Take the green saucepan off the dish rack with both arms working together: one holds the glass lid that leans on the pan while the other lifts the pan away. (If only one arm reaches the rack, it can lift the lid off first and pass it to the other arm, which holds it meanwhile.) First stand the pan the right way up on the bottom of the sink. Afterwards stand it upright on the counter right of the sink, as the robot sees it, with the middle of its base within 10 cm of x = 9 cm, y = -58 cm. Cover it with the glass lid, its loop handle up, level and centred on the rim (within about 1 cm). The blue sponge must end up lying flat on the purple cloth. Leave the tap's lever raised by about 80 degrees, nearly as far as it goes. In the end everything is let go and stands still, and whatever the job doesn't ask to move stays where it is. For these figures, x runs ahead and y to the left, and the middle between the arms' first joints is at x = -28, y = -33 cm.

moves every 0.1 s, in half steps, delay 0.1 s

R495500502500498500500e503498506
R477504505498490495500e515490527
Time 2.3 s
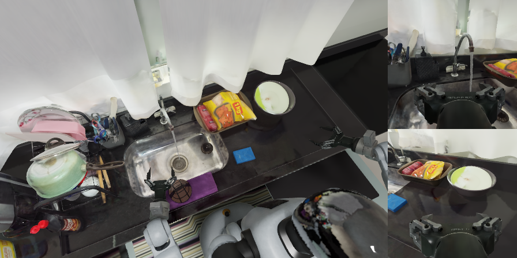C564 R648733362442556559570498571102e706698233 L463736318489520597599496512102e503742168

R450508512498480492500e528480557
R426514514496470486500e538470585
R406520513495462484500e542462610
R389526507495454484500e537460632
R376532498495450484500e528460648
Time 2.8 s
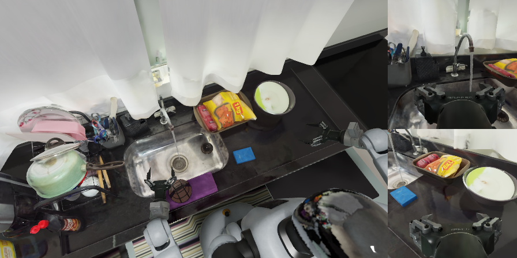C564 R629737364435565540547493588102e712692254 L463736318489520597599496512102e503742168

R366538486493448483500e514462661
R359542470493446483500e497468667
R361544458494444485500e482476666
R368544446493446487500e467484655
R380542441494452490500e457490641
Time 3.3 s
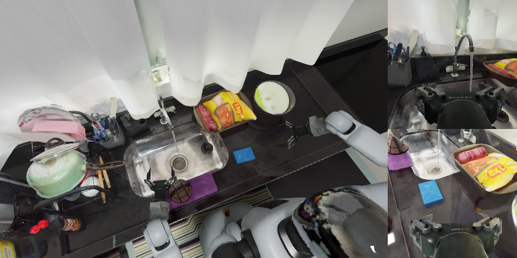C564 R598746357433574509506494600102e713685289 L463736318489520597599496512102e503742168

R395538438495458493500e452498622
R415532442496464495500e453500598
R437526452496472495500e461502572
R466516470497484496500e474502543
R486506488498494499500e491502516
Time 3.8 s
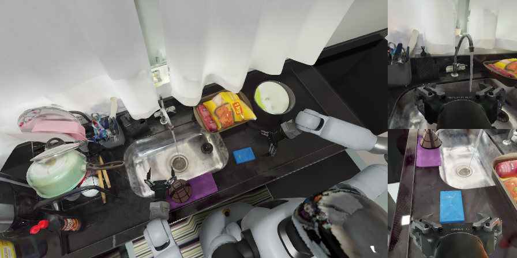C564 R576754342439578485473498596102e703684315 L463736318489520597599496512102e503742168

hold
hold
hold
hold
L488462505501502514493
L479424509503504531493
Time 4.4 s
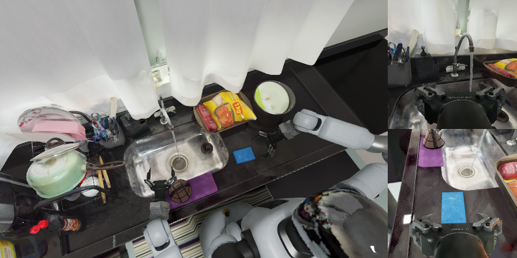C564 R576755342439578484473498596102e702685316 L462735318489520597599498512101e501741168

L475404512504506539488e422446489
L475406512504508539492e416434486
L474410511502506538488
L472412510502506538492
L467416507499506536488e435442503
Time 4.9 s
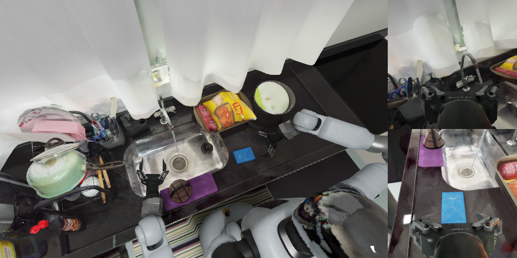C564 R576755342439578484473498596102e702685316 L455712321489513599594533506083e483730168

L459418505497504535492e436432501
L452428501493504533489
L447434496490504531492
L437438490486502529490
L432442488485502528493e452436513
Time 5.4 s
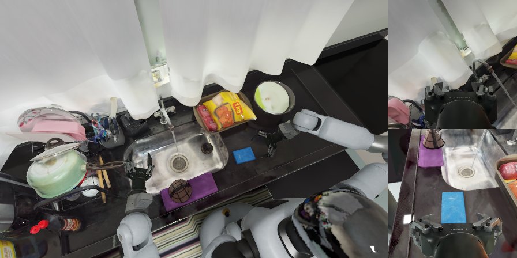C564 R576755342439578484473498596102e702685316 L444696321490516598582557499069e470717171

L428452486484502525490e457436513
L429460484481500522493
L445472488485498515500
L446472486485500515493
L439476482480500516494
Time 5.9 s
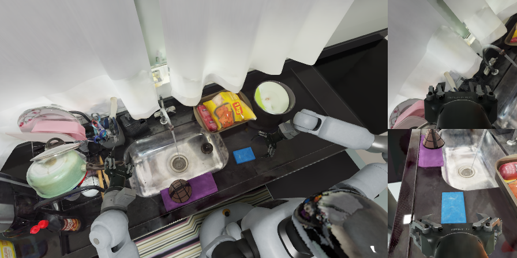C564 R576755342439578484473498596102e702685316 L428686317487530594568572486057e459704176

L440472485482498515500
L441474486482500515493
L437474482481500517494
L441474483485498515500
L442476484483498514493
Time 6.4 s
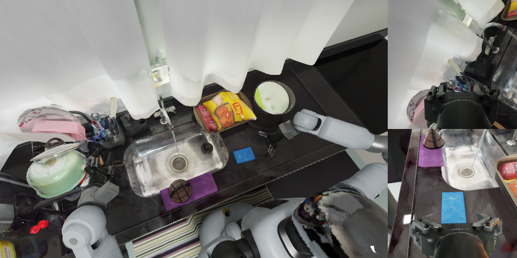C564 R576755342439578484473498596102e702685316 L413680312481542589558578475048e452696183

L436476483480500516494
L443476487483500514500
L440484485483500514493
L433488486480500516494
L440490488484498512500
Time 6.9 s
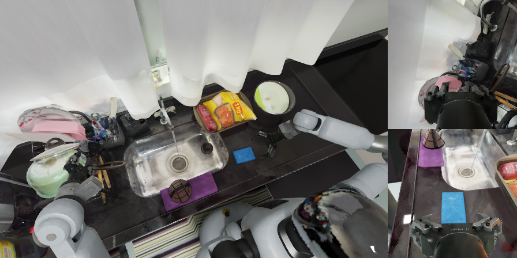C564 R576755342439578484473498596102e702685316 L398676308474554580546580461039e447689192

L441498491484500512500
L431508489481500514500
L436508492484500512500
L436514492485498510500
L430524491482498513500
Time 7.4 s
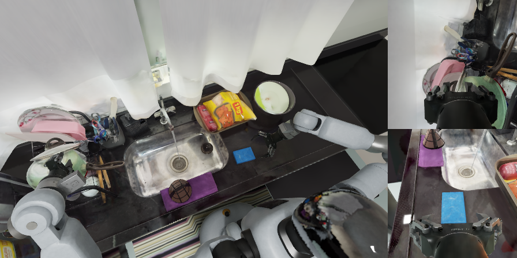C564 R576755342439578484473498596102e702685316 L382675305467562571536578449037e443684200

L437526495483500511500
L460516498490500506500
L465512497493500505500
L464514499492500507500
L467516498492500507500
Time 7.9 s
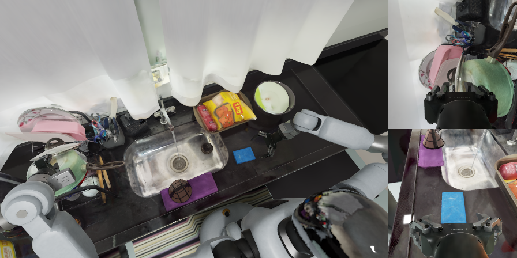C564 R576755342439578484473498596102e702685316 L369679303461566564529575440037e442682204

L475512500493500505500
L479508500495500504500
L481506501496500503500
L485508499496500503500
L486506501496500503500
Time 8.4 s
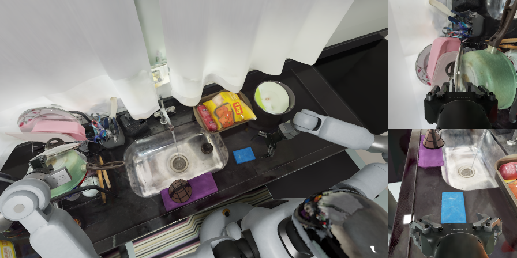C564 R576755342439578484473498596102e702685316 L363681303458568561526573437037e441681206

L486506501496500503500
L486506501496500503500
L491506500
L497504501
hold
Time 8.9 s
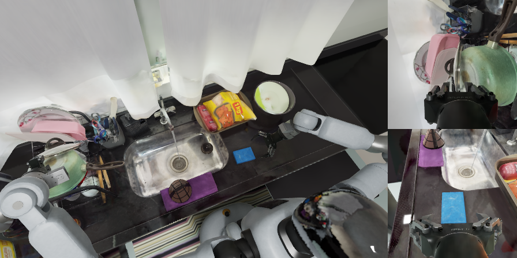C564 R576755342439578484473498596102e701685316 L360682303457568559525572435037e441680207

hold
R494510499 L493508508499500502493
R489520496 L489516512499500502492
R486526492 L488520514500502500495
R485526490 L486520513
R485526490e488482518 L486520513
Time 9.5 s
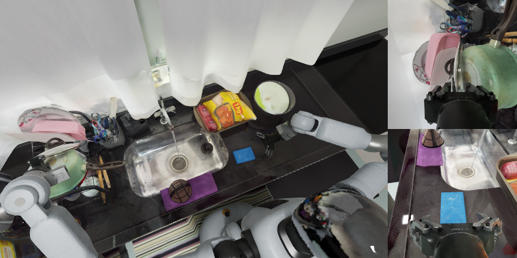C564 R573759341439578485473498596102e700685319 L357685305457568560524572435030e441680208

R487520491e489478517 L491516513
R491518495 L493512512
R488516498 L494512511
R489516494 L492512510
R491516495 L492512510
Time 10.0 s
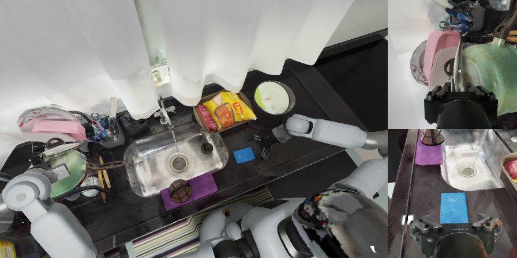C564 R570763340439578484473498596102e697683322 L355689308457568560524572435030e441680209

R491516495e488486514 L495510509
R491514495e488484514 L496510507
R494510499 L496508507
R493508501 L496508507
R494510499 L496506507
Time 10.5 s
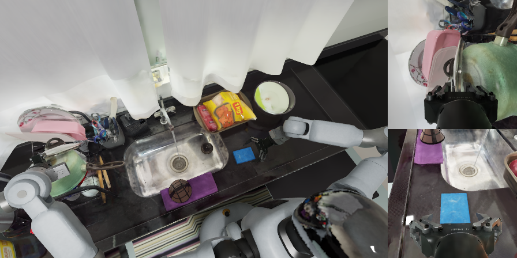C564 R568766339439578484473498596102e695681325 L354691309457568560524572435030e441679210

R496510498 L497506505
R496510498 L499506506
R494510499 L499506506
R495510497e490488510 L496506507
R495510497e491486509 L497506505
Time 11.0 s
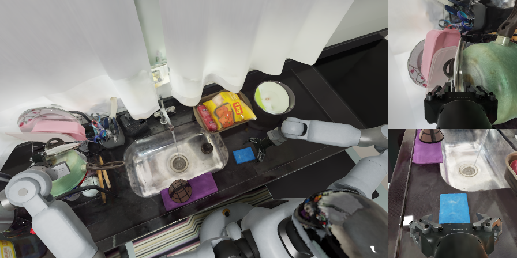C564 R566768338439577484473498596102e694681327 L353692310457568560524572435030e440679210

R497508501 L497506505
R496508500 L497506505
R496506500 L499506506
R498504499500500500483 L502506501500500500488
R502502501500500500483 L504506497500500500488
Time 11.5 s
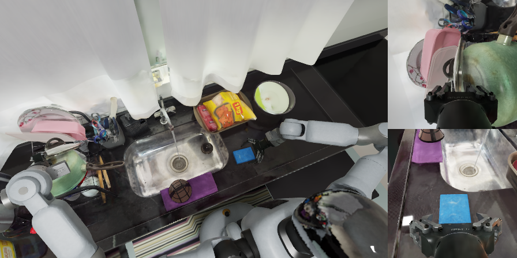C564 R565769338439578484473498596098e692680328 L352693311457568560524572435027e440679211

R502502501500500500487 L502506496500500500492
R502502501500500500465 L499504497500500500480
R503502499500500500467 L501502498500500500481
R503502499500500500477 L501502498500500500484
R501502498501500498492 L501502498500500500484
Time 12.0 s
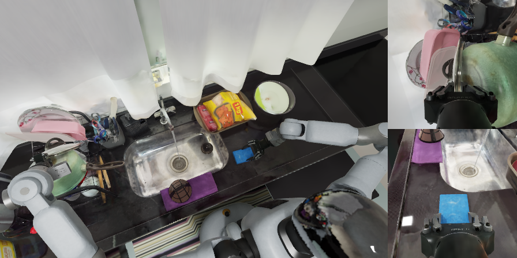C564 R565769338439577484472498596061e692680328 L353693311457568560524572435017e440680210

R501502498501500498493 L499502497500500500484
R502502501500500500493
R502502501500500500493
hold
hold
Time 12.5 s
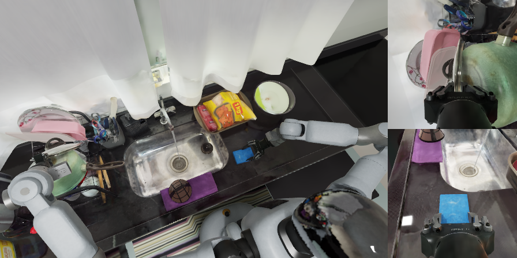C564 R565770338439578484472497596061e692680328 L353693311457567560523573435017e440679210

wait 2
R500492500 L502490496
R500486500 L501478494
R500480500 L501468494
R496476500 L500464496
R494474499 L502460496
R494478499 L503458499
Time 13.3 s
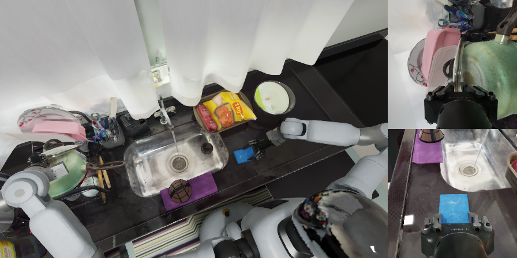C564 R566767338440578484473498596061e693679327 L353689308457569559524571434017e440678211

R496480500 L504456502
R496480500 L503456504
R496480500e501484498 L503454504
R495480497e498482499 L505454503
R496486498 L506460506
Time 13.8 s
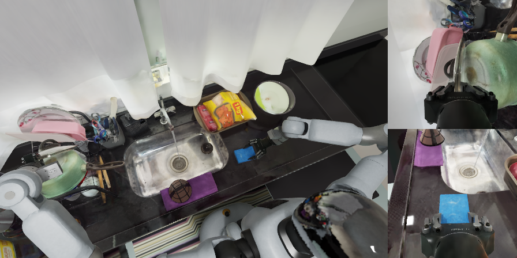C564 R566764338439578484473498596061e694678327 L353683306457569558525571434016e440677213

R495486497 L505462507
R495484497 L504458505
R496482495 L504452505
R496482495 L504452505e502474508
R495482497 L506454506e502472508
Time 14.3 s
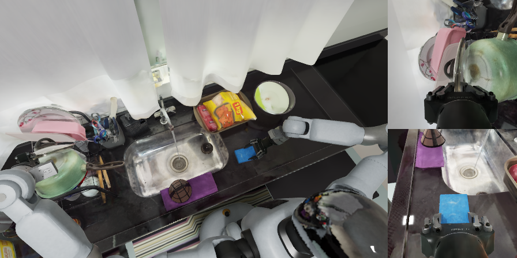C564 R566762337440578484473498596061e694676326 L354676305457569559525571434016e440674215

R496482498 L505456503
R496482498e501484498 L504456502
R496486498e498482499 L504468502
R496488498 L504466500
R496484495 L507462499
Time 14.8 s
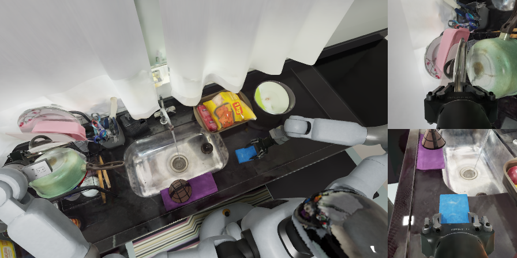C564 R567760337439578485473498596061e695674325 L354670304457569559525571434016e440670216

R496482495 L509456500
R496482495 L510454503e504472505
R495482497 L510454503e505468503
R495482497 L508456502
R496482498 L508460502
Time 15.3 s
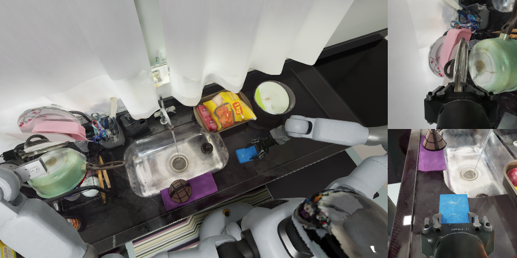C564 R567758336440578484473498596061e695674324 L356663302457569559525571434016e441666217

R496486498e498484499 L508468507
R496486498e498482499 L511470506
R496488498 L513468505
R495488497 L515466506e506478497
R496488495 L516466509e507474495
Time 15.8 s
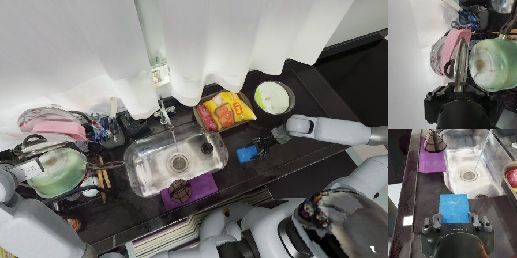C564 R567756336439578485473498596061e695672324 L358659301458569559525571434016e441664217

R496488495 L514470508
R495488497 L511472508
R496490498 L513472509
R496488498e497482501 L512472507
R496488498e496480500 L512474507
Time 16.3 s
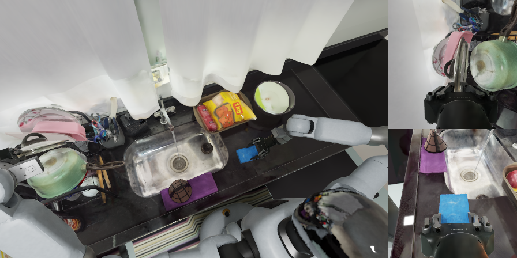C564 R567754335439578484473498596061e695671324 L359656301457569559525571434016e442661216

R496490500 L511474508e508478493
R495492497 L511476508e508476493
R495492497 L509472505
R495490497 L511474506
R496490498 L512474507
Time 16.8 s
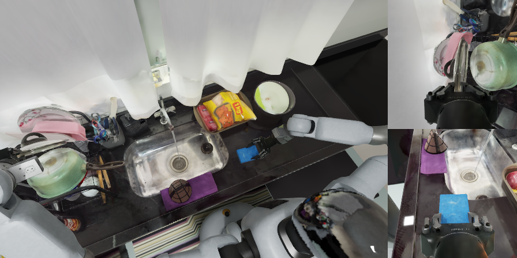C564 R567754335439578485473498596061e695669323 L361654300457569559525571434016e443659214

R496492498 L511474508
R496492498e496482500 L511474508e507476495
R496492498e496480500 L512472507e509474491
R498494499 L507476504
R498496499 L505480507
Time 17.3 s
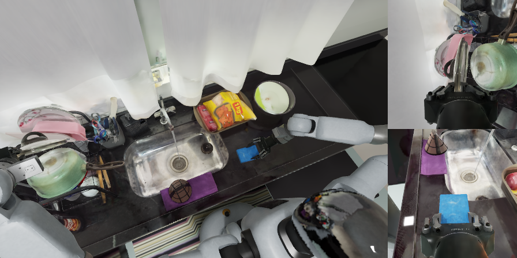C564 R567753335439578485473498596061e695667323 L362652300458569559525571434016e444657213

R498496499 L505482507
R496496498 L505480507
R496496498 L505482507
R498496499 L505482507
L503486506
L503490504
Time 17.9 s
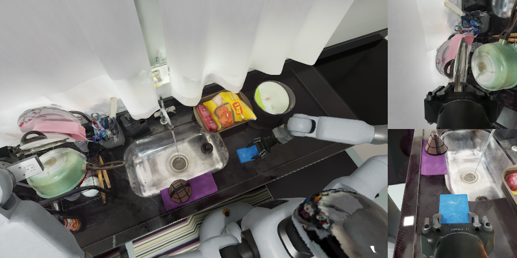C564 R567752335439578485473498596061e695667323 L362651301457568559524572435016e444656213

L501494503
L501496503
hold
hold
hold
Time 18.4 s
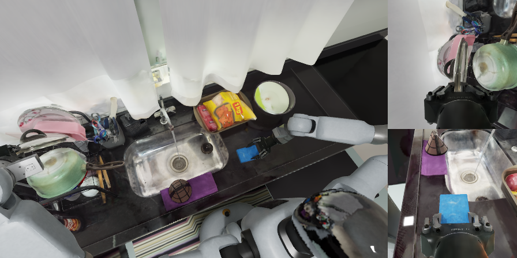C564 R567752335439578485473498596061e694666324 L363650301457568560524572435016e444656213

hold
R493500501e493496508
R472500501501500498490e475488525
R444504499504500497490e448478549
R416508491505498498490e421474569
R395512475505494498490e397476580
R377516453504492497490e375484587
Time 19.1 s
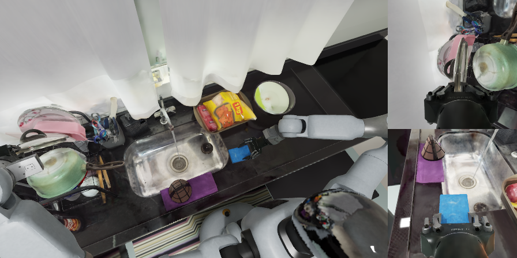C564 R550752333439578487472494596061e679662335 L363650301457568560524572435016e444656213

R368520430501492498490e357496586
R367522406498490499490e349510575
R376522389496490500490e350522561
R392518381496490500490e360530544
R414514387496490500490e379532529
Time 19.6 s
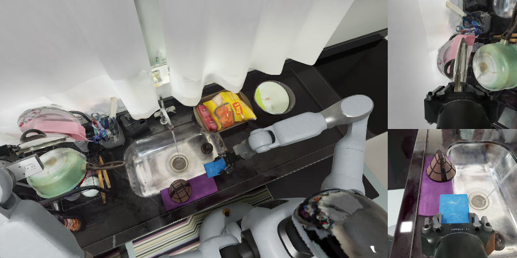C564 R518756310440578482466496594061e647663352 L363650301457568560524572435016e444656213

R437508406496492500490e406528517
R464506441e443520508
R486504476e478510502
R497502496
hold
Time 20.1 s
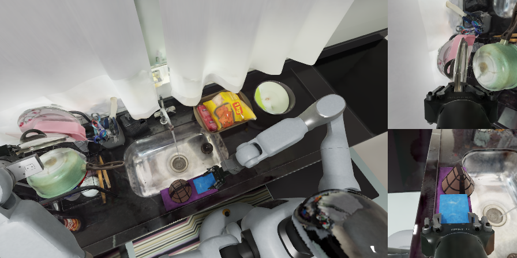C564 R510757297441578478462497593061e630667355 L363650301457568560524572435016e444656213

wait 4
R497514501
R496526500
R496532498e472478496
R496532498e469468494
R498532504
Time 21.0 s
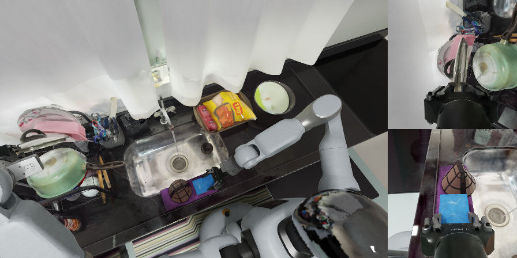C564 R509762296441578478463498593061e627667355 L363650301457568560524572435016e444656213

R501522503
R502520501
R500522500e485492499
R502518501500500500535e486488497
R503508504500500500535
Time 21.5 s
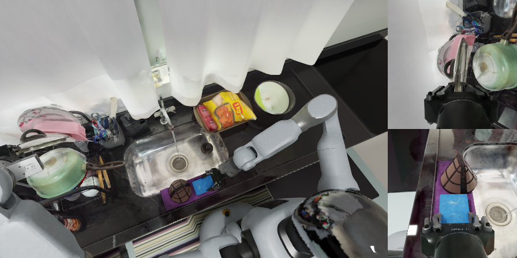C564 R509767296441578478463498593068e624666355 L363650301457568560524572435016e444656213

R500502504500500500527
R501500503500500500509
hold
hold
hold
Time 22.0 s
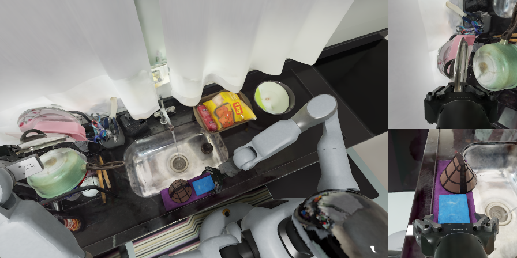C564 R509767296441578478463498593095e624664354 L363650301457568560524572435016e444656213

hold
R504488502
R508478502
R508470502
R509470500e509464491
R508470502e508460489
R510472503
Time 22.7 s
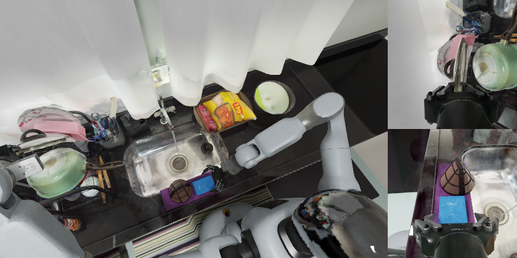C564 R510762297441577478463498593095e626660353 L363650301457568560524572435016e444656213

R511472501
R509472500
R505482498e505476491
R501492498e497482494
hold
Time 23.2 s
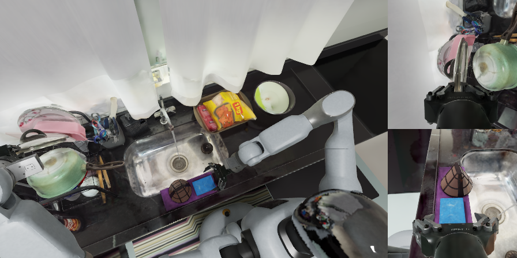C564 R512756299440577478463498593095e629654351 L363650301457568560524572435016e444656213

R501502494
R500502496
R502500496
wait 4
R503496511498502499500e507496499
R513484539493508496500e531488494
R522466580487518495500e566482488
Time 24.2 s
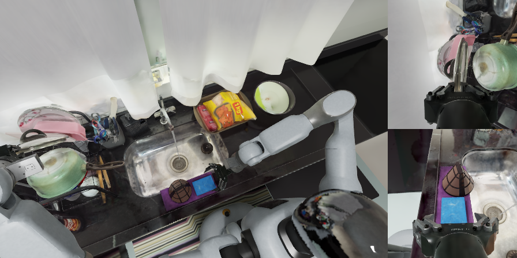C564 R514755299442578476464502593095e634652350 L363650301457568560524572435016e444656213

R530440617479528497500e596476479
R539412633470534502500e615476469
R545382639466536509500e628480458
R550358633464536517500e631490449
R554344621461534524500e625500443
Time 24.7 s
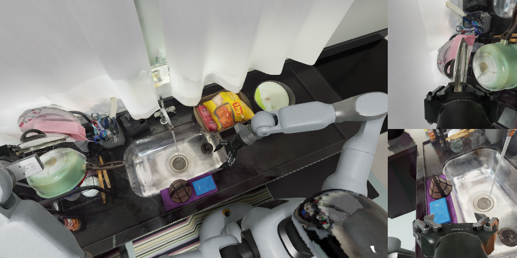C564 R524730328433568470487530595095e658648342 L363650301457568560524572435016e444656213

R559340605463528530500e613510443
R559352587470522529500e593516446
R550380566478516527500e570516456
R534424542488510518500e542510473
R515472522494506506500e517506489
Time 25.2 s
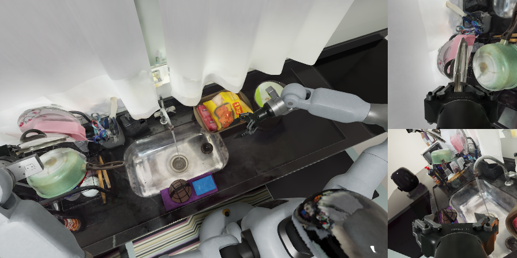C564 R536698345416543467493550586095e678650332 L363650301457568560524572435016e444656213

R504494509
R502498505
R502498505
R500498504
R500500504
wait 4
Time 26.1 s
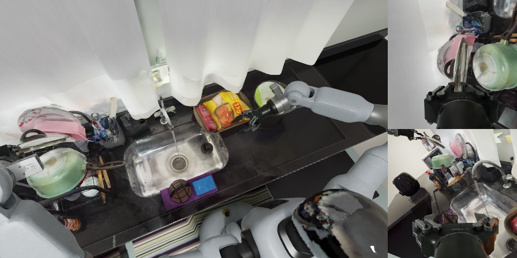C564 R538696347415542468493552585095e680650331 L363650301457568560524572435016e445656212

hold
L531500494498504499490
L560500490498508499490
L574502490500512500490
L543506492499508502490
L542508494497508501490
L560510494497510501490e516494459
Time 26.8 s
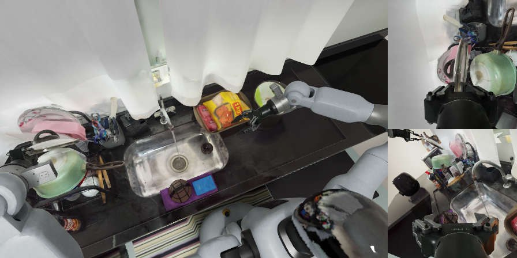C564 R538696347415542468493552585095e680650331 L376650300462568563519572433016e446656204

L572508494497512501490
L572510501497516501490
L572518505497518501490
L570522506497518501490
L571526512497520501490
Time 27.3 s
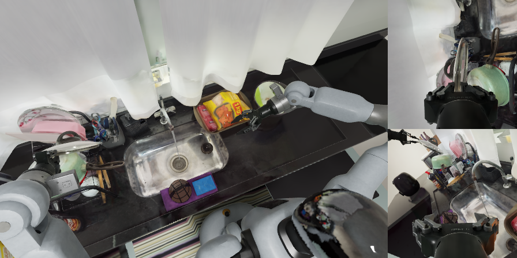C564 R538696347415542468493552585095e680650331 L394652300471569567510571431016e449657196

L569526515497522501490
L568530517496522500490e504512484
L540520510497512501490e509498484
L540518510499512502490
L555520512497518501490
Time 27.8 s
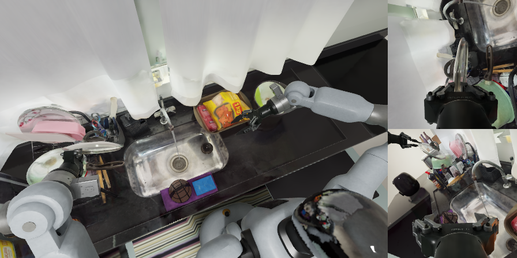C564 R538696347415542468493552585095e680650331 L406656303480570569500570429016e450659192

L572530519496524500490e504508489
L542520511497514501490e512490482
L538516510499512502490
L554520514499518502490
L572530519498524499490e507498488
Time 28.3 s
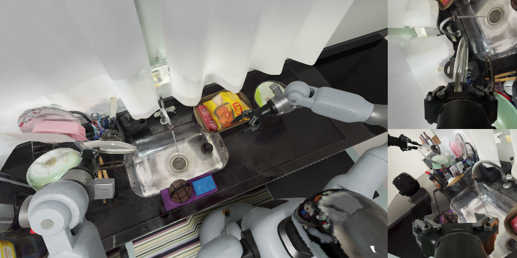C564 R538696347415542468493552585095e680650331 L419661307490570570488569429016e451660189

L543522510498514499490e518478480
L537518507497512501490
L554522514497518501490
L571528521497522501490e509484491
L543516512498514499490e520470484
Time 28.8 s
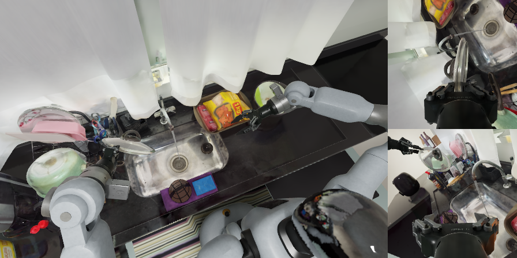C564 R538696347415542468493552585095e680650331 L435667312503571570476569431016e453658187

L539518508497514501490
L551522514497518501490
L571528521498522499490e511478497
L543516512500514500490e519470490
L538520510497514501490
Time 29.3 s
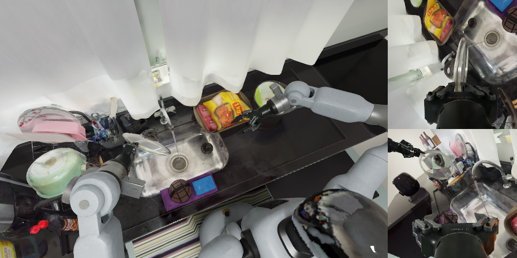C564 R538696347415542468493552585095e680650331 L447670315512572568466568435016e456654185

L553524515498518499490
L571526521498522499490
L545516513498514499490e500490509
L543516512498516499490
L552520517497520501490
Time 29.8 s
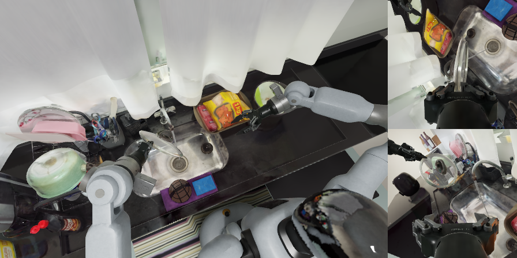C564 R538696347415542468493552585095e680650331 L458675319521573565457567439016e456651187

L568526521498524499490
L543516512498514499490
L542516511498514499490
L556518519499520502490e481506531
L568524521497522501490e479506539
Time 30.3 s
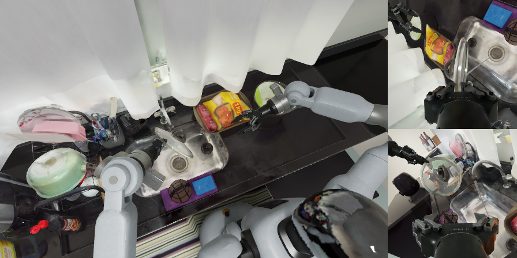C564 R538696347415542468493552585095e680650331 L471679324530574560448566445016e455648191

L542516511498514499490
L542514511498514499490
L556518519498520499490
L566524520498524499490e490490540
L539516512498514499490e485510528
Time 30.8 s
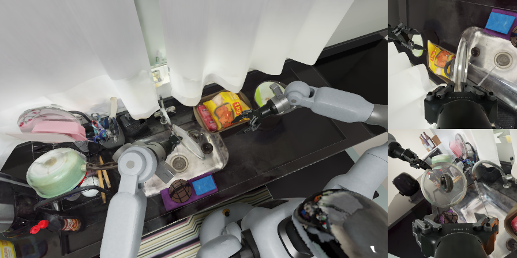C564 R538696347415542468493552585095e680650331 L485684328540575553439564454016e453645199

L542514511498514499490
L555518516500518500490
L560522519498520499490
L540516510498514499490e489502533
L529512509500510500490e486510529
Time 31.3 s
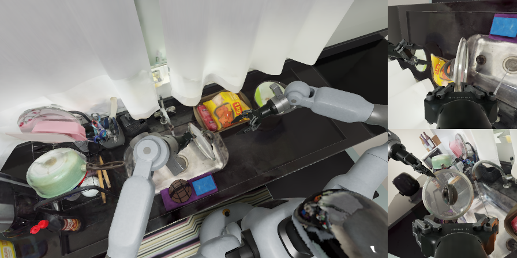C564 R538696347415542468493552585095e680650331 L498689333547576544432564463016e452642208

L528510511500510500490
L529512509498512499490
L523508508498508499490e493504526
L516504509498506499490e488514521
L515502506
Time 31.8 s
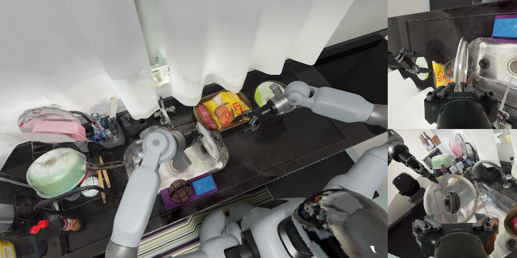C564 R538696347415542468493552585095e680650331 L505691335551577540429563468016e450642214

L511502506501504498490
L511504504
L511504504500504500490
L511504504500506500490e490514518
L505502503e489516512
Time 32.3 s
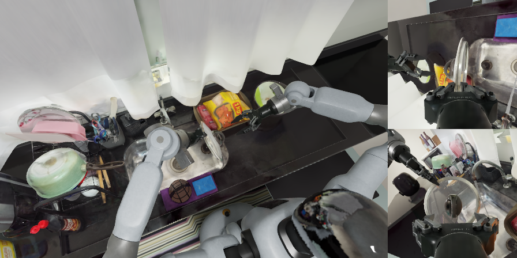C564 R538696347415542468493552585095e680650331 L509692337552577537428563472016e449642217

hold
L497498501
hold
hold
hold
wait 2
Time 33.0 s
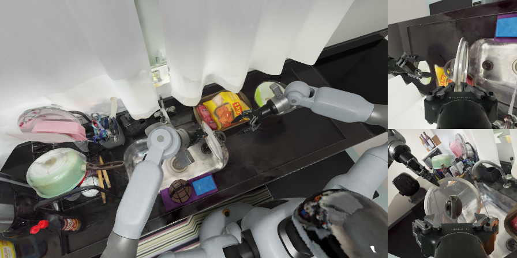C564 R538696347415542468493552585095e680650331 L509692337553576537428564472016e448644218

hold
R491506495500500500460
R482510490500500500460
R480514482498500499460
R481514480499500497475e478468499
R483514481499500497487e476462498
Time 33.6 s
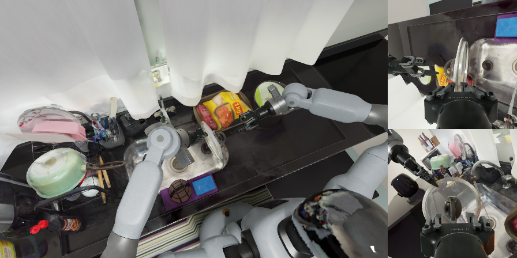C564 R534697346414541470495552585046e679649332 L509692337553576537428564472016e448644218

R488514484501498498495
R494510490
R491510491499500497495
R490510490499500497495e482476499
R490510485e478474499
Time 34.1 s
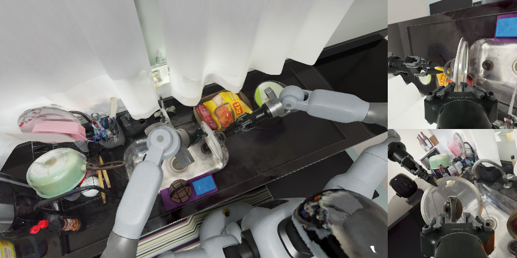C564 R531699345414542470495552585038e675645332 L509692337553576537428564472016e448644218

R491510488
R490508490
R491506491
R491508491
R491506491498498499495e484484500
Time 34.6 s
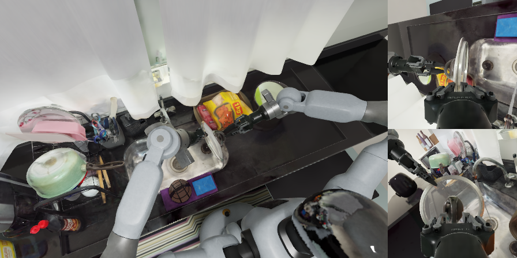C564 R529701344415542470495551586037e672642332 L509692337553576537428564472016e448644218

R491506488498498499495e482482499
R493508492
R492506493
R490506492
R491508491
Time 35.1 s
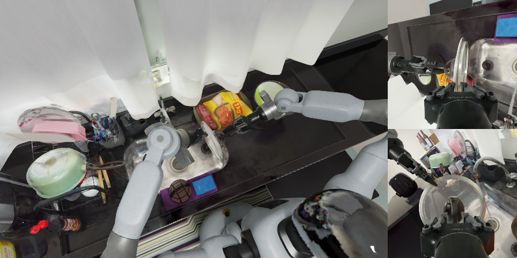C564 R527702343415542470495552585033e669640333 L509692337553576537428564472016e448644218

R491506491
R491506491
R495504493500500500467
R498504492500500500467
R499502493500498500479
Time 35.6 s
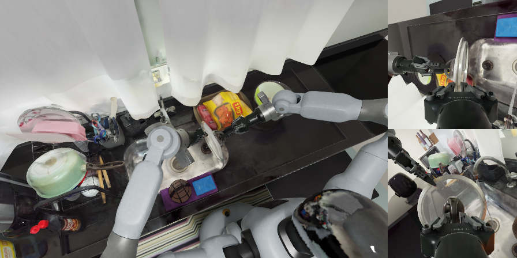C564 R526703342415542470495552586016e668640334 L509692337553576537428564472016e448644218

R501502494500498500485
R500502496498498499485
R500502496498500499485e495492497
R500502496
R500500496
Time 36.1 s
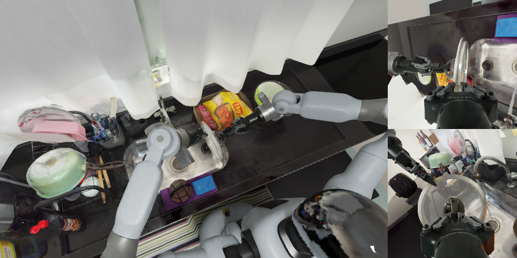C564 R526703342415542470495552585016e668640334 L509692337553576537428564472016e448644218

hold
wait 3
L500500500500500500524
L500500500500500500524
L498500499500500500521
R498494508 L498504499497500501506
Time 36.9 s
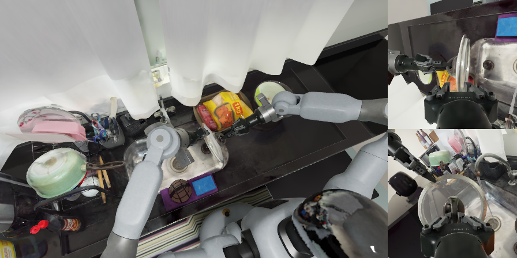C564 R526704340415543469495553585016e667639333 L509692337553576538428564473036e448644218

R498494508 L498504499
R499496506 L498506499
R500496504 L499506497
R501498503 L499504497
L478470479
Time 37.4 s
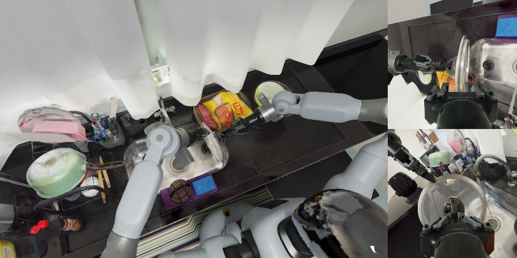C564 R526703341415543469496552585016e667639333 L509692337553576537428564472039e449644218

L455436462501498503500
L443440471506494515500
L448472478505494523500e495516484
L454498479502496530507e495512493
L459506482502496533507
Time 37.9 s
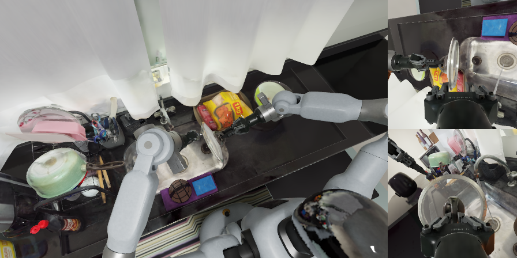C564 R526703341415543470496552585016e667639333 L496683329539583539420552470041e449645212

L459512482503494536509
L459512482504494539505
L459512482502494538507
L459512482502496538505
L459512482502496538507
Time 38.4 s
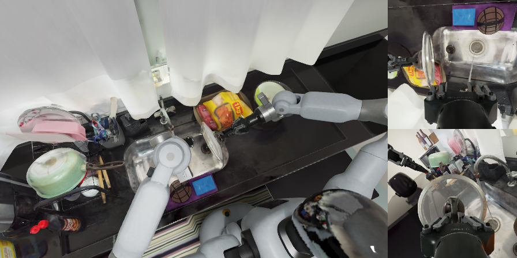C564 R526703341415543470496552585016e668639333 L483685325507590543409523466053e451643209

L460512481500496537505e522468480
L460512481499498538505e530460478
L459512480498498538500
L460512481496500537500
L458510481495500538500e530462487
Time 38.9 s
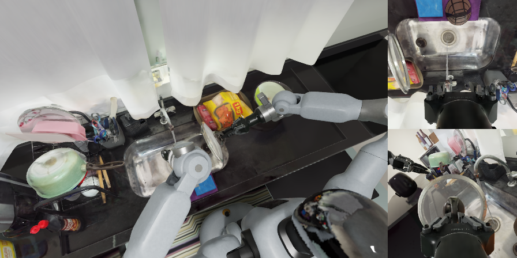C564 R526703341415543470496552585016e668639333 L472686320475587542407491464059e455637206

L458508481495502538500e539454483
L459508480493502537500
L460508481493502537500
L459508480493502537500
L459510480491502536500e541458493
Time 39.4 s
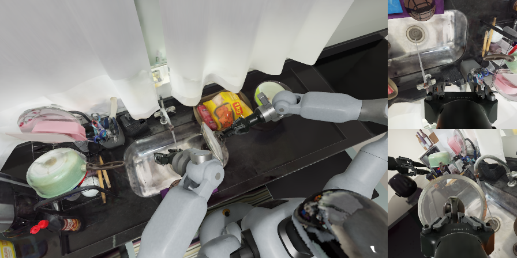C564 R526703341415543470496552585016e668639333 L461686316447575539416458466059e462629205

L460510481491502536500e549448493
L453506477490502538500
L452512479490502535500
L445514476486500533500e530468512
L437516474484498533500e538460514
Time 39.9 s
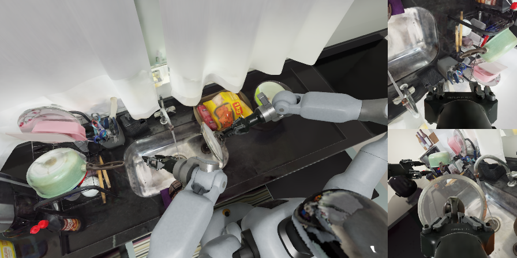C564 R526703341415543470496552585016e668639333 L449687312425557535434430472059e468622206

L458508481491498520500
L461514483490498515500
L443508483487498523500e529470523
L447516480488496518500e541460525
L445514479486498522500
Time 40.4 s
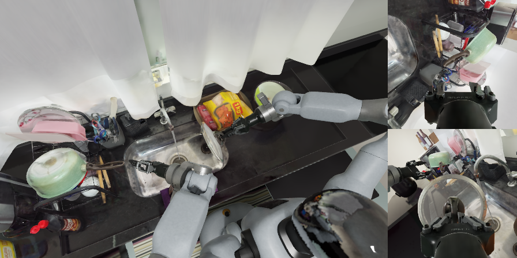C564 R526703341415543470496552585016e668639333 L436688308415544529450416478059e474615210

L437516482484500525500
L453520481487498516500e525474537
L452520483486502517500e535468544
L440512485482506529500
L437534477477506526500
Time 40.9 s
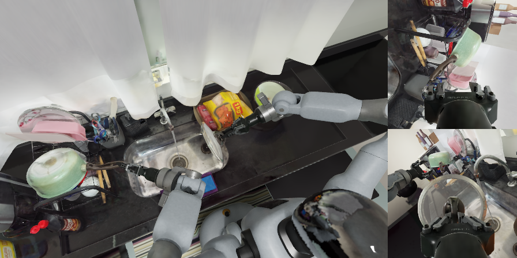C564 R526703341415543470496552585016e668639333 L423691305408527526470405491059e479610221

L443532483478510527500e511490576
L443532483478512527500e515490588
L442528484476512528500
L444532485479510525500
L451528489484510521500
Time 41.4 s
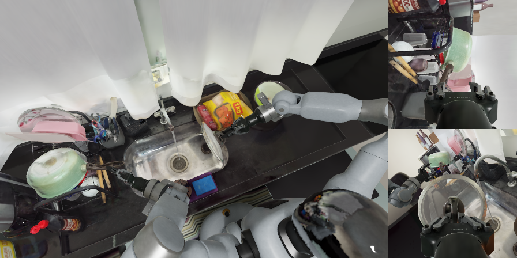C564 R526703341415543470496552585016e668639333 L410698304407509535495401513059e477611238

L460524490487508516500e485522553
L468518496491506513500e488520546
L476514503492506511500
L479514500493504508500
L482512499494504506500
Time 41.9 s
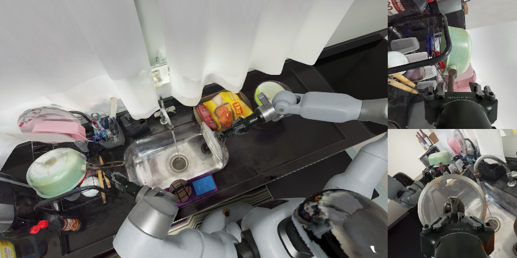C564 R526703341415543470496552585016e668639333 L404704303408503540507403522059e472617248

L486510501497504505500
L487508499497502505500
L487510499497502505500
L486508501497504505500
L488506500e483512489
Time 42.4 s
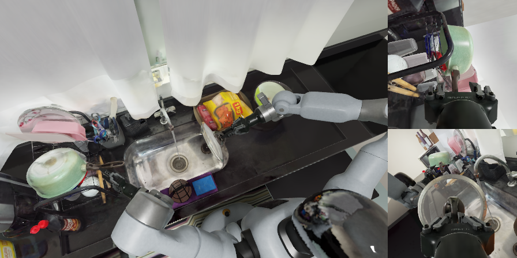C564 R526703341415543470496552585016e668639333 L401706304410500543511404524059e469620251

L494502499e488506484
hold
hold
hold
R502498505502498501490e498498499
R507498517510498503490e500494496
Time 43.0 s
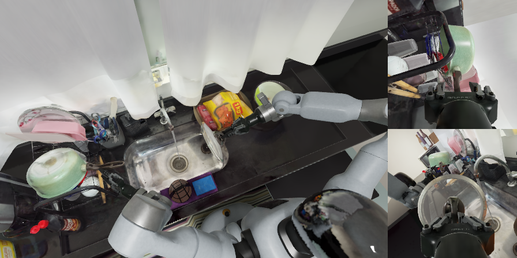C564 R526703341415542469495552585016e668639333 L400707304410500543512404525059e468622250

R516498538520498504490e504488489
R527496551529496505490e507482483
R540494565537494507490e510480478
R555496571543490505490e513476473
R572500573547486501490e515474469
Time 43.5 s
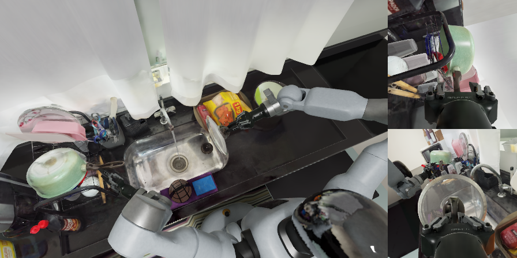C564 R535703351415546475485526596016e669635329 L400707304410500543512404525059e467622250

R590504572552482497490e515472465
R609510571553476490490e517472461
R632518568553472483490e518474459
R652524568549472477490e519474458
R674528561545472472490e520476456
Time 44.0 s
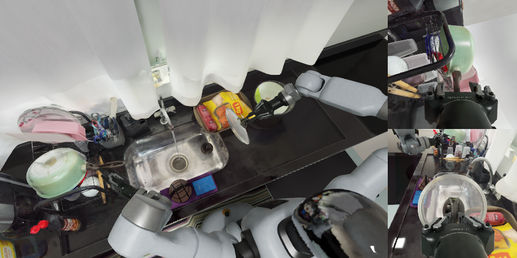C564 R566710364428566479460485590016e673629320 L400707304410500543512404525059e467622250

R690528556540470465490e520478456
R704526552534472459490e519482458
R709518548529476459490e516484459
R707508538523478458490e516486459
R697500528517482457490e515488465
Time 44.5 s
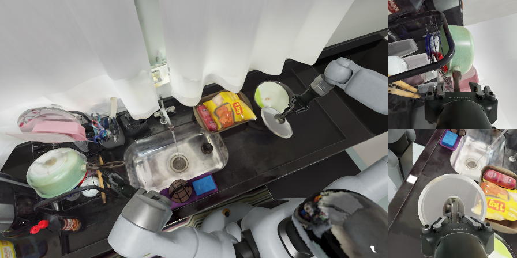C564 R614719373459590484432482571016e678625310 L400707304410500543512404525059e467622250

R676492521514486462490e513490468
R647486515509490471490e510492474
R612486509505494478490e508496482
R566490509503498486490e503498490
R524494506e500498496
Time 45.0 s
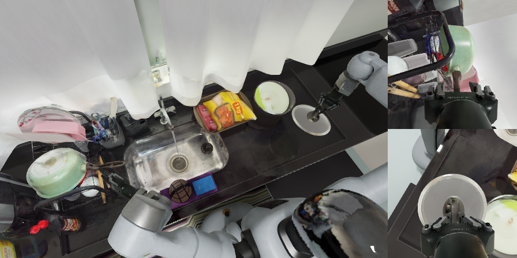C564 R653718376489599488420498560016e680623304 L400707304410500543512404525059e467622250

R506496506
R503496504
R503496504
R503496504
hold
hold
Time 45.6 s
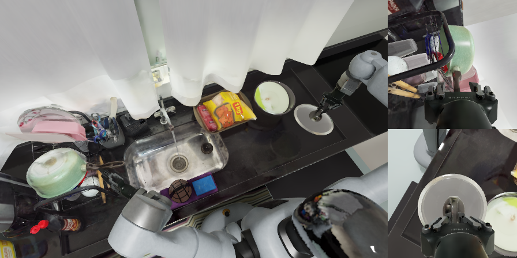C564 R654718376489599488420499560016e680623304 L400707304410500543512404525059e468621250

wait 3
L476494510499502497496
L455490519498506495500
L450482516500504496500
L459488512499502497495
L468492512e494500485
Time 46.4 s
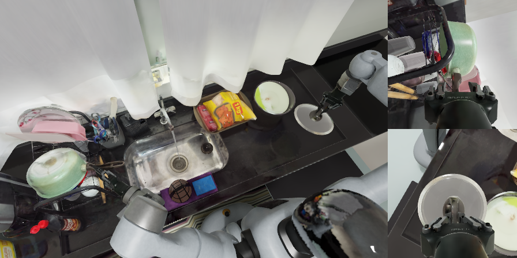C564 R654718376489599488420499561016e680623304 L392705308412504547509404525055e470619249

L474496511e489504483
L482500504
L487500507
L487502507
L486502508
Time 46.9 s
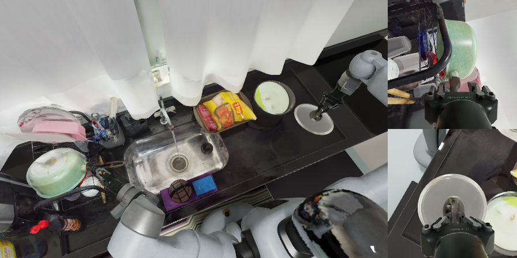C564 R654718376489599488420499561016e680623304 L388704310411503546510404525052e468620247

L486504508
L486504508e488506489
L490504506e490506485
L495500502500500500460
L499500502500500500460
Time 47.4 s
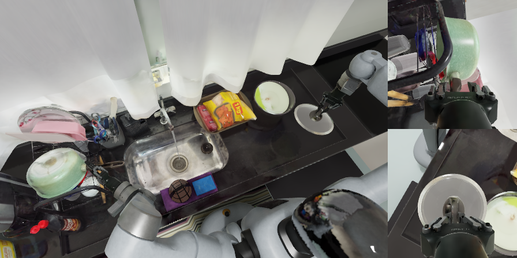C564 R654718376489599488420499561016e680623304 L385705311412503547510404525041e467621246

L498502499500500500460
L499498502500500500475
L499498502500500500475
L500498500500500500475
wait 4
L500476504
L501452507
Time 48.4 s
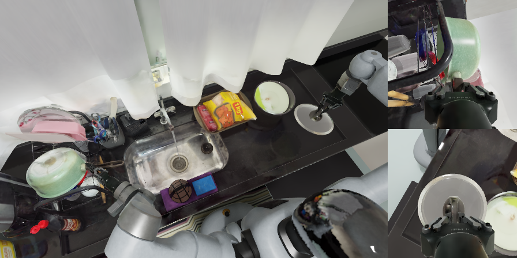C564 R654718376489599488420498561016e680623304 L385704311411505546508404526026e470618244

L505414507
L510392503
L531390510504500500490
L548408513506498494490
L563440518508500490490
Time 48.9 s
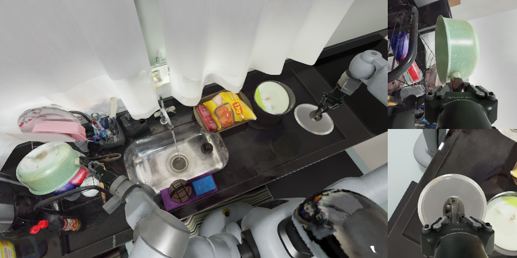C564 R654718376489599488420498561016e680623304 L389685312411507545505403525026e484607239

L570458522508500490490
L571474521507500488490
L546476516506500494490
L543476517506500494490e511496456
L555476516506498489490e511498442
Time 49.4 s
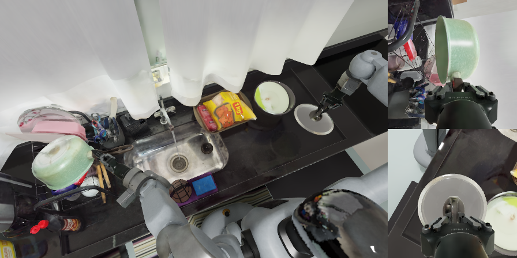C564 R654718376489599488420498561016e680623304 L404678316411515544494402520026e499600229

L570470527510500490490
L548476521507502495490
L547476519506502494490
L557474517507498488490
L568468526508500489490e524498461
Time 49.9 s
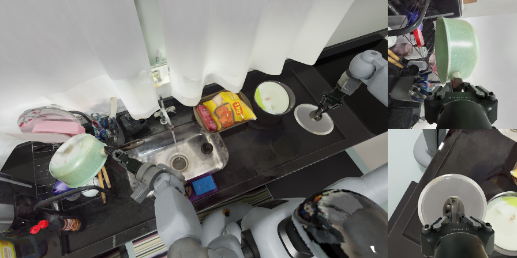C564 R654718376489599488420498561016e680623304 L417675319413522544483402514026e503599220

L568468526512500486490e516502459
L569474524513498480490
L548478520509500487490
L539476517511500488490
L541480513514496478490
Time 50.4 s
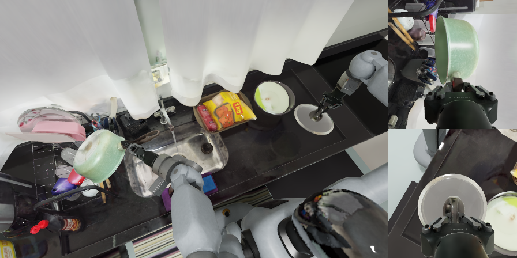C564 R654718376489599488420498561016e680623304 L432672322416533544465406504026e507600210

L542484514517498473490
L532484513520498472490
L519494506519496469490
L512498507519496469490e490512467
L507498504521496470490e494512469
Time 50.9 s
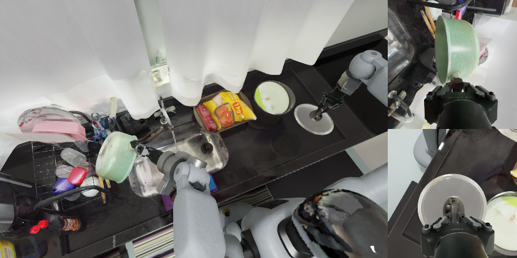C564 R654718376489599488420498561016e680623304 L440674323427551546439421490026e506602202

L504498500519494469490
L504502500520494468490
L504500500520494468490
L504502500520494468490e491516470
L504502502519496469490e494514474
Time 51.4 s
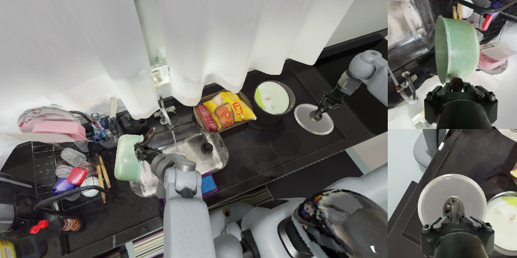C564 R654718376489599488420498561016e680623304 L442678322441562551421444477026e502606194

L502504501517494468490
L504508502517494466490
L504512505516496467490
L502514505514494467490
L503516506513494464490e480514491
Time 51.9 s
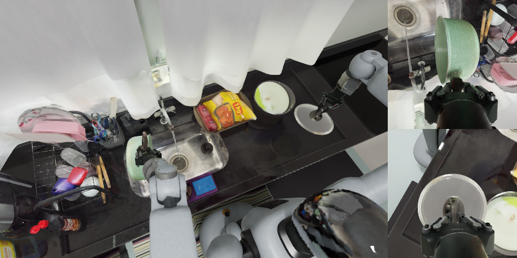C564 R654718376489599488420498561016e680623304 L444685321459571557409474468026e497611188

L502518508512494466490e479512493
L500520509511494467490
L501524510510496465490
L501530510509496464490
L500532512507496463490e466512511
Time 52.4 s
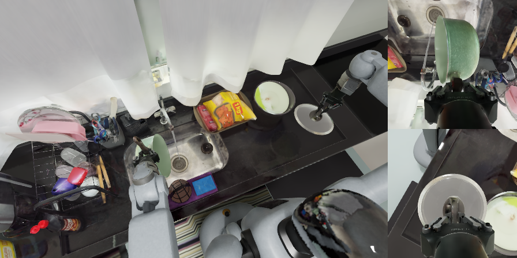C564 R654718376489599488420498561016e680623304 L446694321481577561407507463026e489615187

L502534513505498462490e466508520
L499536513504496463490
L499540515502496462490
L502544517502498460490
L501546519502498460490
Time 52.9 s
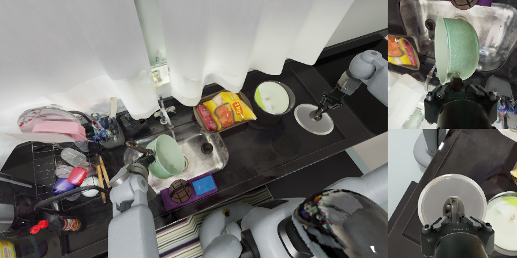C564 R654718376489599488420498561016e680623304 L447708324509578562418541461026e477620193

L501546519501498462490e452518542
L501546519499500461490e455516548
L499548518499500461490
L497548521500498459490
L502546522500498459490
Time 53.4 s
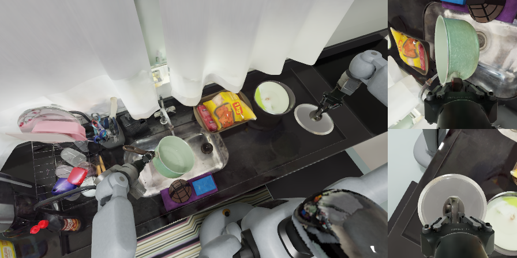C564 R654718376489599488420498561016e680623304 L449724326535572560437565458026e464627203

L504538523501500464490e456534551
L502530522501500469490e468522551
L499524518500500475490
L499510513502498483490
L502504513502498488490
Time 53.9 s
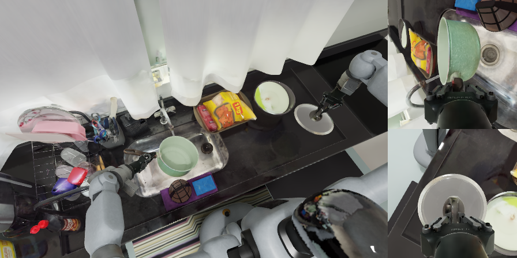C564 R654718376489599488420498561016e680623304 L450734329550563559453577457026e456633214

L504504514503500486490
L505508512501500485490e507478566
L500508509500500488490
L501508507501498489490
L501508507501498489490
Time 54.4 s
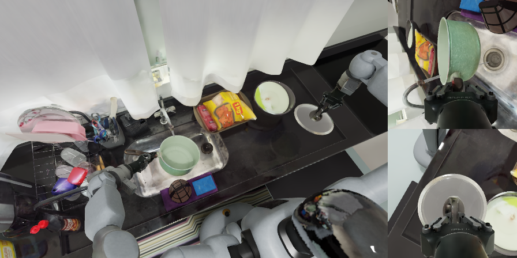C564 R654718376489599488420498561016e680623304 L450737330556559558460581457026e457630228

L502506508502498488490e507494563
L500500509502500492490e512490557
L499498506
L500494504
L502492505
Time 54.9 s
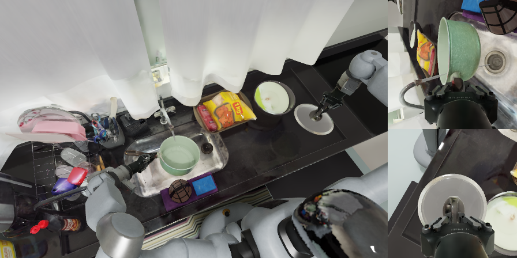C564 R654718376489599488420498561016e680623304 L450740331559556558465583456026e458629237

L503492506
L503490506
L502494505
L501496503
L501496503
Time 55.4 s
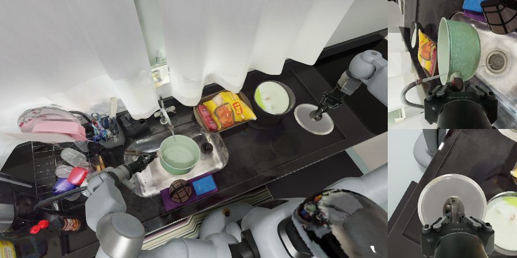C564 R654718376489599488420498561016e680623304 L451739331559555559465583457026e457630238

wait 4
L507524515
L513550530
L517566535498502499490
L509546521e496520553
L508542523499502502490e501518556
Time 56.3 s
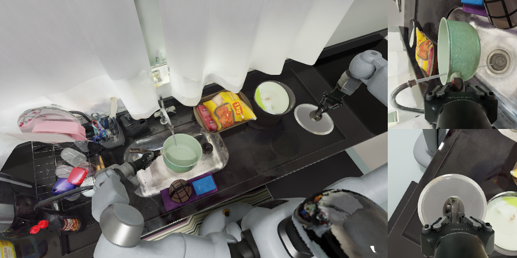C564 R654718376489599488420498561016e680623304 L454748338561554559467584458026e455635245

L510554531
L516566534499504502490
L511544522
L508542523
L509554530e500538550
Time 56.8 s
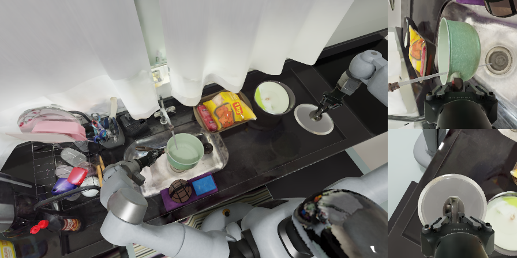C564 R654718376489599488420498561016e680623304 L456759345561554558465584459026e454643257

L513568530e499546556
L512570525
L508568523500502500490
L505560516
L503562515
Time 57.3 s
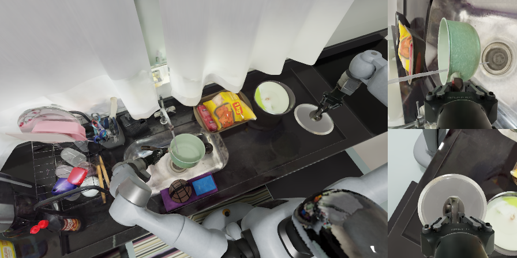C564 R654718376489599488420498561016e680623304 L459775350562554557465584458026e453653266

L503566515
L504554509
L500538504
L497532505
L495532497
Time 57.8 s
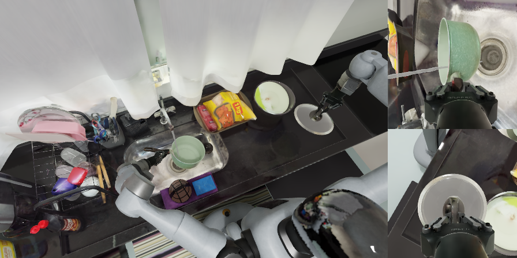C564 R654718376489599488420498561016e680623304 L459788353561554557465584458026e453664272

L493530492
L489528487
L486534479
L484538475497502505509
L485540473495502504500
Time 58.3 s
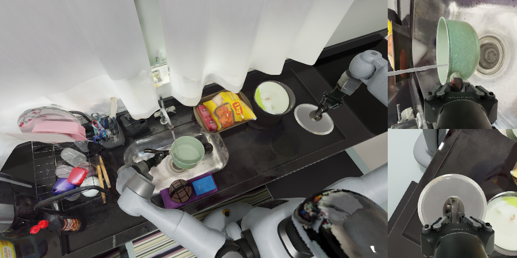C564 R654718376489599488420498561016e680623304 L458793353562552559466585460026e452670273

L490532476495502504500
L491528479495502504514
L493528480495502504500
L492526482496502503496
L493524485
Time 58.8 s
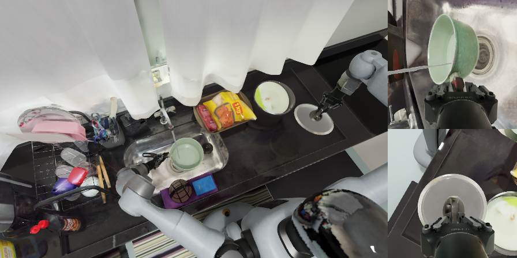C564 R654718376489599488420498561016e680623304 L456797350562554558465584459037e451673273

L492522486
L493524485496500503504
L494522485496500503505
L496516486496500503519
L496510491499502502517
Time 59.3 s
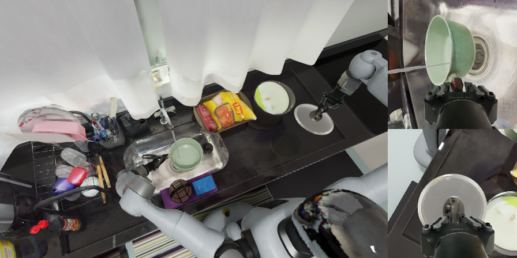C564 R654718376489599488420498561016e680623304 L455800349562554558465584459041e451676273

L498508492499502502511e505502507
L496510491e505500507
L498514487
L499512490
L499508493
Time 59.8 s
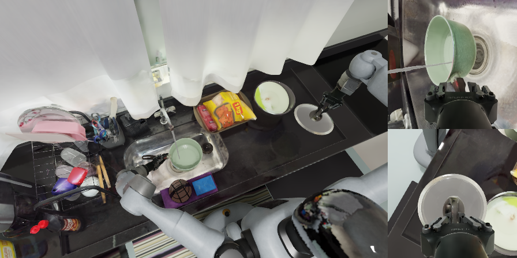C564 R654718376489599488420498561016e680623304 L455800349562553558465584460052e452676274

L498506495
hold
hold
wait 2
L502500513
L505500523498500499500
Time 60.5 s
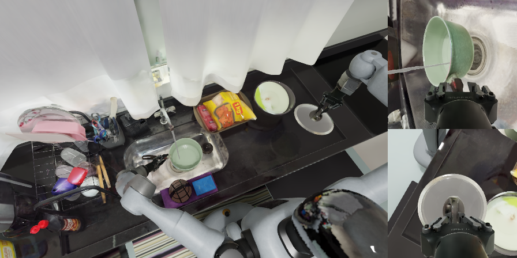C564 R654718376489599488420498561016e680623304 L455801349562554557464584459052e452676275

L505498521498500499490
L503494511500500500490
L501494503500498500486
L504490505501498498491
L508476511501500498489
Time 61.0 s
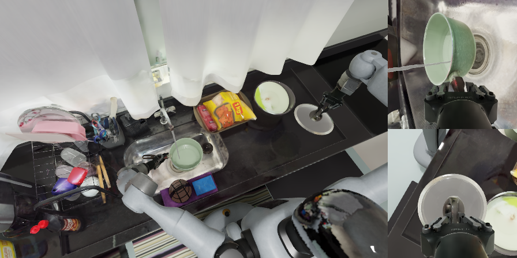C564 R654718376489599488420498561016e680623304 L456801351562555556464583458039e453676276

L510466515501500498493
L514460521503500499489
L517462519500500500492
L518468517500500500470
L518472517501500498471
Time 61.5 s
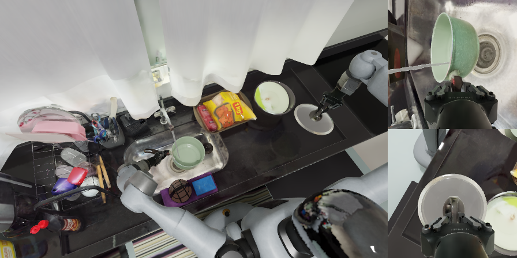C564 R654718376489599488420498561016e680623304 L458792355562554557464584459028e454669276

L513484509500500500473
L510486508501500498473
L507462504501500498473
L505436498
L501408485
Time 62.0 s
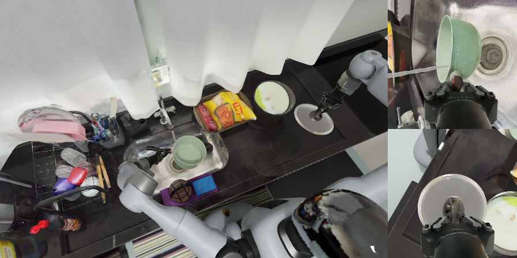C564 R654718376489599488420498561016e680623304 L460786355562556556463583458027e454663274

L501394469
L504430480
L505472498
L505494503
L502490505
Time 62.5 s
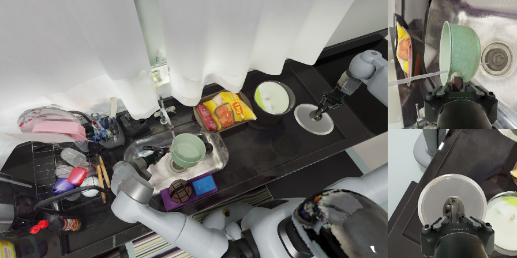C564 R654718376489599488420498561016e680623304 L460774350562556556463583458027e455651268

L502490505
L502490505
L502492505
L502492505
L502494505
L503496504
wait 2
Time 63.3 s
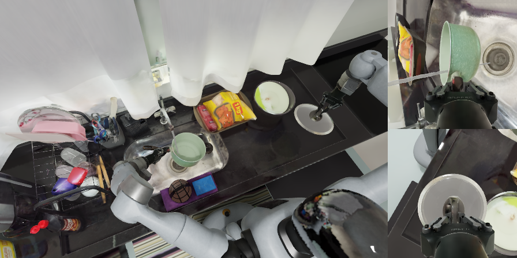C564 R654718376489599488420498561016e680623304 L460773351562555556464584458027e454650266

hold
L502454483502500496490
L504412463506502494490
L503392454507504492490
L506400448505504491490
L517404452506504489490
L529406456506504489490
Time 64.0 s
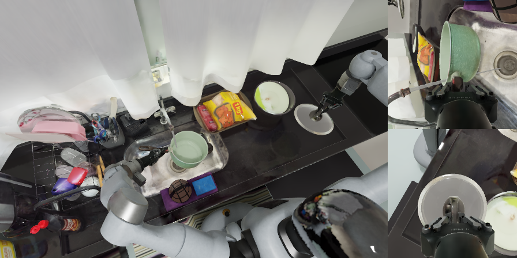C564 R654718376489599488420498561016e680623304 L462748341567547557469588465027e456637252

L550416459507506488490
L567424461509506487490
L574448470507504488490e527462483
L572468480506504489490e530466507
L565480485504504493490
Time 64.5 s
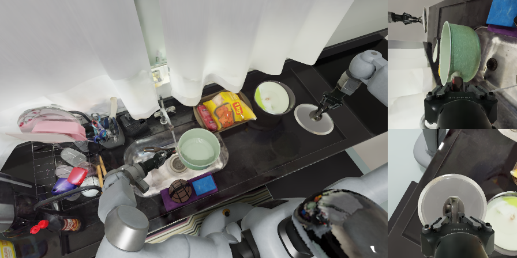C564 R654718376489599488420498561016e680623304 L478731334574535557476593473027e460627242

L564492496501502494490
L570502506500502496490
L578508508501504498490
L578514508499504497490e517492532
L577516510499502497490e515496535
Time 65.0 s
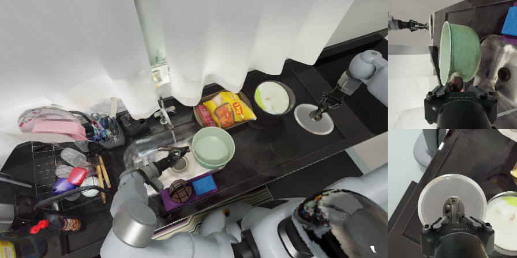C564 R654718376489599488420498561016e680623304 L493729336576531557480595476027e464624245

L574518511
L553514504499502497490
L553514504
L560516512501502498490
L576516512
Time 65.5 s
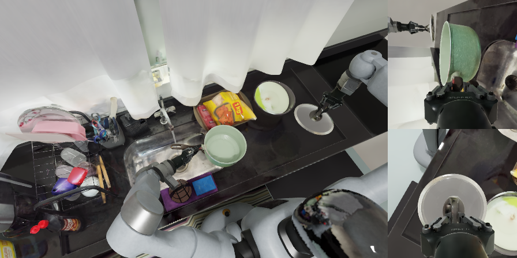C564 R654718376489599488420498561016e680623304 L509732341577529557481596477027e466624251

L553514504
L553512504499502497490e495512513
L560516510e490518518
L574514511500502496490
L553512504
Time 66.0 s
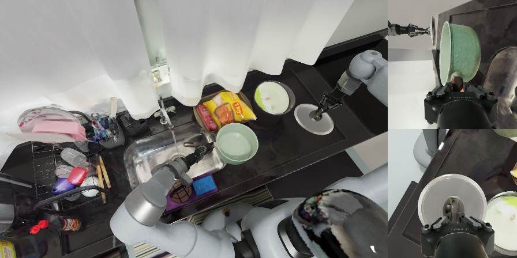C564 R654718376489599488420498561016e680623304 L525734344578526557483596478027e466626257

L552514506
L560516510500502500490
L577516510e499524536
L554514502e495520522
L549514506499502497490
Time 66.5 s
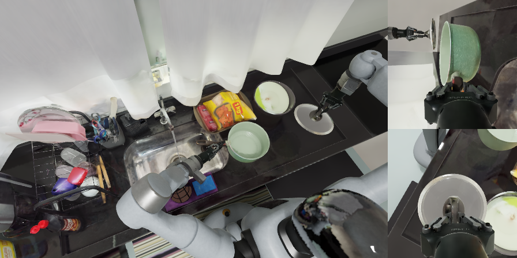C564 R654718376489599488420498561016e680623304 L537737347578526557484596479027e467629265

L559520514501502498490
L574526511
L548516504
L543524505e499532531
L551536514500502500490e500546546
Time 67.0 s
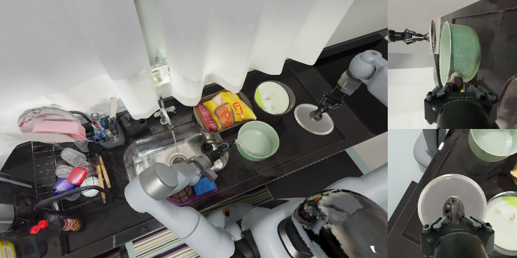C564 R654718376489599488420498561016e680623304 L551741351579524557485597480027e469635275

L564540517
L543526510
L533526507
L531532510
L535532508
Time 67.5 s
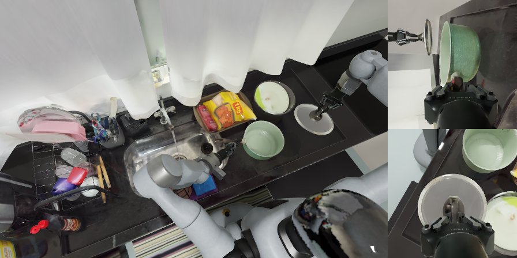C564 R654718376489599488420498561016e680623304 L561748354579524556485597480027e471643283

L528524506
L521518507
L516512504e497524510
L511512501e492522507
L507516499
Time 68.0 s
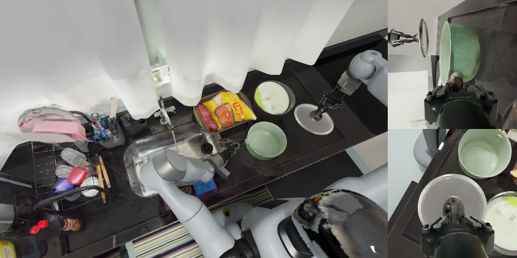C564 R654718376489599488420498561016e680623304 L566753356579524556485597480027e473649289

L505518498
L508514498
L508514498
L508512498
L506508497500502500529
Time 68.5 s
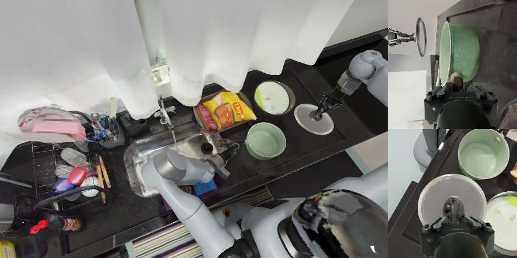C564 R654718376489599488420498561016e680623304 L566756357579524556485597480027e472652290

L505506496500502500529e494510499
L503508495499502502525
L497516494498500504508
L498516495
L499512493
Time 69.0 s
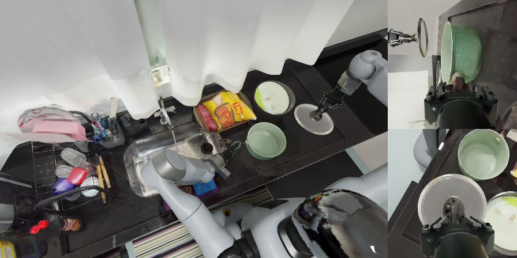C564 R654718376489599488420498561016e680623304 L567756357579522557486597481054e472653290

L498508495
L499506497
hold
hold
hold
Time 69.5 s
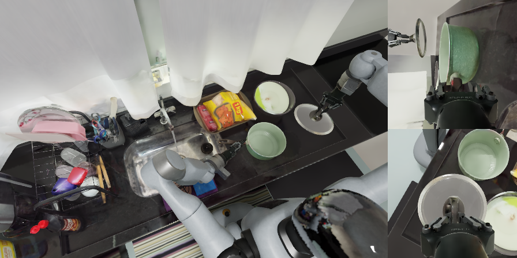C564 R654718376489599488420498561016e680623304 L567757356579523556485597481054e471653290

hold
L490494472
L478490445
L472486430
L484490455
L480468453498492492500
L468442442498486487500
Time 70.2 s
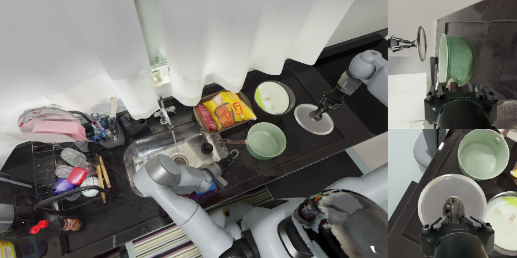C564 R654718376489599488420498561016e680623304 L561754344579523558487597480054e465650281

L466420441496476482500e438478405
L469404456495470479500e438484393
L467418473493468476500
L466434488496470475500
L457462508497468476491
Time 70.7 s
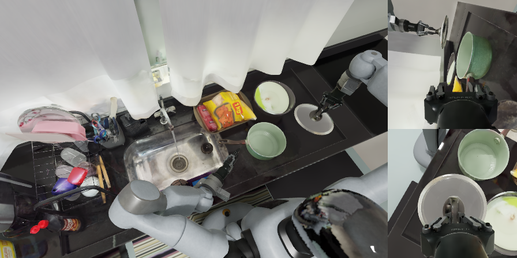C564 R654718376489599488420498561016e680623304 L552735335564512576510597476054e453649262

L450480525496468477491
L447494535495468477486
L446496541496468477491
L443500542496468477488
L441498545498468478492e479560488
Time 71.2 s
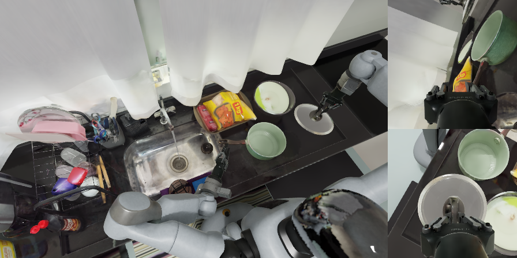C564 R654718376489599488420498561016e680623304 L540733342544506590534591477038e447659257

L441498545498468478488e483560493
L439498544499466477491
L442498543498468478487
L444500544496468477491
L443496546498468478488
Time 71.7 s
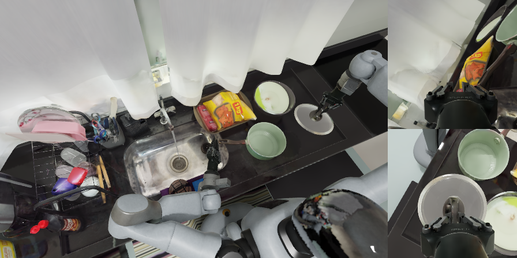C564 R654718376489599488420498561016e680623304 L524735354513504599559580489019e444673258

L445498545498468478492
L443504546498470478491e504538518
L446508548500472479494e506534522
L459506532501480487500
L466508534500482488495
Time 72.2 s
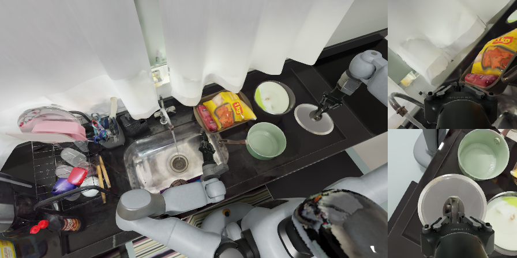C564 R654718376489599488420498561016e680623304 L512736363490506599572570502004e445680262

L453520540497476485500
L457514540501480487500
L456518539500480488500
L451526544498478487500e519498536
L452524547501478487500e522492539
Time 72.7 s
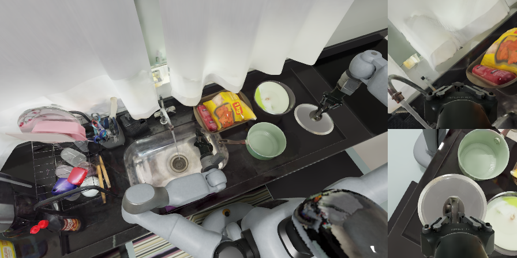C564 R654718376489599488420498561016e680623304 L503742372474512596578560514000e448684268

L450524546500480488500
L450532546498480487500
L451532548500478488500
L466520534500486491500e522484535
L464520533500486491500e523476533
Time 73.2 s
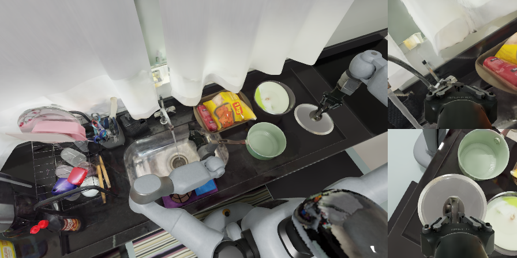C564 R654718376489599488420498561016e680623304 L491751384459518589582551528000e453685277

L457526540499482490500
L453534545499480490500
L466520534500486491500
L471518528499488493500e523480529
L472516526499488493500e527472533
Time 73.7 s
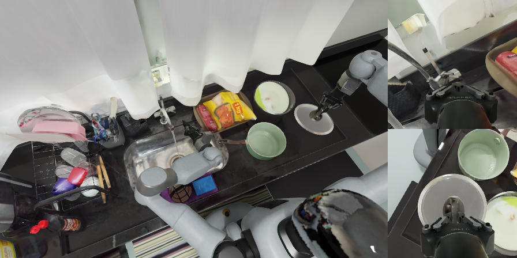C564 R654718376489599488420498561016e680623304 L483759392449524583582544537000e458684283

L474508527502490496500
L473510520500492496500
L482514515500494496500e517484519
L488506514500494496500e521478520
L491502513
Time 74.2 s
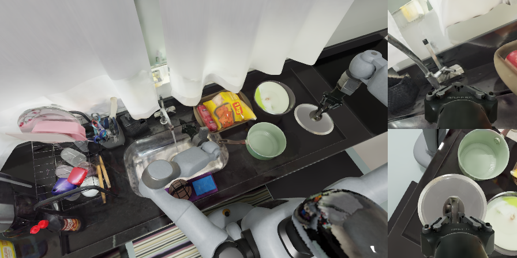C564 R654718376489599488420498561016e680623304 L479762397445526579581541542000e462680288

L487502511501494498500
L488506509501494498500e516488516
L490506510501496498500e518482517
L491500509
L493498505
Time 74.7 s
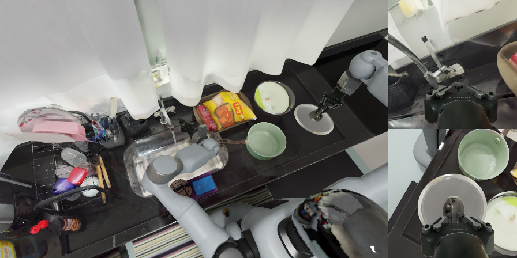C564 R654718376489599488420498561016e680623304 L476763399443527578580541545000e465678291

hold
hold
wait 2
R479496500e491492500
R427486496504500497490e461470504
R359482487506500494490e422446505
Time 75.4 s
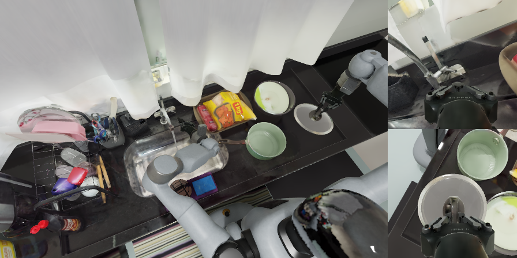C564 R651717376490599489421498561016e677621304 L476763399443527578580540545000e465678291

R313494466504498489490e385432510
R301522439503494481490e359434512
R316550415501494478490e351446510
R353568401499494477490e359462507
R403570410499494477490e383478505
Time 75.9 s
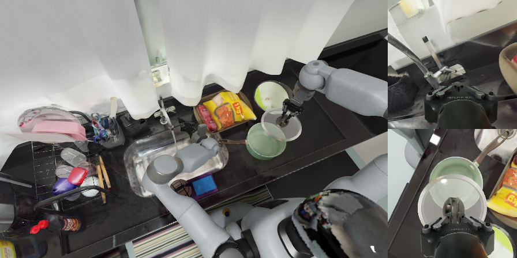C564 R603722363503600495422506562016e648607305 L476763399443527578580540545000e465678291

R450550436498494483490e426490503
R484524471497498494490e469498503
R499508493
hold
hold
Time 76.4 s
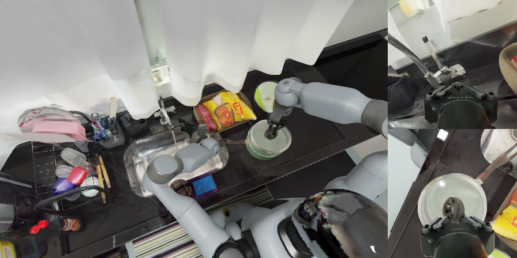C564 R596728355510599494421512560016e635604306 L476763399443527578580540545000e465678291

hold
R500506500 L493506508
R500510500 L487510516
R501514498e527514522 L482514520
R502514496e536518526 L482514520e516494513
R498514492 L480514519e518490517
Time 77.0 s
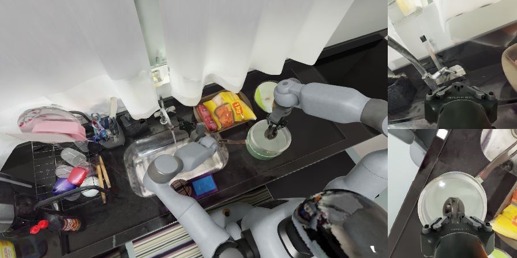C564 R597730356511599494421512560016e637606308 L474765402443527578580540545000e466679292

R498514495 L479504522
R498514499 L477502521
R499514497e519514520 L479504522
R499512497e522516521 L481506522
R495508497 L484494516
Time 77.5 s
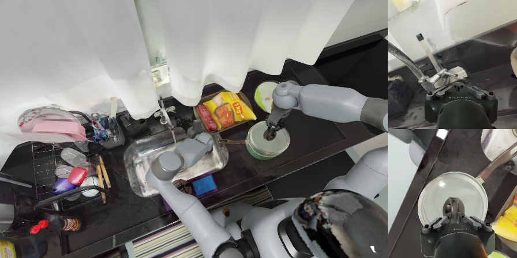C564 R596734355510599494421512560016e640608312 L469766409443527578580540545000e469677294

R493506501 L490482515e510482508
R496506503504498502490 L495472509502498501500e509474505
R498508504506498506490 L498466504505500503500
R500504496503500506490e531506501 L501478498
R505504496503502506490e535506499 L498480499503500504500
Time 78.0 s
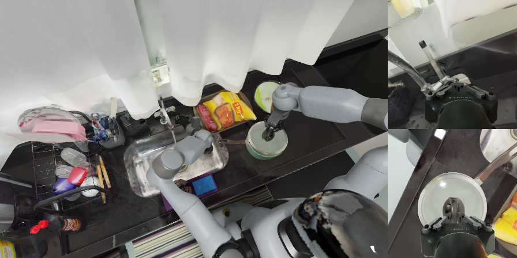C564 R596736356508600496420508560016e643609313 L469761411443525578580540545000e470674295

R500506496505500507490 L493476501
R503506495505500507490 L495476502504500502500
R505506496505500507490 L492478502
R505506496506500506490 L488482500504498502500
R503506495504500505490 L487480502503498504500
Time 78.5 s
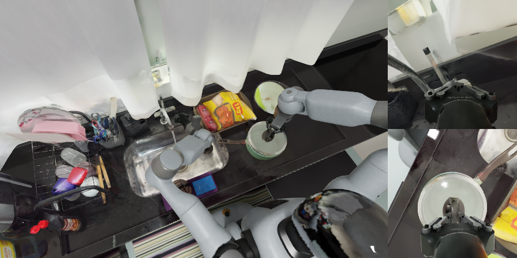C564 R596738356502600501420501560016e649610312 L468757411442523578579540546000e469672294

R502506496503500504490 L490484501
R501504498501500503507 L487484502503500504500
L486486501
L484490500504498502500
L487490499
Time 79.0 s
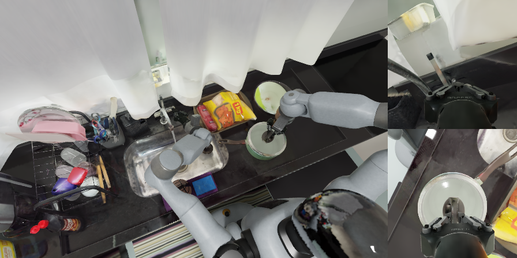C564 R596739355500600502420499560016e651610311 L466753412442520579579540547000e469671294

L487492499
L485492499501498503500
L487492499
R500498500500500500535 L487494499
R500498500500500500535 L484492500503500504500
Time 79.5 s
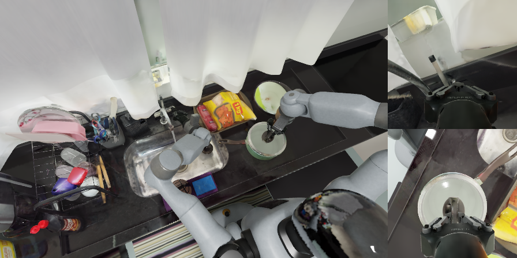C564 R596738355500600502420498560024e651610311 L465752413442519579578541548000e469671294

R501500498500500500525 L482492499
R501502498500500500508 L482494499
L482492499502498501500
L481492501
L481494501504498502500
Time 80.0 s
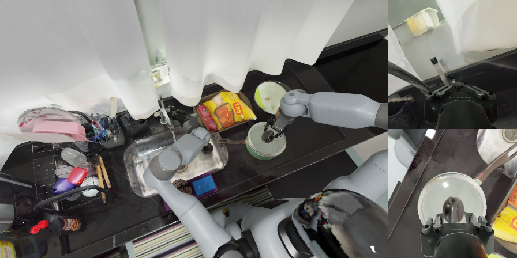C564 R596738355500600502420498560050e651610310 L464751413442518580578541547000e469671293

L485494499
L487500495
L489502494
L489500494
L489500494
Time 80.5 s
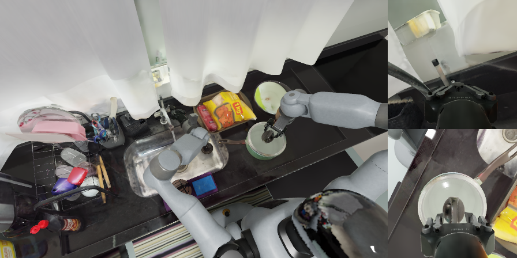C564 R596738355500600502420498560050e651610310 L463750414442516580578540548000e468671293

L491502495
L493502496
L496502498
hold
hold
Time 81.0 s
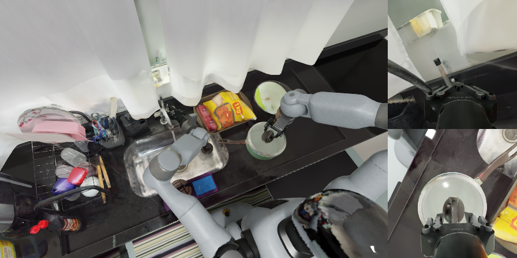C564 R596738355500600502420498560050e651610310 L462750413442516580577541549000e468670293

hold
L527498488
L555494475
L574494477
L564494487
L549494486
L544490483
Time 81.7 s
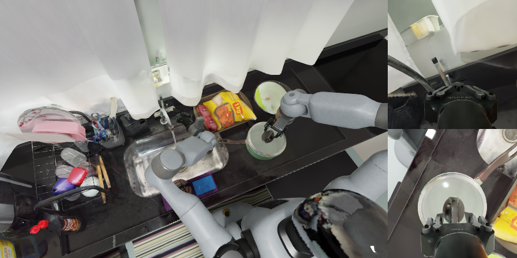C564 R596738355500600502420498560050e651610310 L471749407440516578576541550000e470669294

L545492484
L539494487
L533494490
L531494494
L528494495e516484509
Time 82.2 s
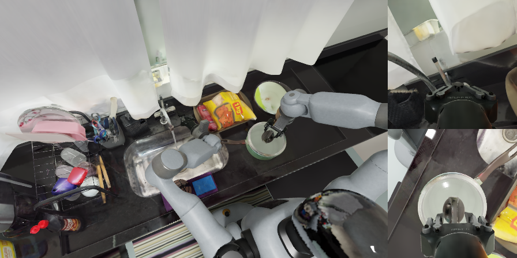C564 R596738355500600502420498560050e651610310 L476748403440516579576541550000e471668294

L528494495e518482510
L525492496
L522496494
L520498497
L517498502
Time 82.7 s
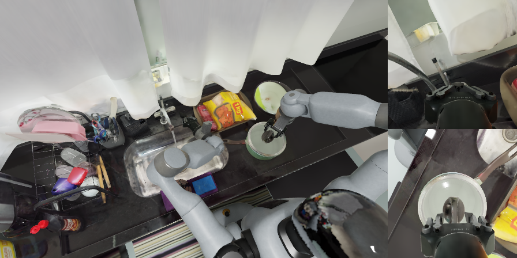C564 R596738355500600502420498560050e651610310 L479748400440516579577541550000e472665295

L511498504
L511498504
L511498504
L511498504
L510498503
L508498502
L504498502
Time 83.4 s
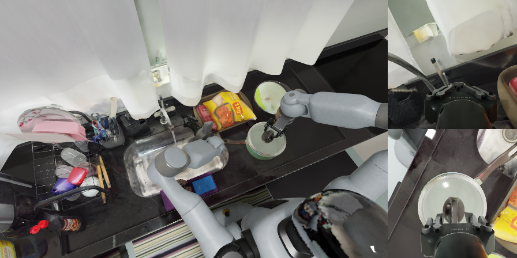C564 R596738355500600502420498560050e651610310 L480747400441516579577541549000e473665296

L504500502
hold
hold
R501452503e490480467
R501358503e474448401
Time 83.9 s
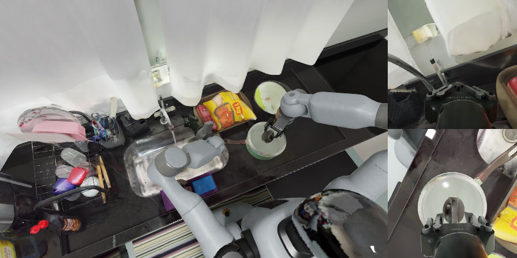C564 R597736353500600500420500560050e651609307 L481747401441516579577541549000e473665296

R497324514e468442380
R495392522509500500500e482470429
R500470512
hold
hold
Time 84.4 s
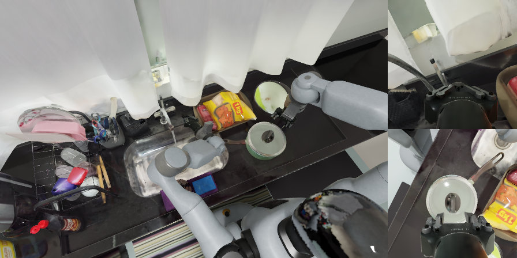C564 R596714355499600502420498560050e647602294 L481747401441516579577541549000e473665296

hold
hold
hold
hold
hold
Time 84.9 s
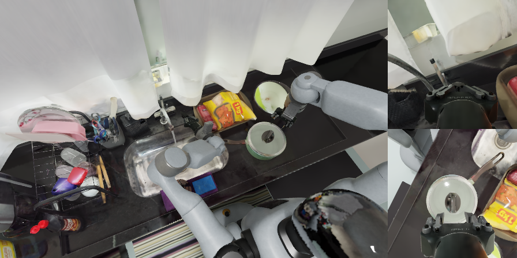C564 R596714355500600502420499560050e647602294 L481747401441516579577541549000e473665296

hold
hold
hold
hold
hold
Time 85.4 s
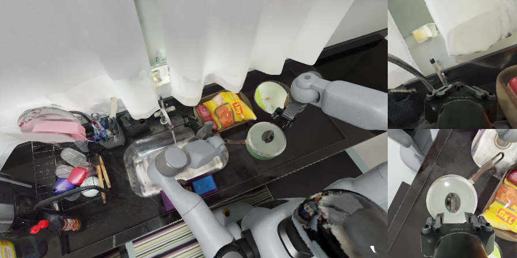C564 R596714355500600502420499560050e647602294 L481747401441516579577541549000e473665296

done
